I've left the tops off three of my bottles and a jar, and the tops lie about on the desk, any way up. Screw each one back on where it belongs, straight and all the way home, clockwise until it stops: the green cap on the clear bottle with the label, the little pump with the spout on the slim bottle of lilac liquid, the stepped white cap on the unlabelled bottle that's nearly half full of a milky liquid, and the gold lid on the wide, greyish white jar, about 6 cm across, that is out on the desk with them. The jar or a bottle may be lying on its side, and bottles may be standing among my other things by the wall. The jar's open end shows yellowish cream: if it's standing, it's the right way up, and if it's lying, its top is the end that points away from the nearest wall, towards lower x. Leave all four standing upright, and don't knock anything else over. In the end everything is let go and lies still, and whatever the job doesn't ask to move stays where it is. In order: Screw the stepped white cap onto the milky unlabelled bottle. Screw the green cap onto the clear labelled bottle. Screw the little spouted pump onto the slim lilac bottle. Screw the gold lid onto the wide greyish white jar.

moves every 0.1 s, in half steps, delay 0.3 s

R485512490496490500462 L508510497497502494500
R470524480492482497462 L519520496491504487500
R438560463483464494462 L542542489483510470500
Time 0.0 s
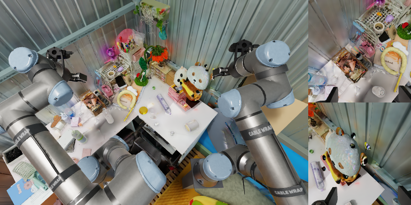C558 R585650381496587549600503504088 L406653375499589546600499502087

R409590447475450493490 L560560483475514455500
R388622441469444490477 L577572475467516440500
R374644437465440490493 L590580470462516429500
R370658439463442488500 L599580463459516421500
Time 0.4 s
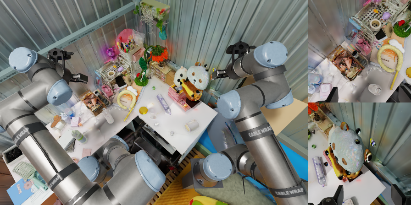C558 R580655378493589545599502513057 L410657374507591542600492500087

R368666439463442486500 L603576459457514415500
R372672437464446484500 L606570456456510410500
R374676437466450484500 L606564454452508406500
R381678434468458484500 L606556452451504402500
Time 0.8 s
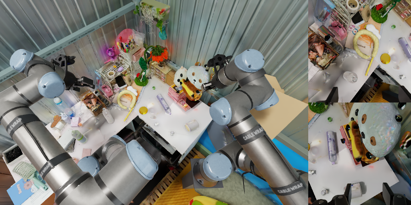C558 R565672371487595529593501537050 L420667370537589525593462497087

R387680433470464484500 L607550448447502397500
R394682427472470483500 L607538446444498393500
R398684422474472483500 L605530446440498391500
R403682414480472484500 L603518443436496386500
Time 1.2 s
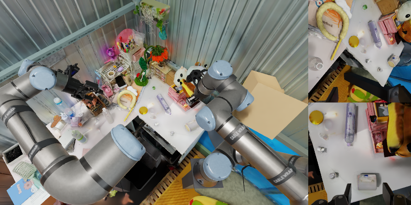C558 R550693364490599513584502554050 L433675365570571507571430505087

R406680409486470484500 L599508445435496384500
R421652417491470487500 L584498451441496399500
R434628424497472490500 L567492459448496412500
R458586447499480494500 L545490473463496439500
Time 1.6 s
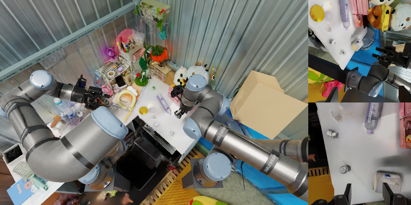C558 R539712356495600503578502563050 L445679358592538495538411523087

R474552465500486496500 L526492485476496461500
R486528480500492498500 L513494491486498478500
R493514491 L506496497493498489500
R496506496
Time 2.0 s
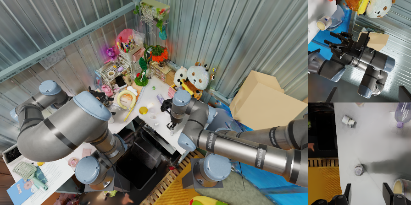C558 R531729346500600500570500572050 L454678353600497492501411545087

hold
hold
hold
hold
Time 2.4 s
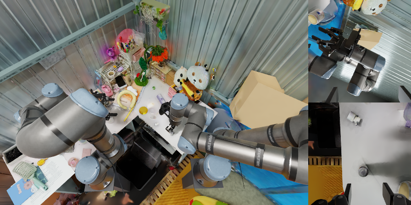C558 R530731345500600500569500573050 L455678352599493493497412548087

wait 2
R500504502498502498500 L485508504520498504484
R498508504 L471514509537496508484
R498516504494504495500 L437528519579492517484
R494520503493504493500 L410540526612490525490
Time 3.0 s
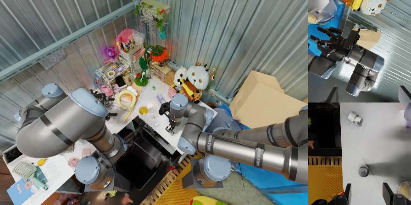C558 R530731345500600500568500573050 L455678353599492494496412547087

R494522503495504493500 L385550533639490532494
R494522501494502495500 L369558537657490538500
R494518501 L359568538664494543500
R496516500 L355574540666498547500
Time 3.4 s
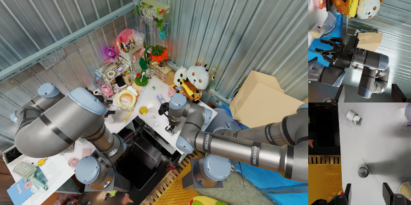C558 R529733345503600498569500572050 L447681355600501496502401515071

R496514500500498500500 L357596538664504549500
R496512498502498502500 L361616536661506551500
R498510496504498504500 L372640532655510552500
R498506496506498505500 L382660529649510553500
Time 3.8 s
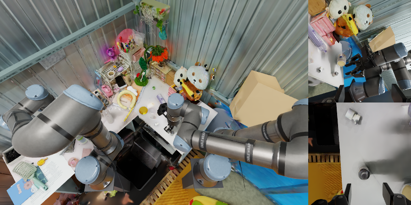C558 R529735346504600497570500572050 L433689359599516505517411457071

R500502496505498507500 L405648523626510547500
R500500496505498507500 L424632517602510542500
R500500496504498504500 L450592512569506528500
L469558507542504519500
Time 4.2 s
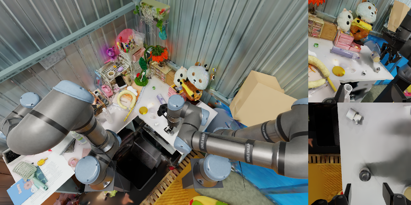C558 R529737345502600498569500572050 L415707364593531520530468410071

L483530504523502511500
L494514501511502505500
L498506500
L500504500
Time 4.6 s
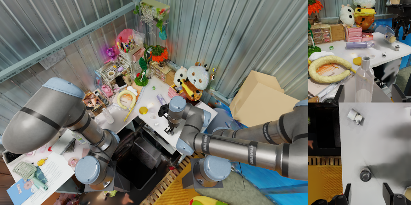C558 R529737345501600499569500573050 L410717365590535526529496404071

hold
hold
hold
hold
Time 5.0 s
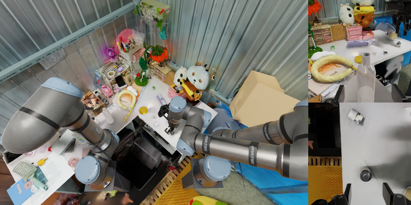C558 R529737345500600500569500573050 L409718365590535527529501404071

hold
R500534502 L533514510
R502568502 L568528520498500500500
R502592502 L590540526
R504604500 L601544530498500500500
R504594500502500500489 L592540527498500500488
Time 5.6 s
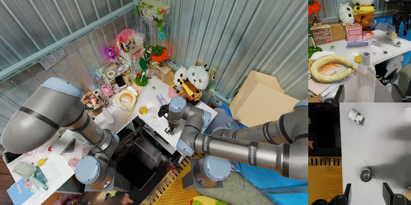C558 R529737345500600500569500573050 L410719365590535527529500404071

R504580498502500500490 L580532523498500500488
R504556500502500500490 L556522517500500500488
R502534498 L535514510
R502520500 L519506506
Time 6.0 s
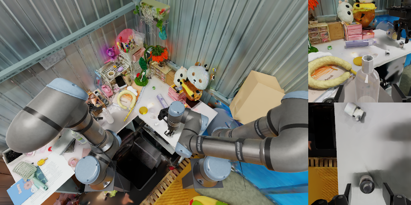C558 R529750345500600500569500573049 L422724369590535526529499404071

R500510500 L510502503
R500504500 L504500502
hold
hold
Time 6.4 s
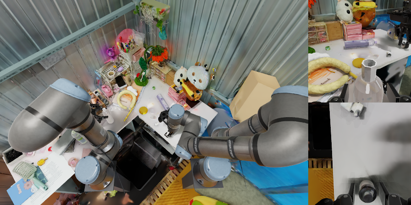C558 R529754345500600500569499573039 L427726370590535526529499404059

hold
hold
R500500500500500500461 L500500500500500500460
R500500500500500500461 L500500500500500500460
R500500500500500500461 L500500500500500500460
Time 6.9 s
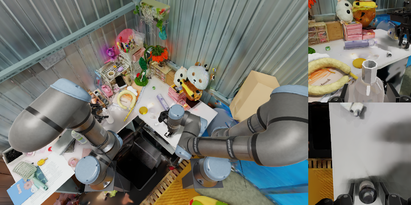C558 R529754345500600500569499573039 L427726371590535527529500404059

hold
R500500500500500500476 L500500500500500500460
R500500500500500500477 L500500500498500500460
R500488500500500500477 L500490500498500500460
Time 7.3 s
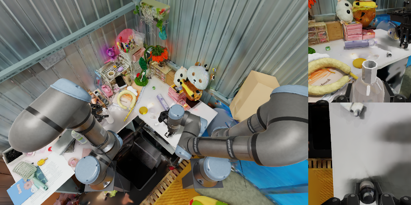C558 R529754345500600501569499573024 L427726371590535527529500404045

R500476500 L500480500500500500460
R487448507 L500458504500496500490
R470422513498502500490 L497442510500494502490
R432404531496502500490 L497438524500488504490
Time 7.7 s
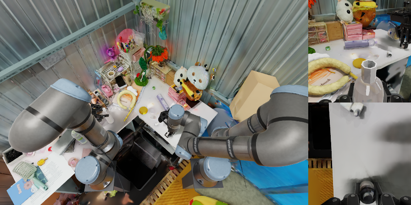C558 R529754345501600500569499573024 L427725371590535527529499404042

R398394547494504499490 L496442536499480506490
R366392563492506497490 L495456544499476506490
R345394573490506497490 L497468548499472506490
R332396579488508497490 L499482546497472506490
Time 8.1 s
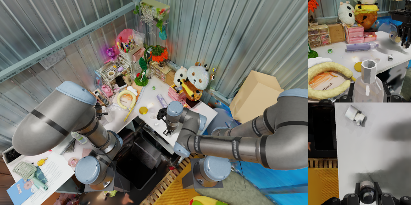C558 R524745347501600500569500572024 L427719372588536529532499405042

R326398583488508499490 L499490544497470506490
R321398584486508500490 L501496542494470501490
R319398584486508502490 L501498540492468499490
R317400584485508504490 L504500537491468495490
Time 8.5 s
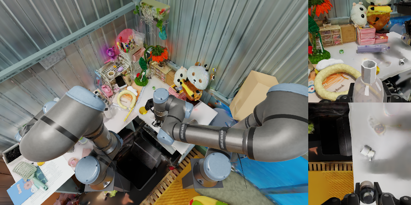C558 R505732356502600495571502571024 L426715378583539539542500409042

R317400584485508504490 L504500535489466493490
R316402582487506507490 L505500531487466488490
R316402580489504507490 L505500529487466486490
R312404575495498506490 L503500527488466485490
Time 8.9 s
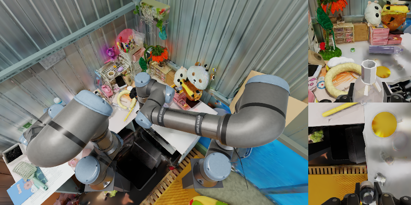C558 R484720366501599490573507568024 L427715383578540548554496416042

R311406571501494506490 L501502526490468485490
R307414569508490503490 L499510524499472490490
R303420564514488504490 L495518524506476497490
R314444561520488500490 L493526523515482508490
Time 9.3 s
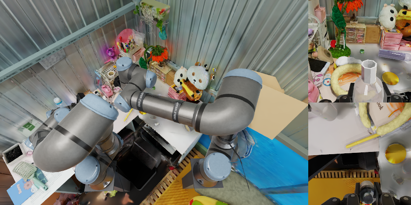C558 R464710374498599486574511567024 L427715386573539556564490424042

R322464558523490497490 L494534521520488514490
R362482545521494496490 L494544517519492514490
R397494535517496496490 L496554514517496512490
R437500521512498497490 L497550508511498507490
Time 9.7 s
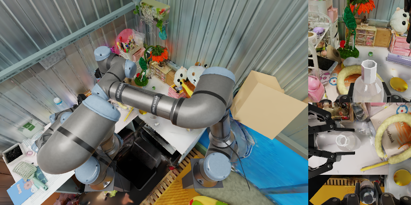C558 R438700383498600492570507571024 L427718389567537565572491431042

R464502512506498497490 L500544504507500505490
R481502506 L500530502
R490502503 L500520502
R496500502 L500510500
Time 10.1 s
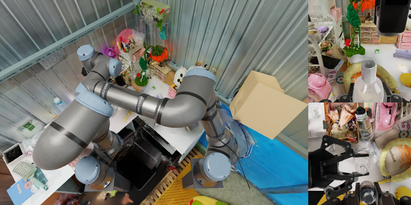C558 R427699387500600499569501572024 L426724390564535568573499432042

L500506500
hold
hold
hold
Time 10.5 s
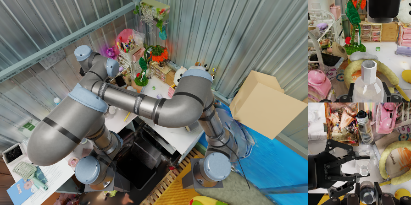C558 R426699387500600499569500573024 L426726391564535568573500432042

hold
R496532504
R489564507502500502490
R489578507
R491582507
R493568505
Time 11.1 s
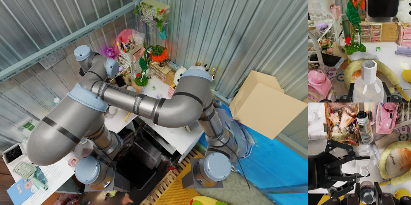C558 R425700388500600499569500573024 L426726391564535568573500432042

R498554502
R498542502
R500534500
R500524500
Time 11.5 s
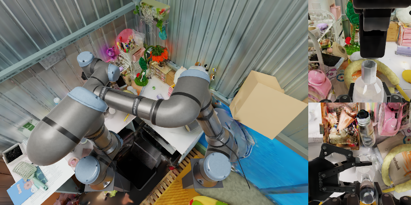C558 R424709388500600500569500573024 L426726391564535568573500432042

R500516500
R500510500
R500506500
R500504500
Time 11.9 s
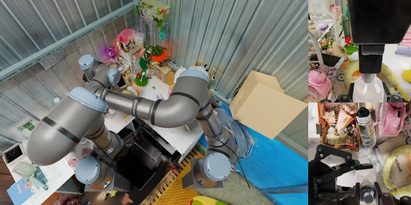C558 R424713389500600500569500573024 L426726391564535568573500432042

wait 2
R500502498500502500490
R500502498500506500490
R500504498500508500490
R500504498500508500490
R500504500500510500490
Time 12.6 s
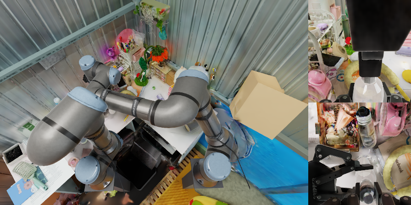C558 R424714389500600500569500573024 L426726391564535568573500432042

R500504500500510500490
R500504500500514500490
R500506498500518500490
R500506498500530500490
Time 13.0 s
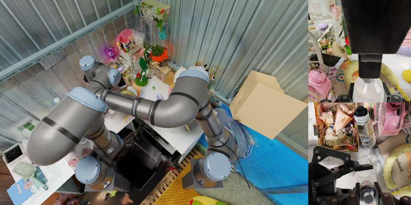C558 R424714389500600500572500570024 L426726391564535568573500432042

R500506498500540500490
R500506498500552500490
R500506498500562500490
R500506498500568500490
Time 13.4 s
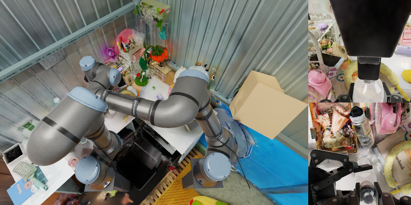C558 R424715389499600500578500563024 L426726391564535568573500432042

R500506498498572500490
R500506498498574500490
R500506498498574500490
R500506498498576500490
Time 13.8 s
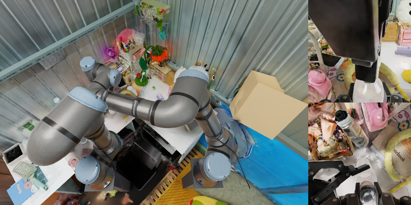C558 R424715389499600501591500541024 L426726391564535568573500432042

R500506498498576500490
R500506498500576500490
R500506498500576500490
R500506498500576500490
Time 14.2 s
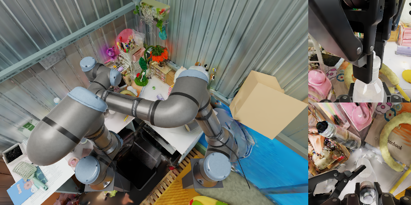C558 R424716389499600500599501510024 L426726391564535568573500432042

R500506498500576500490
R500506498498576498490
R500506498498576498490
R500504498498576498490
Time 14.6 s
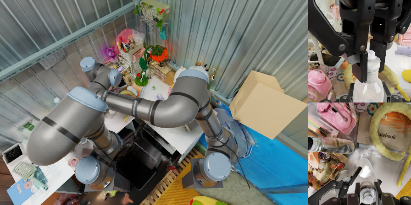C558 R424716389499600500598501482024 L426726391564535568573500432042

R500504498498576500490
R500504498500576500490
R498506498500576500490
R498506498500576500490
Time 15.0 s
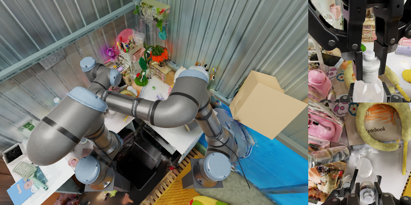C558 R424716389500600500588500452024 L426726391564535568573500432042

R498504498500576500490
R498504498500576500490
R498504498500576500490
R498502500500576500490
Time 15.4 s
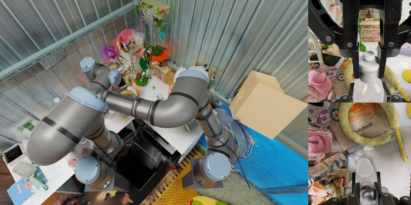C558 R424716389500600500565500424024 L426726391564535568573500432042

R498502500500576500490
R498502500500576500490
R498502500500576500490
R498502500500576500490
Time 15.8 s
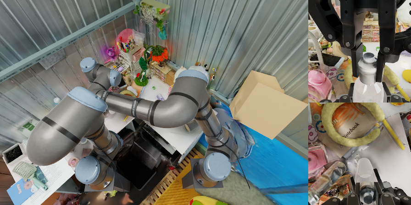C558 R424717389500600500538500408024 L426726391564535568573500432042

R498504500500576500490
R498504500500576500490
R498506500500576500490
R498506500500558500490
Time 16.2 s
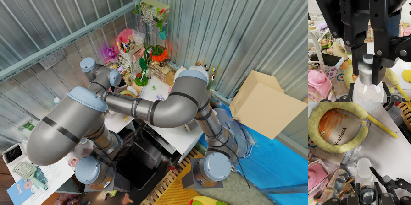C558 R424717389500600500507500400024 L426726391564535568573500432042

R498506500500550500490
R498506500500538500490
R498506500500528500490
R500500500500500500490
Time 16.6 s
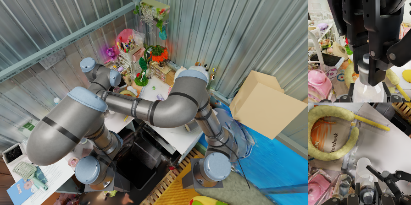C558 R424717389500600500488500401024 L426726391564535568573500432042

R500500500500500500490
R502498500500492500490
R502496498
R504496498
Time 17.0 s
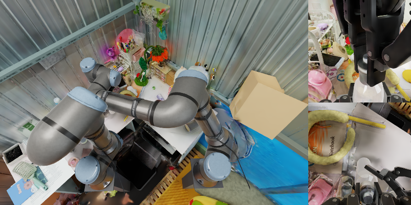C558 R424717389500600500481500402024 L426726391564535568573500432042

R504494498
R504492496
R504492498
R504492498
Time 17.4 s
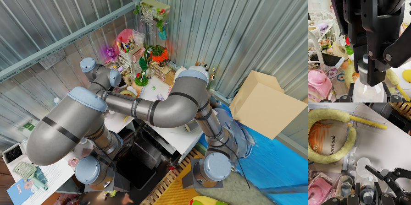C558 R424717388500600500483500401024 L426726391564535568573500432042

R502494498
R502494498
R502494498
R502494498
R502494498
R502494498
R502494498
R502494498500500500514
R502492498500500500511
R502496498500500500511
R502500498500500500511
hold
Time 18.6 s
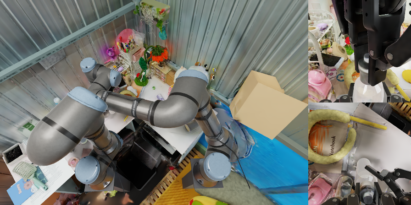C558 R424717388500600500483500401024 L426726391564535568573500432042

hold
R500500500500500500466
R500498500500500500466
R500498500500500500466
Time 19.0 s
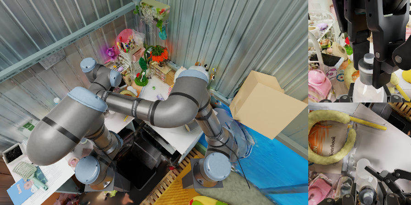C558 R425717388500600500483500401035 L426726391564535568573500432042

hold
R500498500500500500477
R500498500500500500477
R500498500500500500477
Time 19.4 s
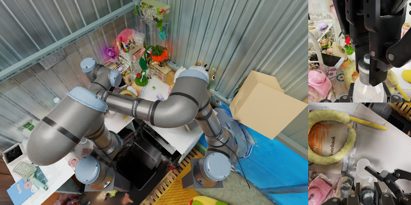C558 R425717388500600500483500401024 L426726391564535568573500432042

hold
R500498500500504500490
R500500500500510500490
R500500500500520500490
R500500500500530500490
R500502500500544500490
R500502500500554500490
R500504500500564500490
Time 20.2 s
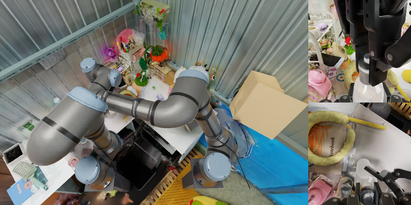C558 R425717388500600500478500402024 L426726391564535568573500432042

R500504500500572500490
R500504500500576500490
R500504500500580500490
R502504500500578498490
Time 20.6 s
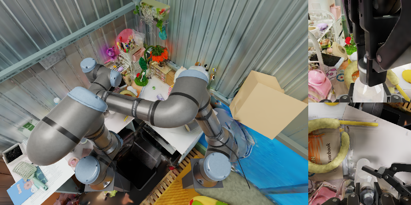C558 R425717388500600500456500410024 L426726391564535568573500432042

R502506500500576498490
R502506500500572498490
R500500500500500500490
R500500500500500500490
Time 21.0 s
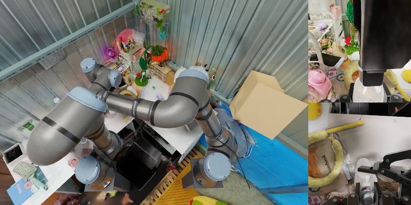C558 R424717388500600500432500426024 L426726391564535568573500432042

R500498500500488500490
R500496500500494500490
hold
hold
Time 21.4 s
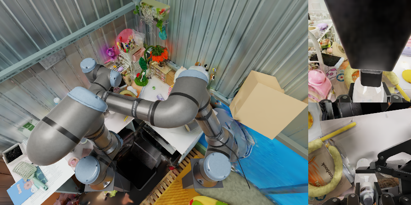C558 R425717388500600500423500436024 L426726391564535568573500432042

R500498500500502500490
R500500500500506500490
R500500500500510500490
R500502500500516500490
R500504500500522500490
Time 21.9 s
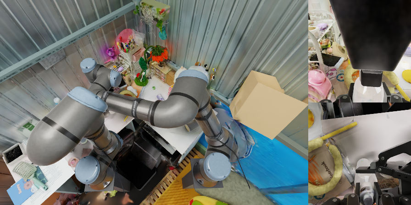C558 R425717388500600500424500435024 L426726391564535568573500432042

R500504500500530500490
R500500500500500500490
R500500500500500500490
R500498500500494500490
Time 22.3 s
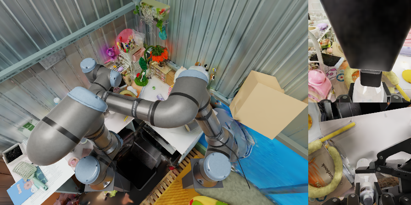C558 R424717388500600500419500441024 L426726391564535568573500432042

R502496498
R502496498
R502496498
R502494500
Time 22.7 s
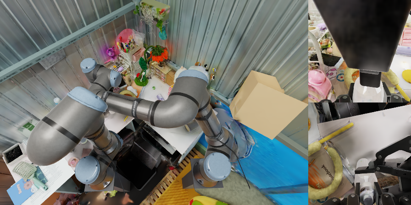C558 R424717388500600500419500441024 L426726391564535568573500432042

R502492500
R502492500
R502490500
R500500500
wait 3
R500500500500500500526 L500500500498500500530
R500500500500500500526 L500500500498500500530
R500500500500500500526 L500500500498500500530
R500500500500500500526 L500500500500500500530
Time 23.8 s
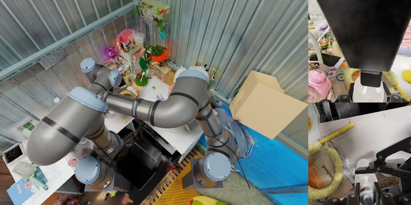C558 R425717388500600500419500441024 L426726391564535568573500432042

R500488500500500500516 L491496491500500500528
R500476500 L482490484500500502512
R502448500 L466478466
R502420502 L449466450
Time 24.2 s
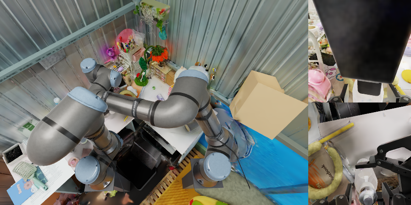C558 R425717388500600500419500441050 L426726391564535568573499432072

R524406521500506504491 L446458444494502495500
R548402538499512506491 L444452441489506491500
R589426567501520506491 L458450447478508479500
R623452588504528504490 L469450454471512469500
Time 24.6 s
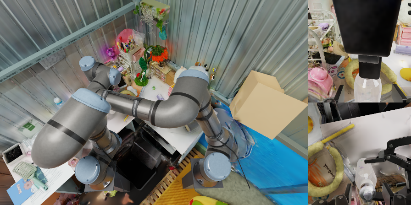C558 R425711388500600500419500441049 L422723386564536568573499432071

R649498602506532501500 L483452458465512456500
R665536609508534497500 L492452461460510447500
R675566610513534495500 L498454462456510441500
R679586609513534493500 L502454462457510439500
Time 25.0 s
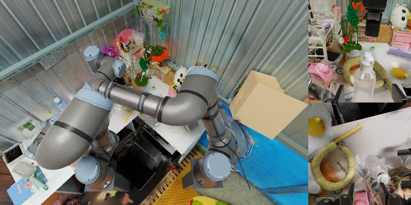C558 R436703396498600501414499448040 L417718380570536562570486430071

R681598605515536496500 L505456460457512439500
R681604603517536496500 L505456460457514439500
R682608601518536500500 L505458460456516441500
R682608601520538502500 L503458458458518443500
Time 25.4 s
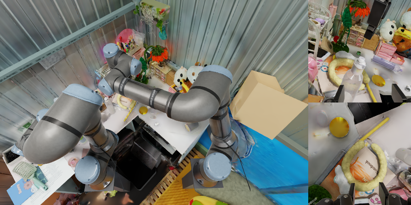C558 R456711409500600505408503461039 L417713376580528553560458432071

R679606603523540507500 L501460458460520445500
R677604607525544511500 L501460458462522447500
R652588598525542511500 L500466464467520456500
R627572585523538513500 L499472470472518463500
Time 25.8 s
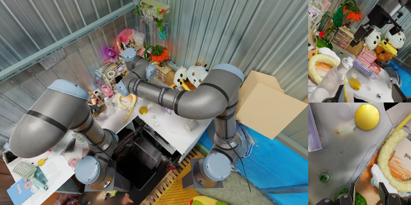C558 R478725421502599513403505476039 L418708371589516543542433438071

R588550560515528510500 L498480480481512476500
R556532539509518505500 L499488488488508485500
R532518522506510503500 L499494494495504491500
R517510510 L500496496
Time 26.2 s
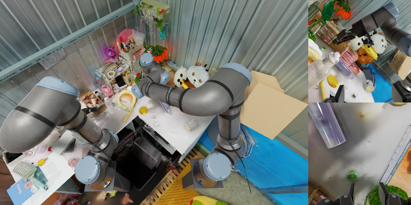C558 R495735433500597522400501493039 L418704366594504535524420445071

R509506505
R506504503
R504502502
hold
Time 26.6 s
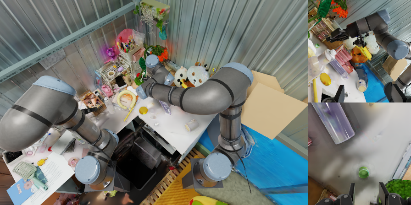C558 R498736435499597525400500497039 L418703366594502533520418447071

hold
hold
hold
hold
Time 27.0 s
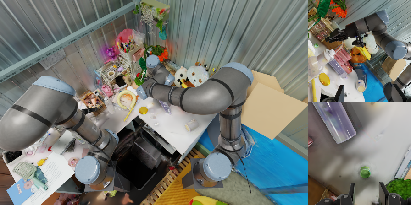C558 R499737435500597525400500497039 L418703365594502533520418447071

R497532508
R496564516
R496586520
R495596524498500502500
R498588520
R498576516
R499552512
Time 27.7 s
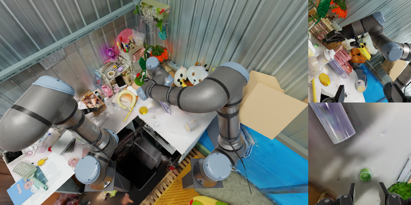C558 R499744437500597525400501497039 L418703365594502533520418447071

R497532508
R497518506
R498508504
R498504502
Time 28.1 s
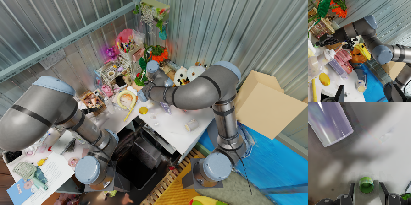C558 R499753439499597524400500497039 L418703365594502533520418447071

hold
hold
hold
hold
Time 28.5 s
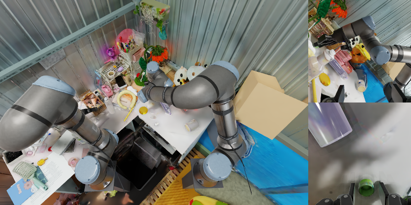C558 R498754439499597524400500497039 L418703365594502533520418447071

R500498500500500500462
R502498500500500500462
R502498500500500500462
hold
R500500500500500500478
R500498500500500500478
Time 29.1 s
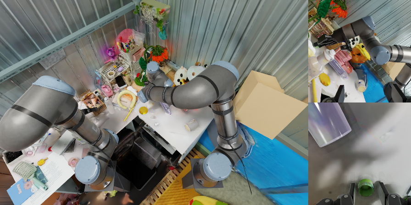C558 R498754439499597524400500497031 L418703365594502533520418447071

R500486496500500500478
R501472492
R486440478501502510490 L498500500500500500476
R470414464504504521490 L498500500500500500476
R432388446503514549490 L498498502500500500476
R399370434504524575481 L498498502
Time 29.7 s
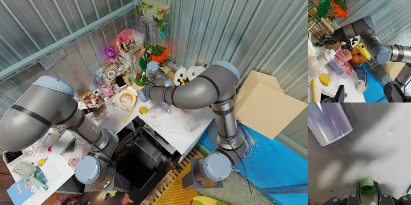C558 R499752439499597524400500497023 L418703365594502533520418447071

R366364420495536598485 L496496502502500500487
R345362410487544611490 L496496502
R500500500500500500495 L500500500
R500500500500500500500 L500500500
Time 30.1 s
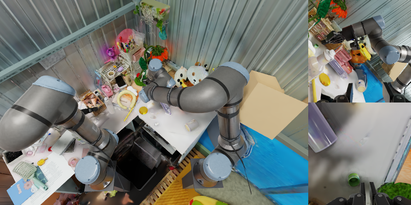C558 R492741434484595526402483502008 L418703366594502533520418447047

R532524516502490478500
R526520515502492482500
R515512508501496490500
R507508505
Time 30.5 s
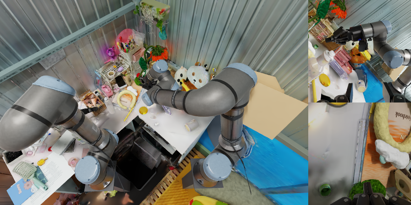C558 R483733429466590527408462511001 L417702366594502533520418446047

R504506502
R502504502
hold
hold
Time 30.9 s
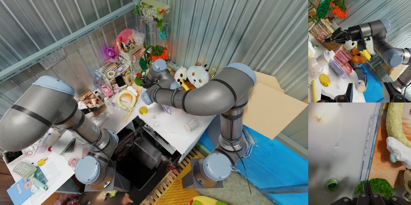C558 R485734430469591527406466509001 L417702366594501533520418446047

hold
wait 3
R510504499501494488540 L498496500498500498500
R522510501503486476540 L498492500498500496500
R551516512503480454540 L496482498499498492500
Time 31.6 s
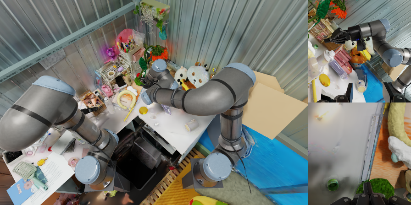C558 R485735430470592527406467509001 L417703366594501533520418446047

R572518522501474438539 L494474497501496488500
R577514531501478442524 L492474497501496488500
R573508534498486449509 L492476497501496490500
R551504526498492466500 L494484497501498492500
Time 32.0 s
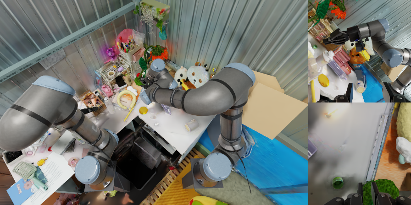C558 R489736431480594526402478503032 L417701365594500533518417447047

R534500518498496480500 L496490498
R519500510499498488500 L498494500
R509500505 L498496500
R504500502
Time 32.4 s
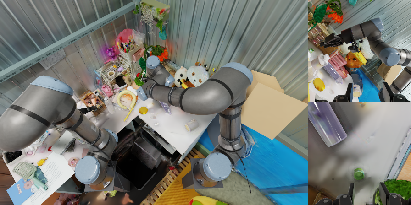C558 R497737435497597525400498498040 L417699365594495535516417446047

hold
hold
hold
hold
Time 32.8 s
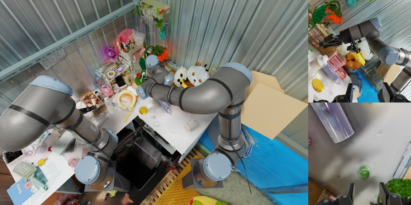C558 R498737436500597525400500497040 L416698365594495535515417446047

hold
R499534506
R498566514498500502500
R498588520
R501600522
R502590520
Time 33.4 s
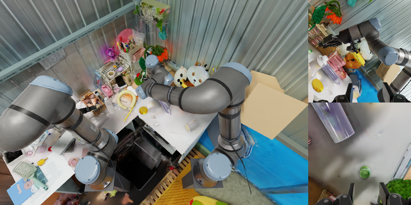C558 R498739436500597525400501497040 L416698365594495534515417446047

R502578518
R503554512
R501534508
R501518506
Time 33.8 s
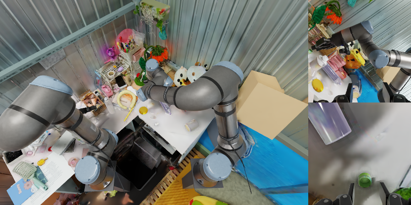C558 R498750439500597524400500497040 L416698365594495534515417446047

R502508504
R502504502
hold
hold
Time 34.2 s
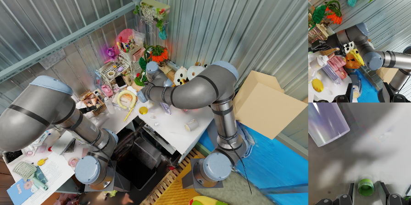C558 R498754439500597524400500497040 L416698365594495534515417446047

hold
hold
hold
R500498500500500500460
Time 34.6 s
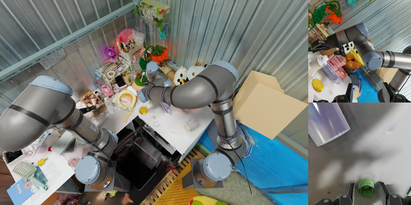C558 R498754440499597524400500497040 L416698365594495534515417446047

R500498500500500500460
R500498500500500500460
hold
R500498500500500500476
R500498500500500500478
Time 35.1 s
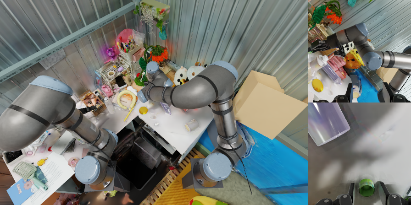C558 R498754440499597524400500497032 L416698365594495534515417446047

R500498500500500500478
R498500500500500500478
R498488498
R498478496
R490450483501500506490
R479424471503502512490
R449400452502508534490
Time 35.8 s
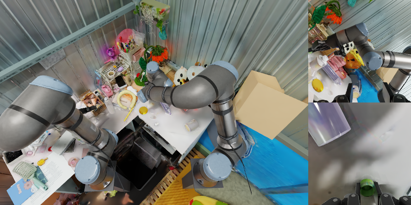C558 R498754440499597524400500497023 L416698365594495534515417446047

R422384439502514553490
R392372427498524574490
R370368421492534590490
R356374407481540598490 L500502500
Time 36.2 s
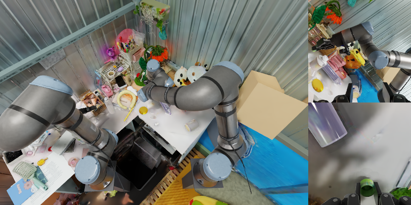C558 R494744436492597525400492499023 L416698365594495534515417446047

R345384396468544603490
R344396382456540600490
R344408369447534597490
R353416362440526588490
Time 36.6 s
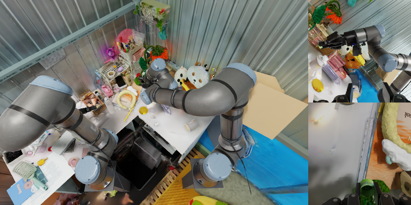C558 R479729426460588525411456514023 L416698365594495534515417446047

R363422358436520581490
R377430357436512571490 L502502500
R387432358436506563490
R395434357437500557490
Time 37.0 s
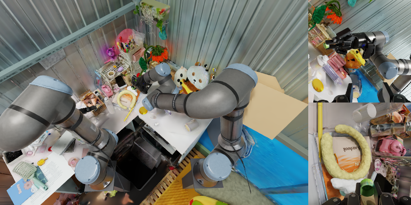C558 R460718411431570515438431538023 L416699365594495534515417446047

R400434356438494553490
R400432350438490549490
R399430344436486547490
R411438359445484540490
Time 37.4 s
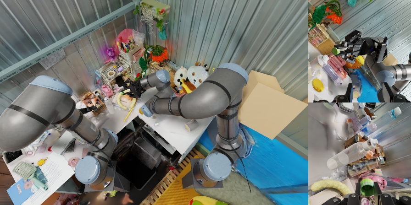C558 R448710397416554503457429556023 L416699365594495535515417446047

R423448377452484533490
R449466414467488522490
R468480446480492514490
R483490470489496507490
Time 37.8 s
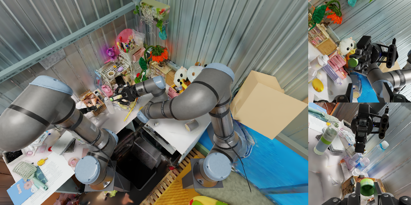C558 R434701377406533486468439573023 L417699365594495535515417446047

R492498485496498504490
R495500493
R496502496
R498502498
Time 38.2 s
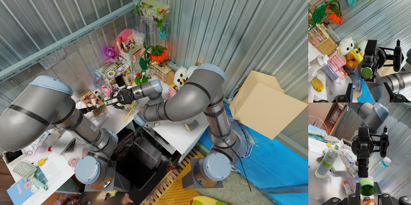C558 R431698371405526481469444576023 L417699365594495534515417446047

hold
hold
hold
hold
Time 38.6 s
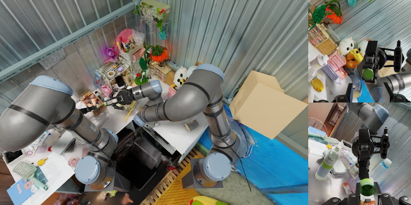C558 R430698370405525480469444577023 L417699365594495534515417446047

L527496509502502500500
L555494516
L574492523
L584492526504502500500
L574492523502500500490
L564494519502500500490
L545496513502500500490
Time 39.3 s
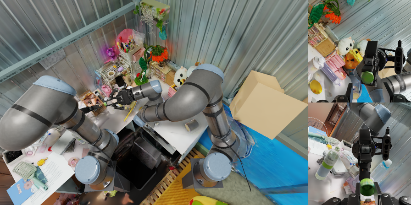C558 R430698370405525480469444576023 L423698367594495534515417446047

L529498509
L515500506
L508500503
L504500500
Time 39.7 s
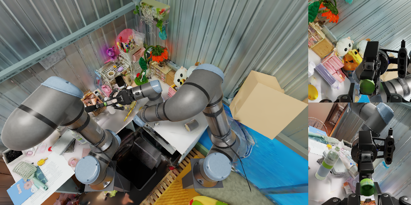C558 R430698370405526480469444577023 L430697369594494534515418445038

hold
hold
hold
hold
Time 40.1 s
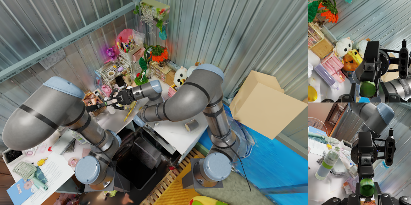C558 R431698370405525480469444577023 L431697370594494534515418444038

hold
L500500500500500500462
L500500500500500500462
L500500500500500500462
hold
L500500500500500500473
L500500500500500500477
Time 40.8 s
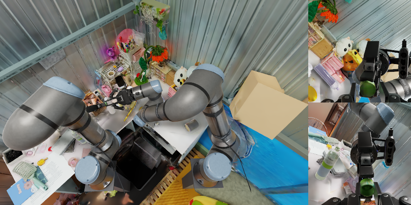C558 R431698370405525480469444577023 L431697370594494534515418444026

L500500500500500500477
L500500500500500500477
R500502500500500500526
R500502500500500500526
R500502500500500500526
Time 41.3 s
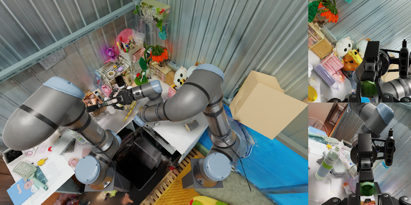C558 R431698370405525480469443576023 L431697370594494534515418444023

R500502500500500500526
R514498504500500500516 L489500495
R528494505 L479500492498502502490
R536500502502494498528 L475498471490516513490
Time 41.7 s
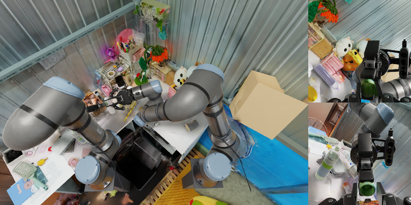C558 R431698370405525480469443576039 L431697370594494534515418444023

R538504498504490498528 L473494455483530526490
R510526481506484497528 L490488432472550551490
R482544468507478495527 L504482416464566572490
R457556451501476494512 L514476411465572593490
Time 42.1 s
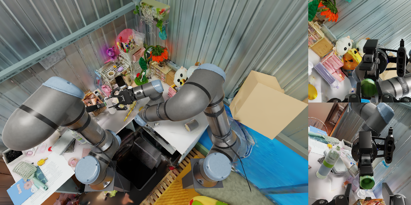C558 R434698371406526480468443576049 L429697368595497530515417446023

R439564437493474491500 L518474411472572605490
R432564426483474490500 L515470419488568609490
R431562420473474487500 L510466429504566609490
R433558418467478486500 L505462438518564605490
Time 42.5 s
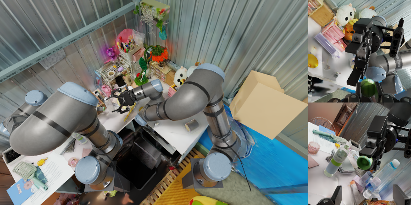C558 R431704367408528472460443572076 L430695358596529502526417451023

R435556418462480484500 L502460446529564598490
R436556422460482479500 L499458454536564591490
R436556428458486477500 L499454458539564585490
R431558436457488473500 L498454464541562579490
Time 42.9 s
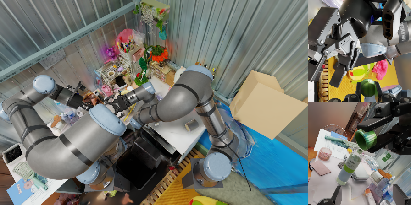C558 R424710358413529461451452573076 L432692350575563480543431442023

R424560443457492469500 L499452470544558577490
R407556451458496465500 L504462482548554574490
R392554459460500461500 L509472495552550570490
R393538470468502464500 L513490506546540556490
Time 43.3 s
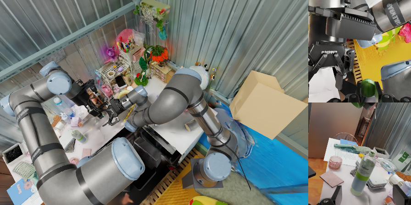C558 R415718349419530450442472577076 L432686343537590477544461419023

R400526480473504469500 L514502516541532543490
R427514488482504478500 L512506515529520527490
R452508495489502487500 L509506511518512516490
R472504497495502493500 L505504507511506509490
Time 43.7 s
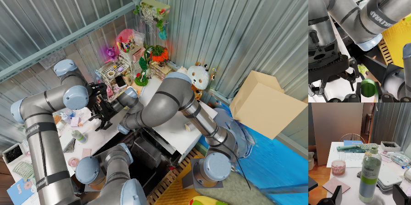C558 R403724345424533445440493580076 L433684343507599492534490406023

R486502498 L502502504506504505490
R492500499
R496500500
hold
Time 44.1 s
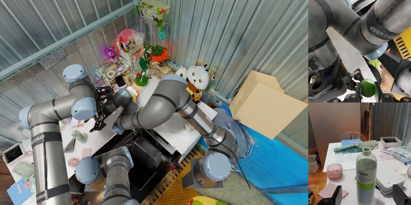C558 R398725344425535444440500580076 L434684344500600499529499404023

hold
hold
hold
R470512477
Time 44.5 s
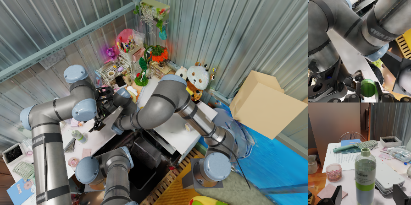C558 R397725344425535444441501580076 L434685344499600500528500404023

R441526455
R420534441
R409538433
R418534440500498500488
R431530448500498500488
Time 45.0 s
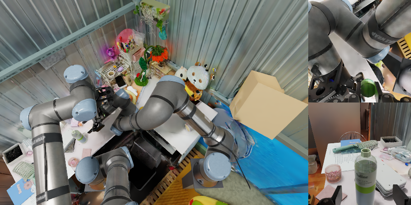C558 R393727341425535444441501580076 L434685344499600500528500404023

R452520464500498500488
R470512477
R483506488
R493504495
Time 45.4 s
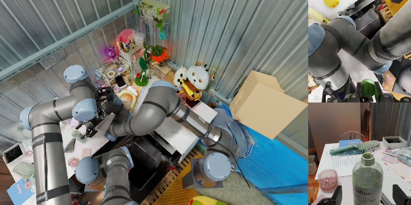C558 R384730334425535444440501580070 L434685344500600500528500404023

R496502498
hold
hold
hold
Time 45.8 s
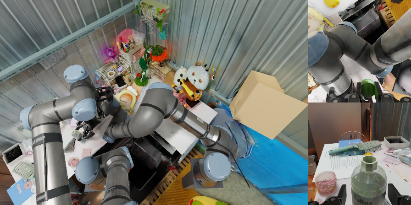C558 R381732332425535444440501580064 L434685344500600500528500404023

hold
R502498500500500500460
R502498500500500500460
R502500500500500500460
hold
R502498500500500500460
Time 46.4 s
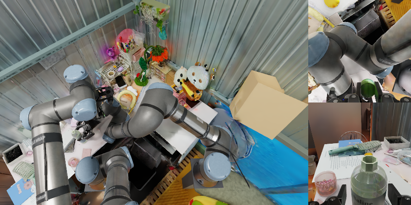C558 R381732332425535444440501580064 L434685344500600500528500404023

R500498500500500500460
R500486500500500500460
R500474500500500500460
R515448506507500509490 L502486496502498502490
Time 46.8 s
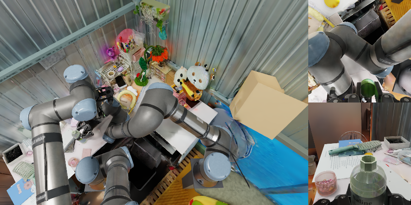C558 R381732332425535444440501580044 L434685344500600500528500404023

R533424512512498515490 L505470494506494505490
R570430536525496531490 L487456490507478507490
R602442558537492544490 L467448486509460509490
R619460570528494539490 L436484493505450509490
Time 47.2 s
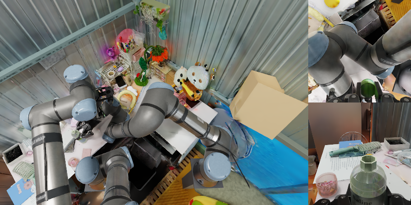C558 R382728332425535444440499580044 L434684344499600500529500404023

R624474575517496530490 L409522500501444506490
R612486561501502510490 L398566511498456502490
R597494549487508494490 L393600520496468498490
R579514535478516477490 L399620521495484493490
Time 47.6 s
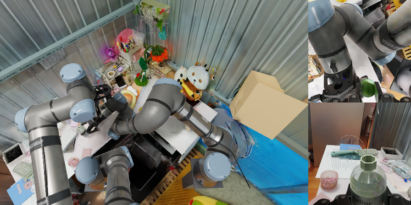C558 R394722339421530446439480577044 L429680343496600503544504410023

R564530525474522467490 L407630522495496489490
R544548517478520467490 L430610514497502490490
R531562514483518472490 L449588508499504492490
R517558508488512481490 L469558505499502494490
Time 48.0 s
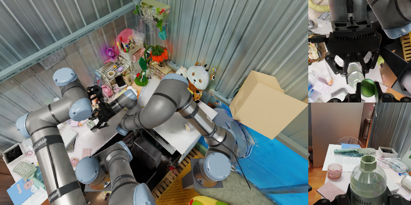C558 R406722345420530447442487580044 L417691346496600501554502416023

R509550505493508489490 L484534502
R506536503497504494490 L492518501
R502524502 L496510500
R500514502 L498506500
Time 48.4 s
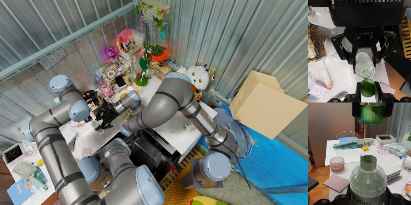C558 R409728346420535450446498584044 L411701347499600500553500415023

R500508502
R500506502
R500504502
hold
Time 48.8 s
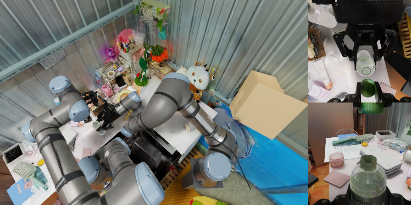C558 R409731346420536451447500585044 L410702347500600500553500415023

hold
hold
hold
hold
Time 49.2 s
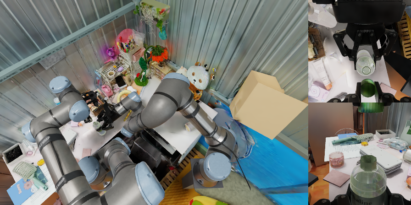C558 R409732346421536451447500585044 L410703347500600500553499415023

L506528503
L511558507502502502490
L513572508
L513576508
L510564503
L506552503
L502536500
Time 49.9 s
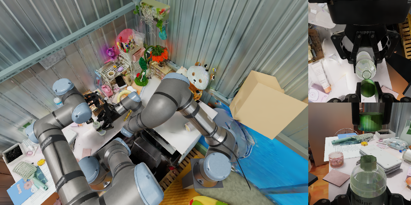C558 R409732346420536451448500585044 L412709348500600500553500415023

L500522500
L500512500
L500506500
hold
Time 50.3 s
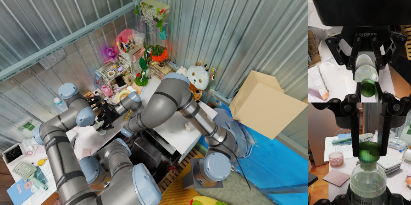C558 R409732346420536451448500585044 L412715348500600501553501415023

hold
L500500500500506500490
L500500500500512500490
L500502500500526500490
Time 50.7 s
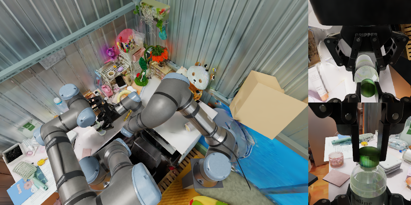C558 R409732346420536451448500585044 L412715348500600500553501415023

L500502500500538500490
L500504500500552500490
L500504500500562500490
L500504500500568500490
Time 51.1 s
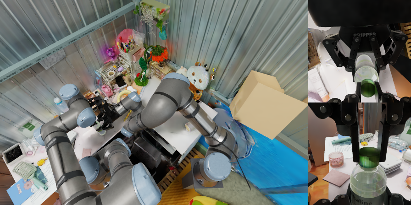C558 R409732346420536451448500585044 L412716348499600500547501412023

L500504500500572500490
L500506500500574500490
L500506500500576500490
L500506500500576500490
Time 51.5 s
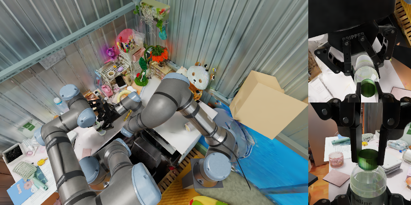C558 R409732346420536451448500585044 L412716348499600500523501403023

L500506500500576500490
L500504500500576500490
L500504500500576500490
L500506500500576500490
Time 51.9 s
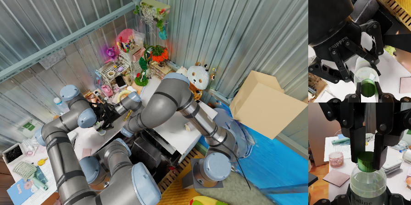C558 R409732346420536451448500585044 L412717348499600501491501400023

L500504498498576500490
L500504498498576500490
L500504498498576500490
L500502498498576500490
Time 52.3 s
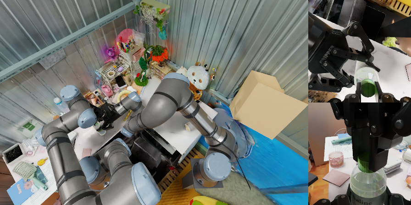C558 R409732347421536451448500585044 L412717348499600501460501408023

L500502498498588500490
L500502498498592500490
L500502498498604500490
L500502498498610500490
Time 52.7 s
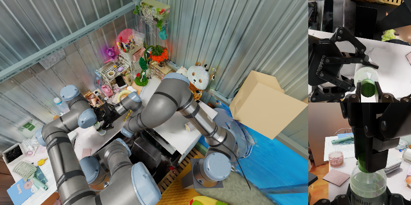C558 R409732347421536451448500585044 L412717348499600501443500418023

L500502498498602500490
L500502498498616500490
L500502498498622500490
L500502498498612500490
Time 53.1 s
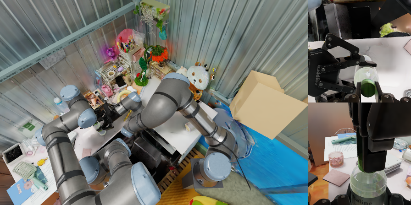C558 R409732346420536451448500585044 L412717348499600501425500434023

L500500500500500500490
L500500500500500500490
L500498500500480500490
L500496500500484500490
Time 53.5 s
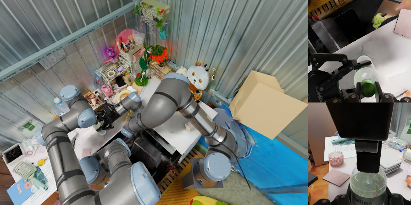C558 R409732346420536451448500585044 L412718348500600501404500472023

L502494500500490500490
L502492500
L502492500
L502492500
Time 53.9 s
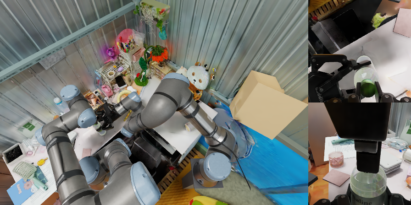C558 R409732346420536451448500585044 L412718348500600501405500468023

L500494500500500500514
L500494502500500500510
L500496502500500500510
L500500502500500500510
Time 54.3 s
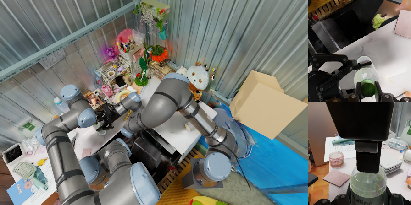C558 R409732346420535451447500585044 L412717348500600500405500467023

L500500502502500500508
hold
L500500500500500500467
L500498500500500500467
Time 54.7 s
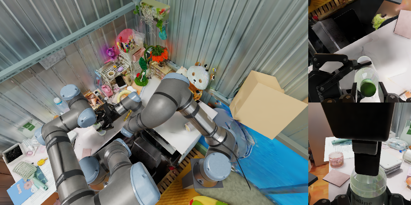C558 R409732346420536451447500585044 L412717348500600500405500467034

L500498500500500500467
hold
L500498500500500498477
L500498500500500498477
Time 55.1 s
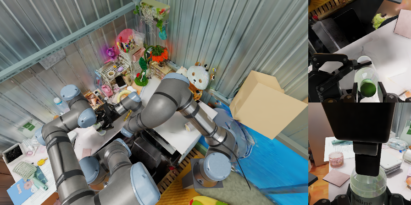C558 R409732346420536451447500585044 L412717348499600500405500467028

L500498500500500498477
hold
L500498500500506500490
L500500500500510500490
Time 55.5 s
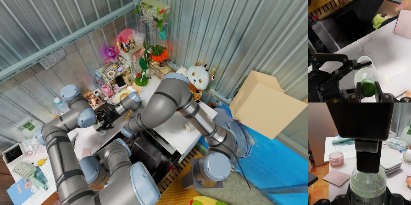C558 R409732346420536451447500585044 L412717348500600500405500467023

L500502500500520500490
L500504500500530500490
L500504500500544500490
L500506500500554502490
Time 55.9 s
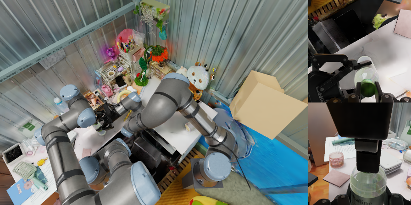C558 R409732346420535451447500585044 L412717348500600500405500470023

L500500500500500500490
L500500500500500500490
L500500500500490500490
L500500500500494500490
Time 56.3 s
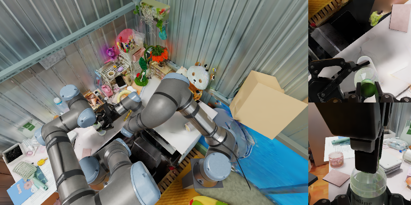C558 R409732346420536451448500585044 L412717348500600500401500486023

hold
hold
L500500500500502500490
L500502500500506500490
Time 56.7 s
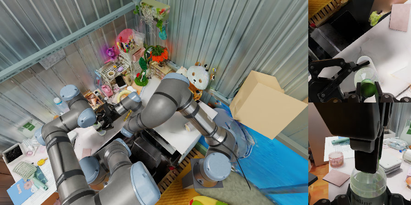C558 R409732346420536451448500585044 L412717348500600500402500482023

L500504500500510500490
L500504500500516500490
L500504500500522500490
L500506500500530500490
L500500500500500500490
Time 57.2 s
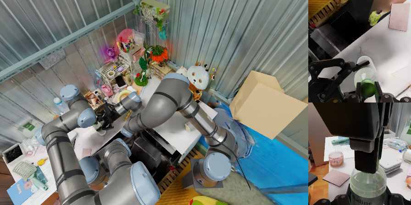C558 R409732346420536451448500585044 L412717348500600500401500484023

L500500500500500500490
L500498500500494500490
L500496500
L500496500
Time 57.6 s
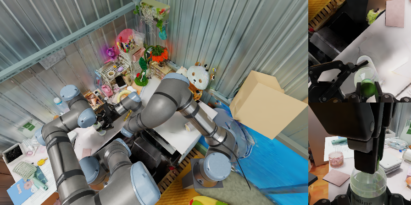C558 R409732346420536451448500585044 L412718348500600501400500491023

L500494500
L500492500
L500500500
hold
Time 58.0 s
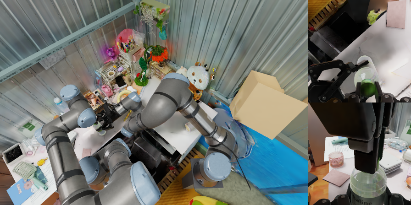C558 R409732346420536451447500585044 L412717348500600500401500490023

hold
hold
R500500500500502500532 L500500500500500500525
R500498500500502500532 L500500500500500500525
R500498500500502500532 L500500500500500500525
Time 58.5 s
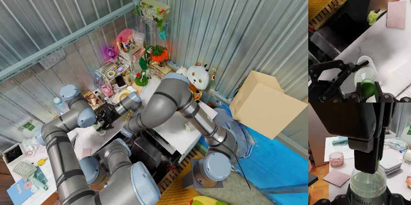C558 R409732346420535451447500585044 L412717348500600500401500490023

R500498500500500500532 L500500500500500500525
R511494507500500500523 L500490500500500500521
R522490515500500498508 L500482500500500500506
R549474528502498498500 L504462502500502500500
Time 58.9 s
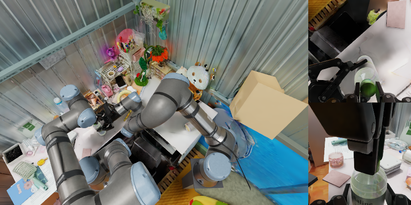C558 R409731346420535451448500585068 L412717348500600501401500490042

R574462541506498499500 L506442505500506500500
R599450548524492501500 L528438519504522500495
R617444552540486503500 L549438532506538503495
R627446567557482496500 L578460541506556501495
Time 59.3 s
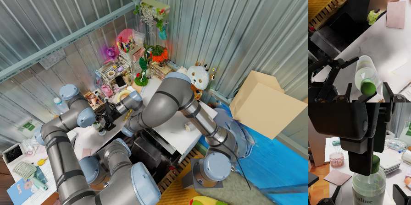C558 R412730348420536451448499585076 L412715348500600501401500490048

R634450582568482488500 L599482548504570498490
R628458597567484479500 L610510541501572494500
R623464607566486471500 L615530535499572492500
R615464604558486468500 L614544527497566490500
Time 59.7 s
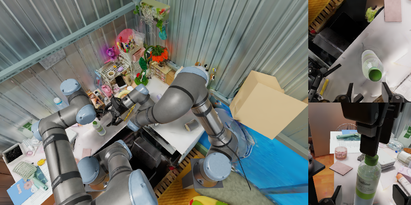C558 R426722355423544454443484581076 L419708352500600503400500507043

R607462601554486466500 L612554521497562490504
R602454592550480469500 L613560517495556487505
R599448584546474471500 L613562513497552488505
R598438574543466479500 L615562511497550488505
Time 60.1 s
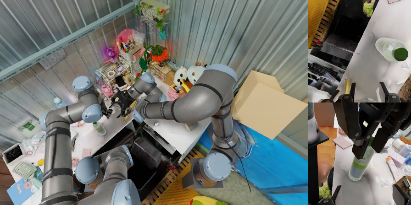C558 R440717368431563464436471571076 L432712356504600502406503535038

R597432563538458482500 L616562509497548488500
R598424555535448490500 L620562508497546488500
R599418548533442496500 L620562506497546488500
R602412540530434501500 L627562502499548490500
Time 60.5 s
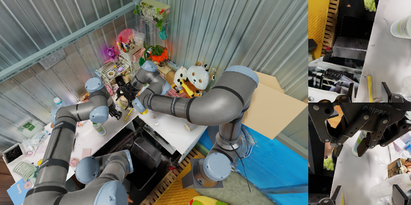C558 R450712377441575470427466559076 L444718358508600499415507552043

R607408534528428505500 L629562501499548490500
R605410528525422509500 L633558499501552494500
R604412524525418511500 L637554500502554498500
R599420515523414513500 L639546502505556507500
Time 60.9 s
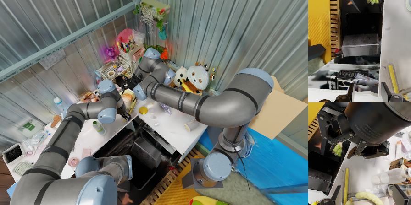C558 R463701383451581468414460531076 L460727359513599496429512570043

R594426509522410515500 L640538506509560511500
R591434498520402516500 L642532510512560517500
R590438490518394518500 L643528514514560520500
R578450485514402518500 L627522514514552520500
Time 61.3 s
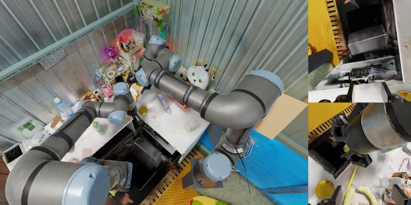C558 R475690386460583461411455496076 L477733359512599495447511584043

R569460482510412517500 L611518515512544517500
R548474485505438513500 L577512511509530513500
R531484489503462508500 L549508508505518507500
R519494494500480504500 L528504505504510504500
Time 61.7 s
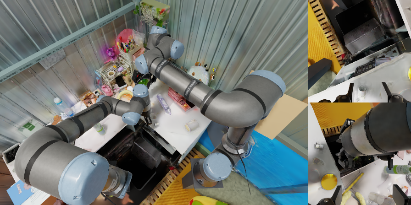C558 R485683385471584453424450457076 L493736361503600498467503594043

R510498499500490500500 L514502504
R506502501 L508500503
R504502500 L504500500
hold
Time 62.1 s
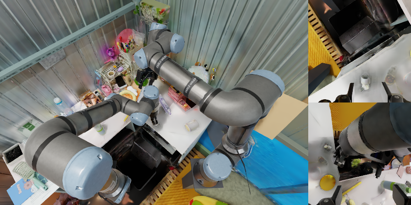C558 R488681384476583450434448445076 L498737361500600500474500597043

hold
hold
hold
hold
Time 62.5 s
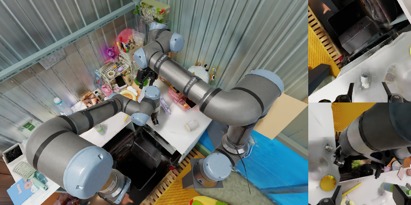C558 R489681384477583450435449445076 L499737361500600501475499597043

hold
L500532500
L500566500498498498500
L500590498
L500602498498496498500
L500592498498496498489
L500578498498498500490
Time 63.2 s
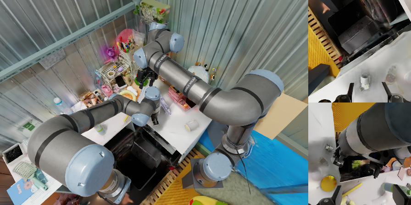C558 R489681384477583450434449445076 L499741362500600501475499597043

L500554498500498500489
L500534498
L500520498
L500510498
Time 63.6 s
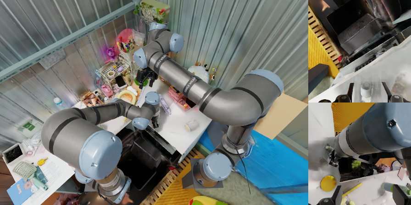C558 R489681384477583450434449445076 L499752362500600500473500596036

L500506498
hold
hold
hold
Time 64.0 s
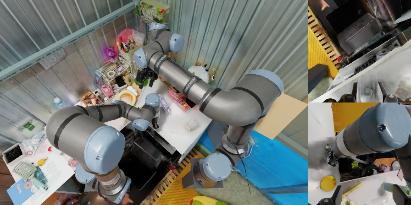C558 R489681384477583450434449445076 L499754362500600500473500596033

hold
hold
L500498500498500500467
L500498500498500500467
L500498500500500500467
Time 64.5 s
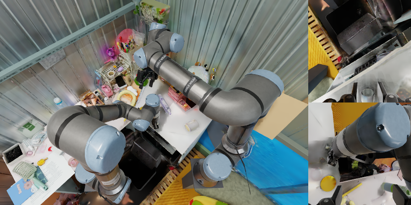C558 R489681384477583450434449445076 L499754361500600500473500596033

hold
L500498502500500500478
L500498502500500500481
L500486502500500500481
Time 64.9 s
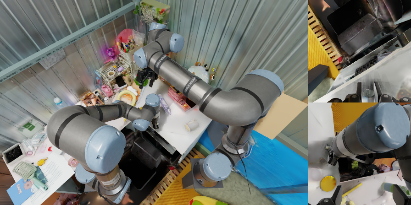C558 R489681384477583450434449445076 L499754361500600500473500596018

L500476500500500500481
R506502501502500500468 L503448512512494497490
R512504501502498500468 L507424523525486497490
R526506501504498500468 L513406548550468490490
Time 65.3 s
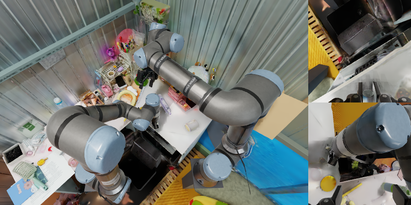C558 R489681384477583450434449445076 L499753361500600500473500596018

R538510502506496501490 L519394567572452484490
R550512502506498501484 L522384575588438472490
R556516502506498501500 L521374579597428459490
R560518505 L516360570597422445490
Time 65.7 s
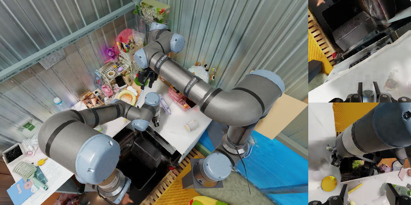C558 R491681384477584450435449444045 L500744366502599513465488593018

R562518507502500502500 L511348560596420430490
R561522509500502502500 L503336545590422416490
R559526513496504502500 L496328532585424405490
R549526514494504501500 L492348517570438411490
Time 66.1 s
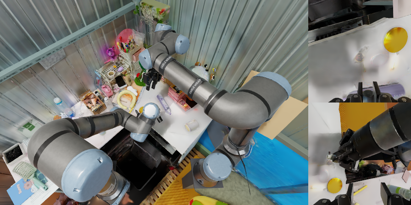C558 R497683384478585452435450442044 L503729376508585553436464568018

R541526515494502501500 L489368507557450420490
R527520511494502501500 L490410499539468442490
R517516506 L492446497524480463490
R510510503 L494472495512490479490
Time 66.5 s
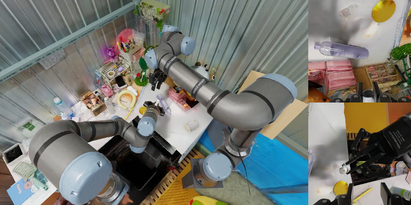C558 R504686386476584451435449444044 L503709380514557581409475533018

R504506500 L496488498505494491490
R502504500 L498496498
R500504500
hold
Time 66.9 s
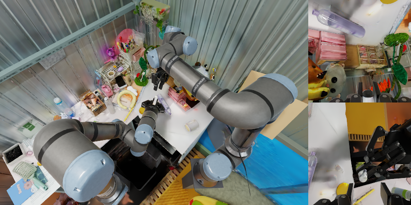C558 R506687387476583450435448445044 L502703380515546587404487524018

hold
hold
hold
hold
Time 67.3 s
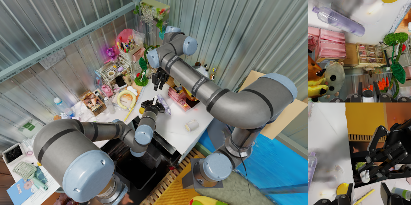C558 R506688387476583450435448445044 L502702380515546588403488523018

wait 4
R492530483
R484562464500498500500
R479576455500498500490
R477576453500498500490
R484556464500498500490
R489536477
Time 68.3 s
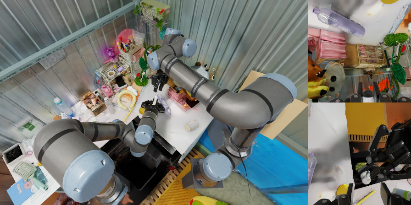C558 R505692384476583450435448445044 L502703380515546587404487523018

R494520485
R497508492
R498504496
hold
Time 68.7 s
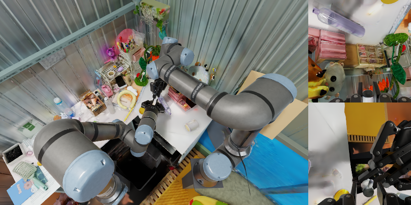C558 R503699380477583449435448445034 L502703380515546587404487523018

hold
hold
hold
R500498500500500500467
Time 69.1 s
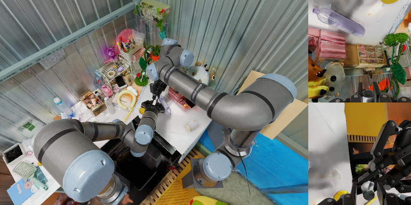C558 R503700380477583449435448444034 L502703380515546587403487523018

R500498500500500500467
R500498500500500500467
hold
R500500500500500500482
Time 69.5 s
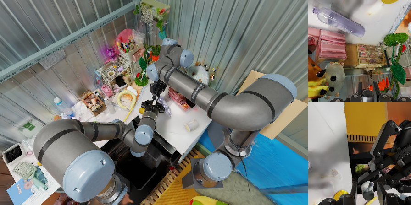C558 R503700380477583449435448444033 L502703380515546587403487523018

R500500500500500500482
R500500502500500500482
hold
L500500500500500500524
R500498500 L500500500500500500524
R500500500 L500502500500500500524
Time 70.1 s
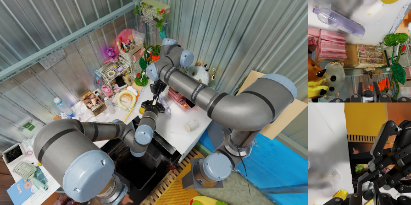C558 R503699380477583449435448444018 L502703380515546587403487523018

L500502500500500500524
R503490506 L498494486500500500520
R504480515 L495488471
R508474533514488498490 L507506473485490488527
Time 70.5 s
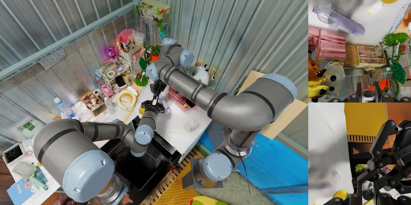C558 R503699380477583449435448444018 L502702380515546588403487523038

R512472552528476497490 L516526480472480477527
R510486572551460494490 L539574514452462458527
R508496585567446492490 L557612549436444444527
R507504599580434487490 L568646574425426435517
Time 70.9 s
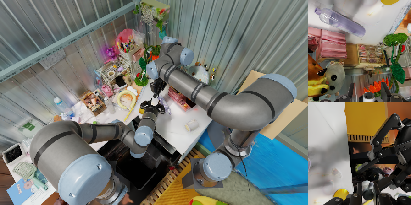C558 R503697382478584451437449441018 L502702377514548586403490521042

R506508609586426484490 L574668591415412430500
R510508604576430485490 L565656584422414439500
R511504594564436485490 L554636573433420450500
R510500568543454491490 L537594548453442467500
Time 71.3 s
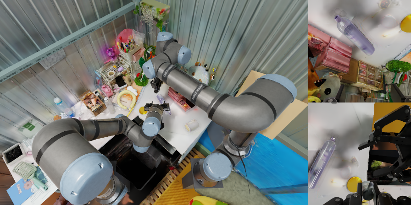C558 R505697393490596473452472417018 L509716383509567573401516497069

R507500543527470493490 L523560529470462480500
R505500523515484496490 L512534515483478490500
R503500510508492499490 L505516507491488495500
R502500504 L502508502496494498500
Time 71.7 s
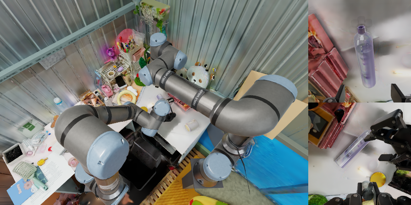C558 R506698402499600495471495404018 L515730391504582557411529465070

L500504502
hold
hold
hold
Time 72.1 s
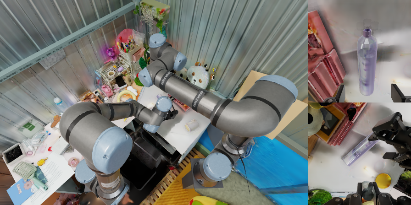C558 R506697404500600500476500403018 L516733392503585553415530457070

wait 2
L502534518
L502568538
L502594551
L503604561
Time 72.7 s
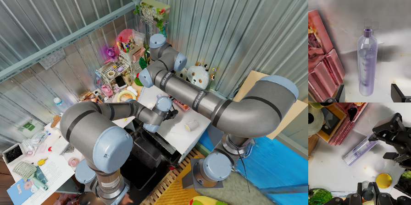C558 R506697404500600500477500403018 L516733392503585553415530456070

L502594555500502500488
L503582549500502500488
L502556532500500500488
L502536520
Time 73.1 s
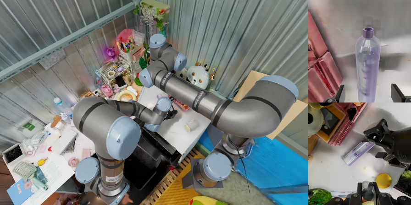C558 R506698404500600500477500403018 L516744399503585553415530457070

L501518512
L501508506
L500504504
hold
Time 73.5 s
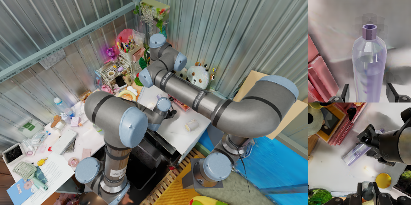C558 R506697404500600500477500403018 L517751402503585553415530457058

hold
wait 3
L500498498500500500460
L500498498500502500460
L500500498500502500460
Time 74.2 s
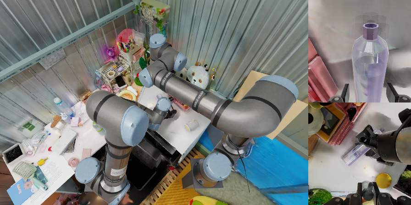C558 R506697404500600500477500403018 L517751403503585553415530457058

hold
L500498500500500500460
L500498500500500500461
L500486500500498500461
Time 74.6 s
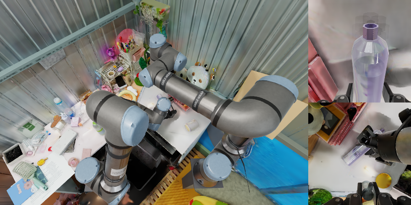C558 R506697404500600500477500403018 L517751403503585553415530457039

L500472500500498500461
R494500497500496498490 L492450501507480491490
R489498495500492496490 L482430502512464481490
R485496492502482496490 L470428503525434459490
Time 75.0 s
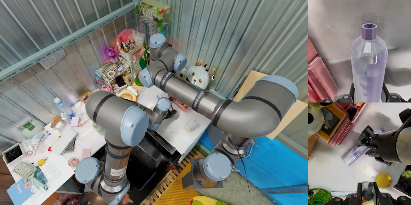C558 R506697404500600500477500403018 L517751403503585553415530457039

R479492492503474494490 L460434501533408441490
R481490494502466496490 L456442501539392424490
R484488498502460498490 L454450501542382410490
R488488501502458498490 L454454499544382398490
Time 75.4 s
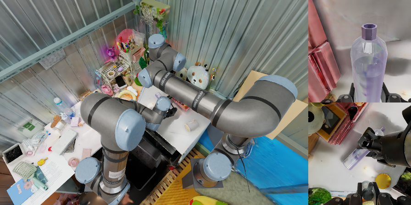C558 R505697404501600500480501402018 L515744403502582557424539447039

R492488503502456500490 L456458497544382392490
R495490506502458500490 L464458498544388382490
R497488506502458502490 L470456499544392376490
R497488506502462502490 L483454504543400370490
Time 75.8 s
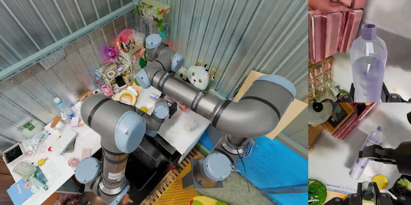C558 R503696404502600502497502400018 L509737403498569572481571432039

R499488506502464502490 L495454507542406364490
R504492504500468502490 L505464513536412361490
R506498501498472502490 L510474515532418359490
R512508497496478502490 L512494519524424360490
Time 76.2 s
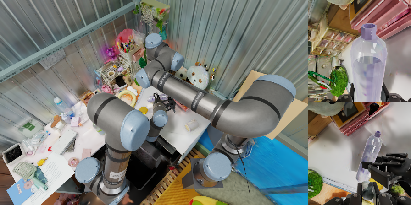C558 R503695404501600502512502401018 L506732403496558581540576448039

R517516494494482501490 L514510522520430363490
R517520492494488501490 L510532517512444391490
R517518492494492499490 L508548515508458416490
R511514493496496500490 L505550511504474446490
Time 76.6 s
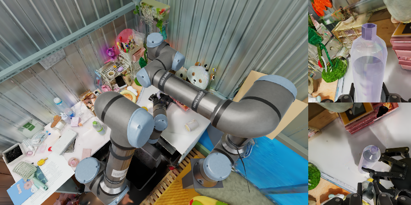C558 R504695404501600502525501403018 L507729405497547588592535484039

R506508497 L503546506502484468490
R504504496 L502532504502492484490
L502520502501496492490
L502512502
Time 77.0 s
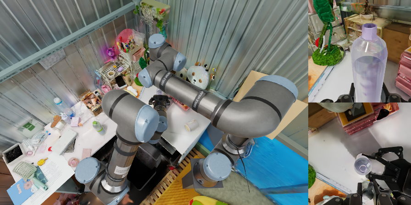C558 R506697404501600500528500404018 L508733407498546589600503501039

L500506502
L500504502
hold
hold
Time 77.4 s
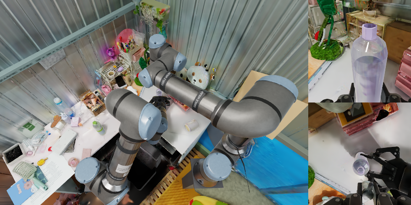C558 R506698403501600499528499404018 L508736407498545589600500503039

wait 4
R505530513
R509560523502500502490
R511574525
R510578521
R506564515
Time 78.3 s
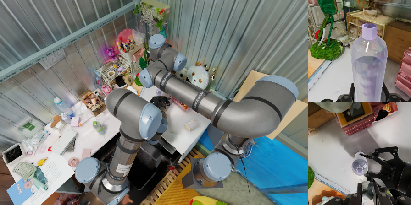C558 R506699404500600499528499404018 L508736407498545589600500503039

R505550509
R502538504
R502530502
R500522500
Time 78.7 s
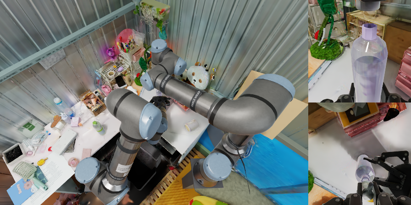C558 R508707406500600500528500404018 L508736407498545589600500503039

R500514500
R500510502
R500506502
R500504502
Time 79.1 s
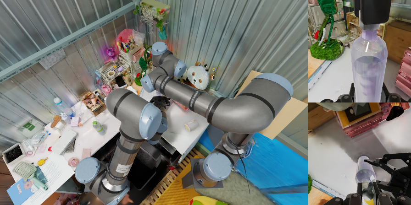C558 R508710406500600500528500404018 L508736407498545589600500503039

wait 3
R498500500500506500490
R498502500500512500490
R498502500500526500490
R498504500500538500490
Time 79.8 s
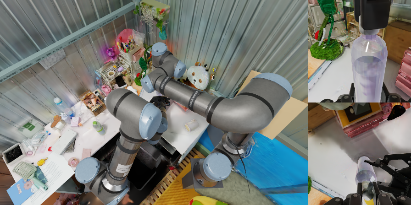C558 R508711407500600500528500404018 L508736407498545589600500503039

R500504500500552500490
R500504500500562500490
R500504500500568500490
R500504500500572500490
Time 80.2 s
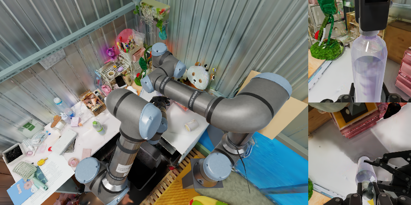C558 R508712407500600500517500401018 L508736407498545589600500503038

R500504500500574500490
R500504500500576500490
R500504500500576500490
R500504500500576500490
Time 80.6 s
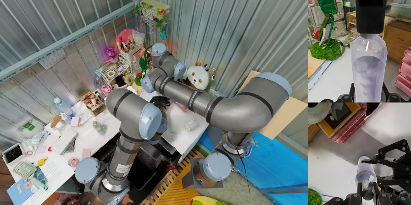C558 R508712407500600500488500401018 L508736407498545589600500503038

R500504500500576500490
R500504500500576500490
R500506498500576500490
R500504498500576500490
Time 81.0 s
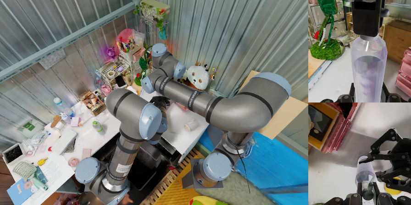C558 R508713407499600500458500409018 L507736407497545589600500503038

R500506498500576500490
R500506498500590500490
R502506498500594500490
R502504498498590500490
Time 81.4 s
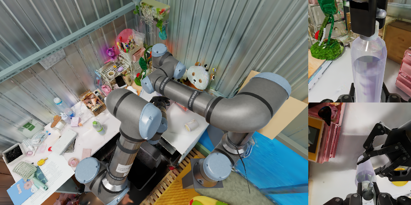C558 R508713407499600500437500422018 L507736407497545589600500503038

R502504498498604500490
R502504498498610500490
R502504498498600498490
R502504496498590498490
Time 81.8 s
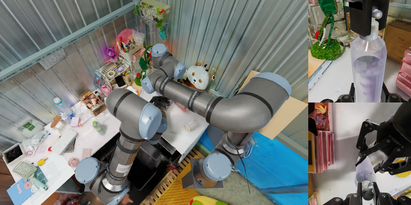C558 R507713407499600500417499444018 L507736407497545589600500503038

R500500500500500500490
hold
R500498500500492500490
R500496498500492500490
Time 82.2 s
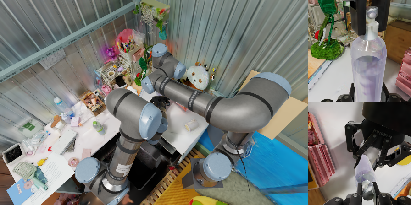C558 R507713407499600500407499463018 L507736407497545589600500503038

R500494498
R500492498
R502492496
R502492496
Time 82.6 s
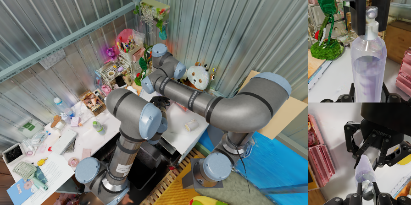C558 R507713407499600500407499462018 L507736407497545589600500503038

R500492496500498500519
R500492498500498498519
R500496498498520498519
R500498498500544498519
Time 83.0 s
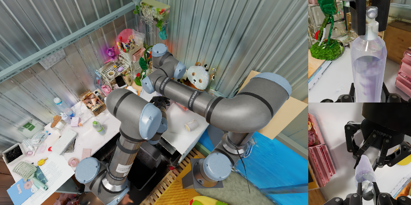C558 R508713407499600500408499462018 L508736407498545589600500503038

R500500500500576498511
R500502500500600500500
R500502500500584500463
R500502500500562500463
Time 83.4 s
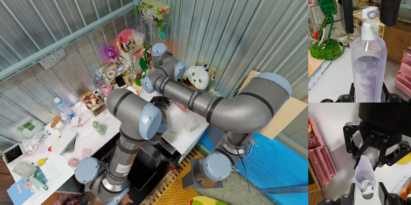C558 R508712407500600500404500471037 L508736407498545589600500503038

R500502500500536500463
R500502500500518500490
R500502500500508500479
R500502500500504500483
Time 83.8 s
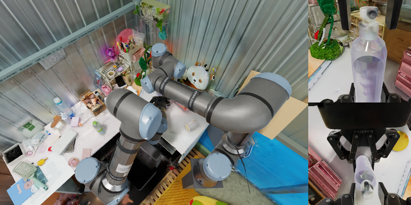C558 R508712407500600500400500504022 L508736407498545589600500503038

R500502500500502500483
R500502498500500500483
hold
hold
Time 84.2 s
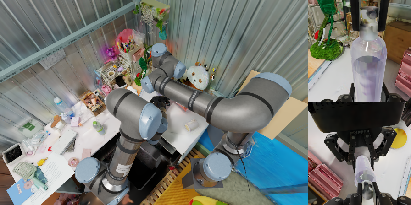C558 R508712407500600500400500508018 L508736407498545589600500503038

R500502498498504500490
R500502498498508500490
R500502498498520500490
R500502498498528500490
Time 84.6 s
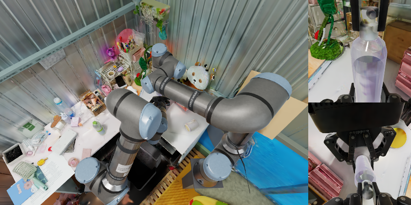C558 R508712407500600501400500508018 L508736407498545589600500503038

R500502500498542500490
R500504500498554500490
R500504500498564500490
R500500500500500500490
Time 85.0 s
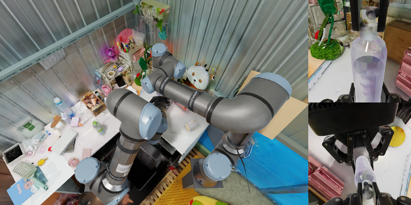C558 R508712407500600500402500517018 L508736407498545589600500503038

R500500500500500500490
R500498500500488500490
R500496500500492500490
R500496500
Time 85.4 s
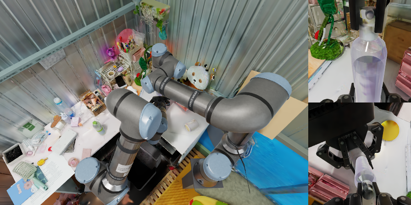C558 R508712407500600500405500532018 L508736407498545589600500503038

R500496500
hold
R500498500500502500490
R500498500500506500490
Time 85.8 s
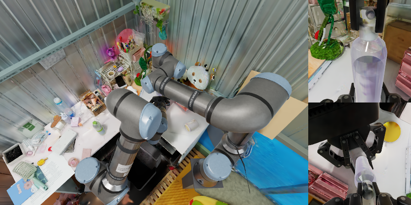C558 R508712407500600500404500530018 L508736407498545589600500503038

R500500500500510500490
R500502500500516500490
R500504500500520500490
R500504500500530500490
R500500500500500500490
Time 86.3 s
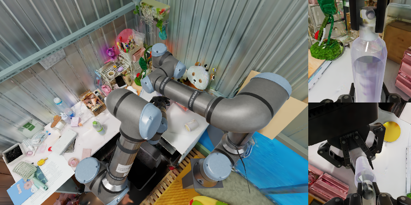C558 R508712406500600500405500532018 L508736407498545589600500503038

R500500500500500500490
R500500500500494500490
hold
hold
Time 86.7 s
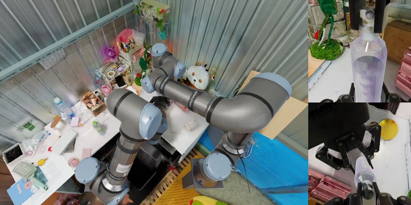C558 R508712406500600500408500538018 L508736407498545589600500503038

R500498500
R500496500
R500496500
R500494500
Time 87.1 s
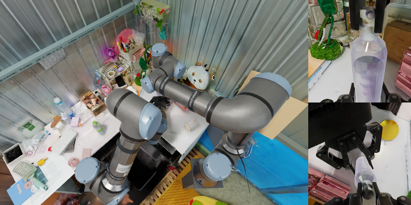C558 R508712406500600500407500536018 L508736407498545589600500503038

R500492500
R500492500
R500500500
hold
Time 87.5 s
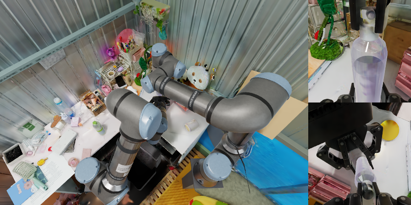C558 R508712406500600500407500536018 L508736407498545589600500503038

hold
hold
R500500500500500500526 L500502498500500500531
R500500500500500500526 L500502498500500500531
R500500500500500500526 L500502498500500500531
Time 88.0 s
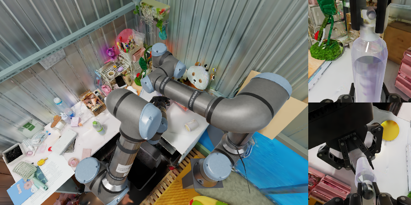C558 R508712406500600500407500536018 L508736407498545589600500503038

R500500500500500500526 L500502500500500500531
R500486500500500500515 L500492486500500500529
R500472500 L501484472500500500513
R511446491498504498540 L496472443494498499517
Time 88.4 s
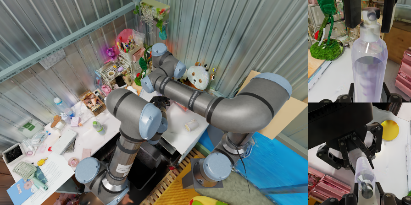C558 R508712406500600500407500536043 L508736407498545589600500503057

R522422484498508498540 L491464418488496497517
R560428454497524494540 L466488410469486488517
R595442428497538490540 L442514409450478482517
R625482406496552483529 L417540420435460470507
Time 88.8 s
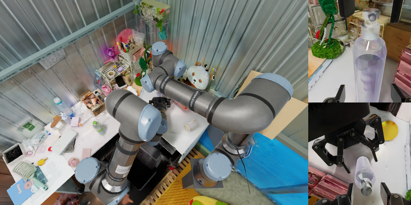C558 R508708406500600500407500537044 L508734403497546589600500503070

R646520388494560479514 L397558430426446461500
R653560381493562473505 L386558443423428453500
R653588377493562469500 L380554454421414449500
R647608374494560465500 L387538469421404449500
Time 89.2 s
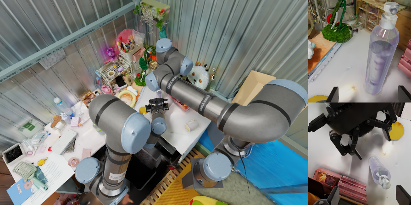C558 R520702397504600498414505551084 L501736393493564576599493514086

R643620373494558461500 L396526478421398451500
R636624369497554459500 L420502495421402453500
R632624368497550457500 L443484506419406453500
R614608382498542464500 L465470510426422457500
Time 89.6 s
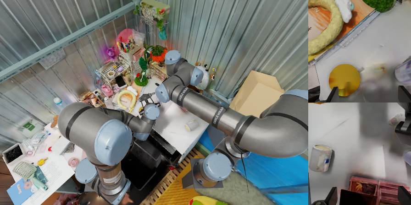C558 R538712383516598493432516571088 L487743388487587547584485551087

R598592398500534468500 L480462514436436462500
R568562429501522478500 L491466511457456473500
R543538455500514486500 L495474507474474483500
R523520476501506492500 L498484504485486490500
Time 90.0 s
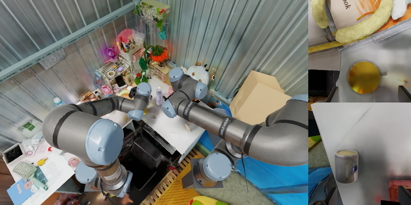C558 R552727368530595487451527583088 L480742389494599512557494582087

R511510489 L500490502493494495500
R505506494 L500494502
R502502498 L500496502
hold
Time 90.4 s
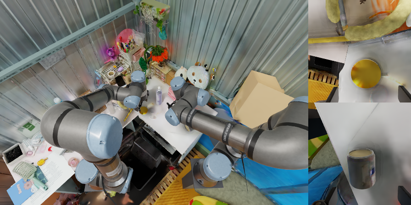C558 R557731363534593485457529585088 L480740390500600501548499588087

hold
hold
hold
hold
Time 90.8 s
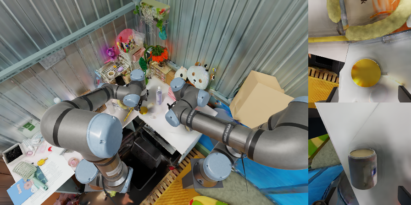C558 R558731362535593485457529586088 L480739390501600500547500588087

R513538491500496500500 L500534500
R526574483500490500500 L500566500
R535602476500486500500 L500590498502500502500
R539614472498484500500 L498602498
R537604476498488500492 L498592496502500502490
R533588480498492500492 L498580496502500502490
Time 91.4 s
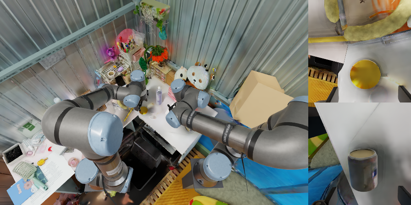C558 R559736361535593486455529585088 L480743390501600500547500588087

R522560486500496500492 L500554496500500500490
R515538492 L500534496
R509522495 L500520498
R504512498 L500510498
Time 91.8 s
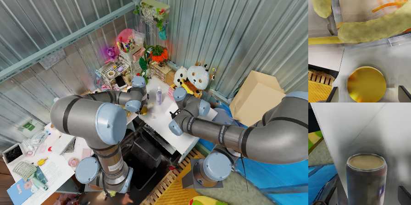C558 R563748358536593487451530582080 L479754390500600501547499588080

R504506498 L500506498
R502504500
hold
hold
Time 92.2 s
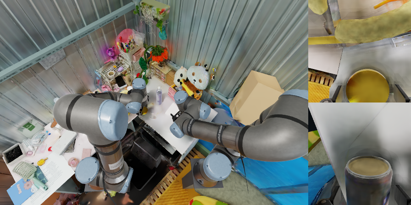C558 R564751358536593488451530582080 L480756390500600501547499588076

hold
hold
hold
R500498500500500500460 L500498500500500500460
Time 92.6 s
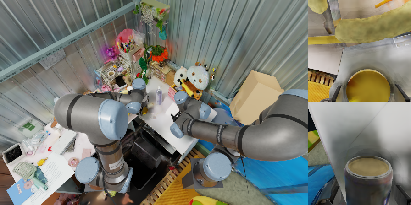C558 R565751358536593488451530582080 L480757390500600500547500588076

R500498500500500500460 L500498500500500500460
R500498500500500500460 L500498500500500500460
hold
R498498500500500500460 L500498502500500500460
R498498500500500500460 L500500502500500500460
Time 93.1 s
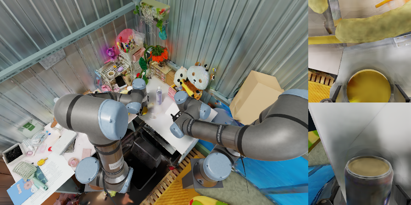C558 R565751358536593488451530582072 L480757390500600500547500588071

R498490500500500500460 L500488502502500500460
R498480500500500500460 L500476502502500500460
R498460502496484496490 L505450494500502502490
R496442502491470493490 L510426485498504502490
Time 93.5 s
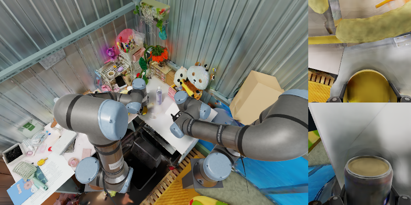C558 R565751358536592488451530582059 L479756390500600500547500588062

R494440501480432480490 L520416468494510501490
R492444501469400470490 L530412453492516501490
R490458501456374459490 L541414442492522501490
R488470501447358452490 L548416435490526501490
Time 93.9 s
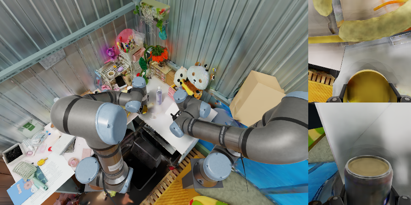C558 R564747358538592488447532579059 L480751389500600500548500588062

R484478500438352443490 L559418438492528501490
R480484500433350438490 L569418445494528499490
R474486499425352431490 L583418459500528498490
R468486500420356426490 L596416471504528496490
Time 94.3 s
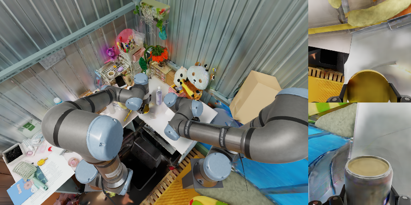C558 R563741358555584497424551541059 L484741383499600497555503584062

R460488499415362420490 L611416480509526495490
R454490499411366415490 L620414488513526495490
R448492498408374409490 L630414491515526496490
R444492500408378403490 L636414489517524494490
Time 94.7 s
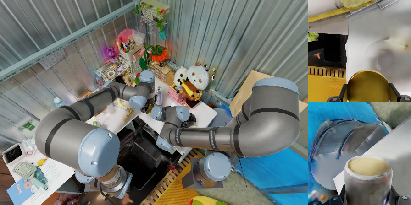C558 R560739358574565517442575468059 L495730378499600497565503576062

R433494504409384397490 L644426476515526496490
R424496510412386393490 L651438463513528495490
R417506519419394396490 L653468433504530496490
R410516526425402401490 L653496409500532500490
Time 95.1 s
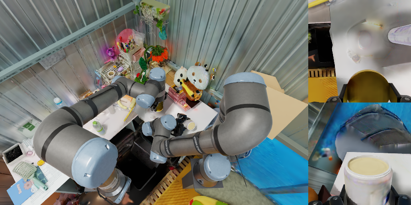C558 R554738358580545538500564424059 L511719377502600503573497569062

R420528527439420419490 L631530394494528503490
R430538528449434434490 L607556387491522507490
R449548520465454454490 L575558408491516507490
R468556516477470469490 L548552431493510507490
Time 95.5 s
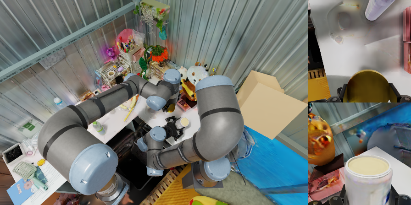C558 R544739360574529560555525420059 L529715369503600505581495559062

R483552510486482482490 L527536457495506506490
R491546505493492491490 L515524476
R498532502496496496490 L506514487
R500520500 L503510494
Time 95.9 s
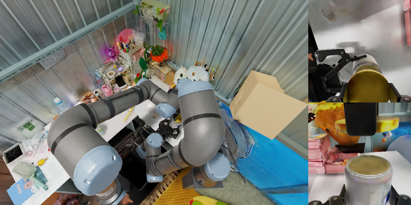C558 R538744362568525569571504429059 L537721359501600501584498554062

R502512500 L500506496
R502506500 L500506498
R502504500 L500504498
hold
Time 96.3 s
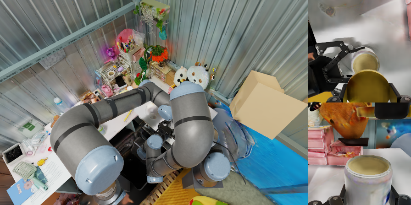C558 R537748363566525570573501431059 L538723357500600501585500553062

hold
hold
hold
hold
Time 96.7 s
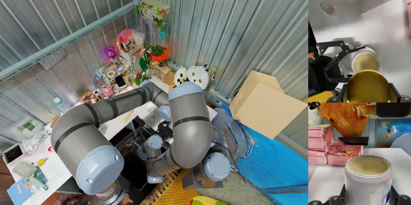C558 R537749363566525570573500431059 L538723357500600500585500553062

hold
L495524509
L490550519
L485568526
L482578532500500498490
L485570524
L490560517
L493540509
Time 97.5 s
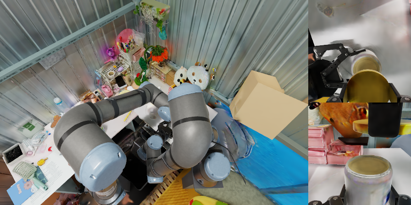C558 R538749363566525570573500431059 L537728358500600501585500553062

L497526506
L498514504498500500514
L500508502498500500512
L500504502498500500512
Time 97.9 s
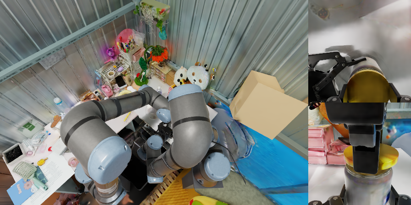C558 R538749363566525570573500431059 L536736361500600501585499553062

L500500500500500500512
L500504500500500500511
L500510500
L500510500
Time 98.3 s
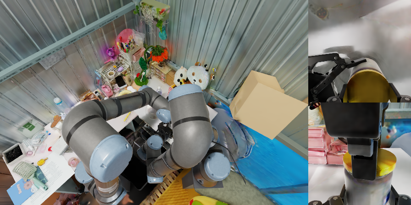C558 R538749363566525570573500431059 L536737361500600500585500553075

L500508500
L500506500500500500460
L500502500500500500460
L500502500500500500460
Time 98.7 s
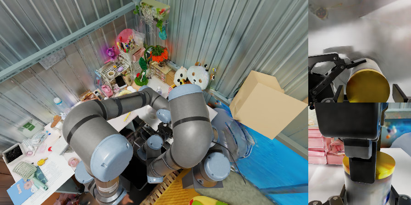C558 R537749363566525570573500431059 L536738361500600500585500553073

hold
L500500500500500500460
L500500500500500500460
L500500500500500500460
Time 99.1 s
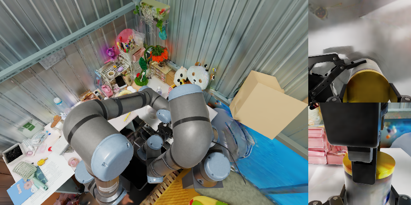C558 R537749363566525570573500431059 L536738361500600500585500553062

hold
L500500500500504500490
L500500500500510500490
L500500500500520500490
L500502500500530500490
L500502500500542500490
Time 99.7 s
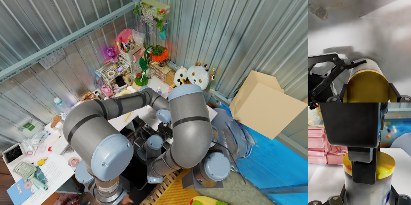C558 R537749363566525570573500431059 L536738361500600500585500552062

L500502500500552500490
L500502500500558500490
L500502500500564500490
L500502500500566500490
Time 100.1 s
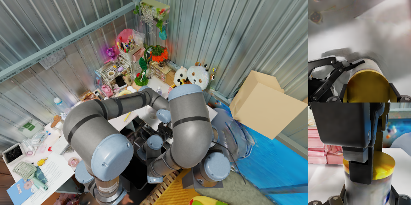C558 R537749363566525570573500431059 L536738361500600500591500540062

L500502500500566500490
L500502500500566500490
L500502500500566500490
L500502500500566500490
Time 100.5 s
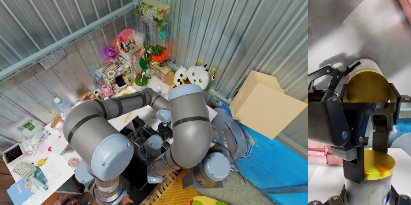C558 R537749363566525570573500431059 L536738361500600500598500518062

L500502500500566500490
L500502500500566500490
L500502500500566500490
L500502500500568500490
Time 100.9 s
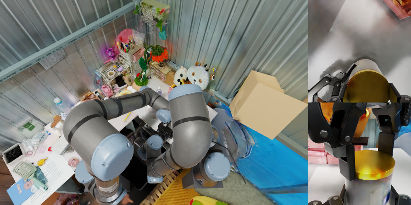C558 R538749363566525570573500431059 L536738361500600500599500487062

L500502500502568500490
L500502500502568500490
L500502500502566500490
L500502500500566500490
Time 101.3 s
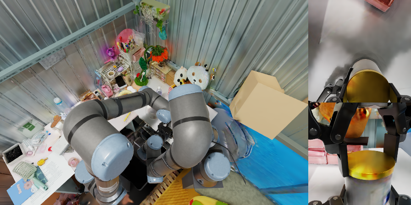C558 R538749363566525570573500431059 L536738361500600500593500464062

L500502498500566500490
L500502498500566500490
L500502498500568500490
L500504498500568500490
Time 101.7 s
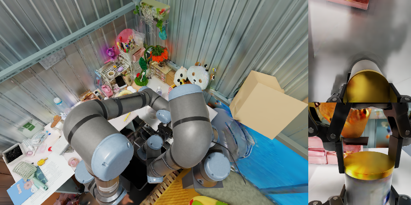C558 R538749363566525570573500431059 L536739361500600500577500437062

L500504498500568500490
L500506498500566500490
L500506498500566500490
L500506498500566500490
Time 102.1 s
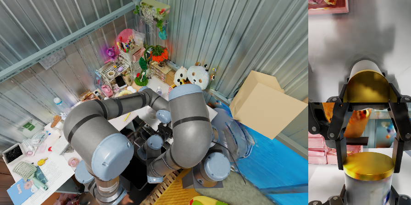C558 R538749363567525570573500431059 L536739361500600500557500418062

L500506498500566500490
L500506498500568500490
L500504498500568502490
L500504498500568502490
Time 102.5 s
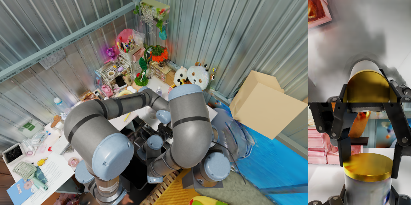C558 R538749363566525570573500431059 L536739361501600500535500406062

L500504498500566502490
L500502498500568502490
L500502498500580502490
L500504498500582500490
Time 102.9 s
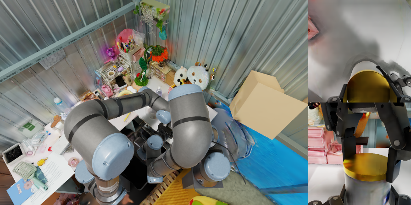C558 R538749363566525570573500431059 L536739361501600501510500400062

L500504498500576500490
L500504498500572500490
R500496500 L500506498500570500490
R500496500 L500506498500568500490
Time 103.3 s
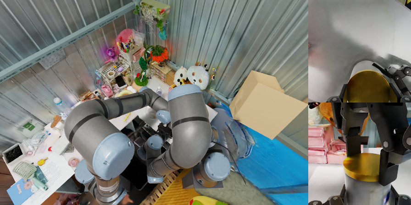C558 R538749363566525570573500431059 L536740361500600500478501403062

R500496500 L500504498500568500490
R500496500 L500504498500566500490
R498496500 L500502498500566502490
L498502498500566502490
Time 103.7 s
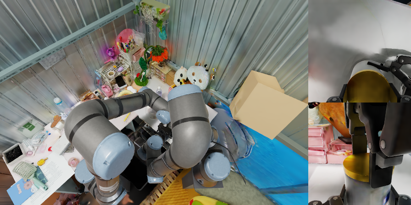C558 R538749363566525570573500431059 L536740361501600501451501413062

L498502498500568502490
L498502498500568502490
L498502498500568500490
L500500498500568500490
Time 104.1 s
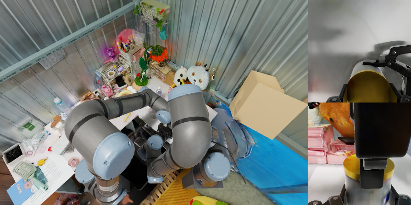C558 R538749363566525570573500431059 L536740361501600501431501427062

L500500496500566500490
L500500496500566500490
R500500500500500500460 L500500500500500500490
R500500500500500500460 L500500500500500500490
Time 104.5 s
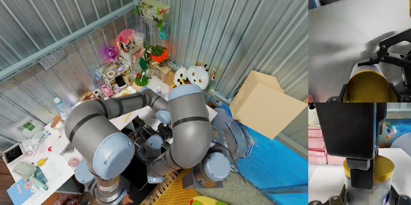C558 R538749363566525570573500431060 L536740361501600501412501453062

R500500500500500500460 L500500500500488500490
L500498500500492500490
hold
hold
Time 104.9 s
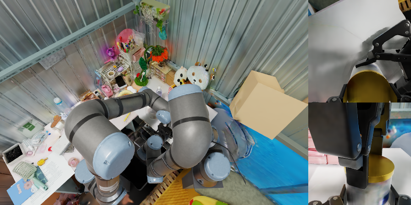C558 R538749363566525570573500431059 L536740361501600501408501460062

L500498500500502500490
L500500500
L500502500500508500490
L500502500500512500490
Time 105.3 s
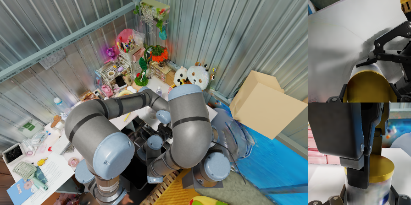C558 R538749363566525570573500431059 L536740361501600501409501459062

L500502500500518500490
L500504500500522500490
L500504500500530500490
L500500500500500500490
L500500500500500500490
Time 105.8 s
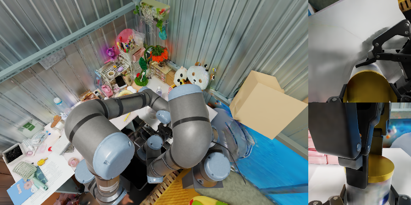C558 R538749363566525570573500431059 L536740361501600501407501464062

hold
hold
L500498500
L500496500
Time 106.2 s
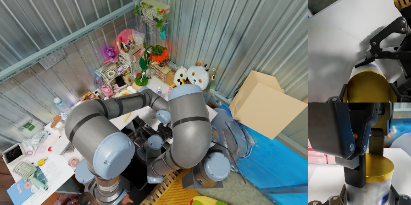C558 R538749363566525570573500431060 L536740361501600501406501467062

L500496500
L500500500
hold
hold
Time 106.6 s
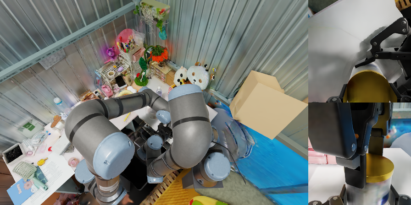C558 R538749363566525570573500431060 L536740361501600501406501466062

hold
R500500500500500500529 L500500500500500500525
R500500500500500500529 L500500500500500500525
R500500500500500500529 L500500500500500500525
R500500500500500500529 L500500500500500500525
R489494491500500500521 L500492500500500500524
R480490480500500500505 L500484500500500500507
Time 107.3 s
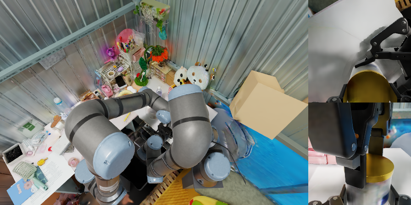C558 R538749363566525570573500431063 L536740361501600501406501466062

R457476455 L500456502
R437464434 L502430502
R426446423 L500388504
R421432417 L500352504500498498500
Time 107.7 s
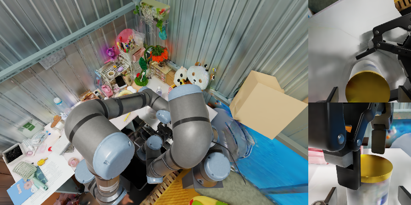C558 R536748361566525570573500431088 L536739361501600500406501466087

R432430426 L498348500
R443434437 L498356498500500500500
R463452456 L498394496
R477468471 L500430498
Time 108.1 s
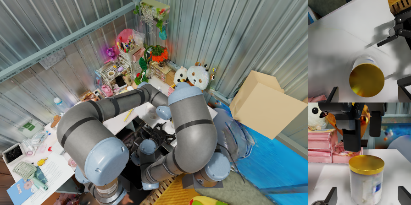C558 R529743354566525571573500431088 L536728362501600500406501466086

R488482485 L500460498
R493492491 L500480498
R496496496 L500490500
L500494500
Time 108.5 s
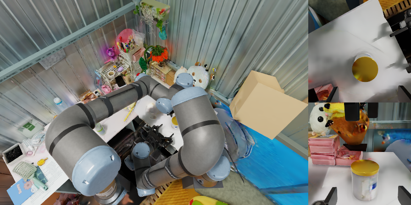C558 R523736348566525571573500431088 L535714361501600500406501466086

hold
hold
hold
hold
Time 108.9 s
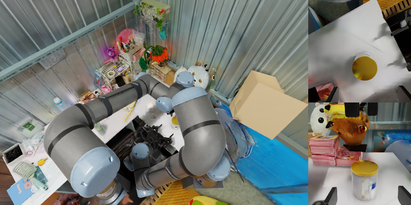C558 R523735347566525570573500431088 L535713361500600500406501466086

hold
hold
hold
hold
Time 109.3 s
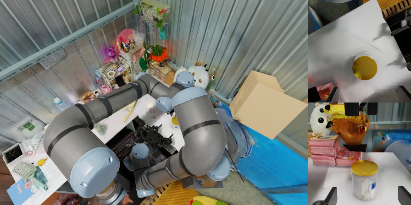C558 R523735347566525570573500431088 L535712361501600500406501466086

hold
hold
hold
hold
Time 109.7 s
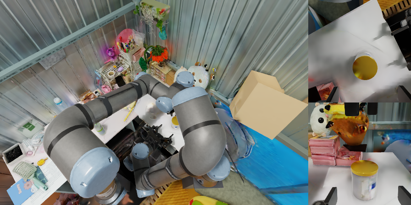C558 R523735347566525570573500431088 L535712361501600500406501466086

hold
hold
hold
hold
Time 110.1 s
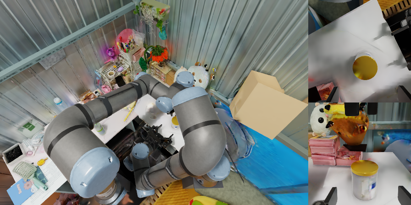C558 R523735347566525570573500431088 L535712361501600500406501466086

done
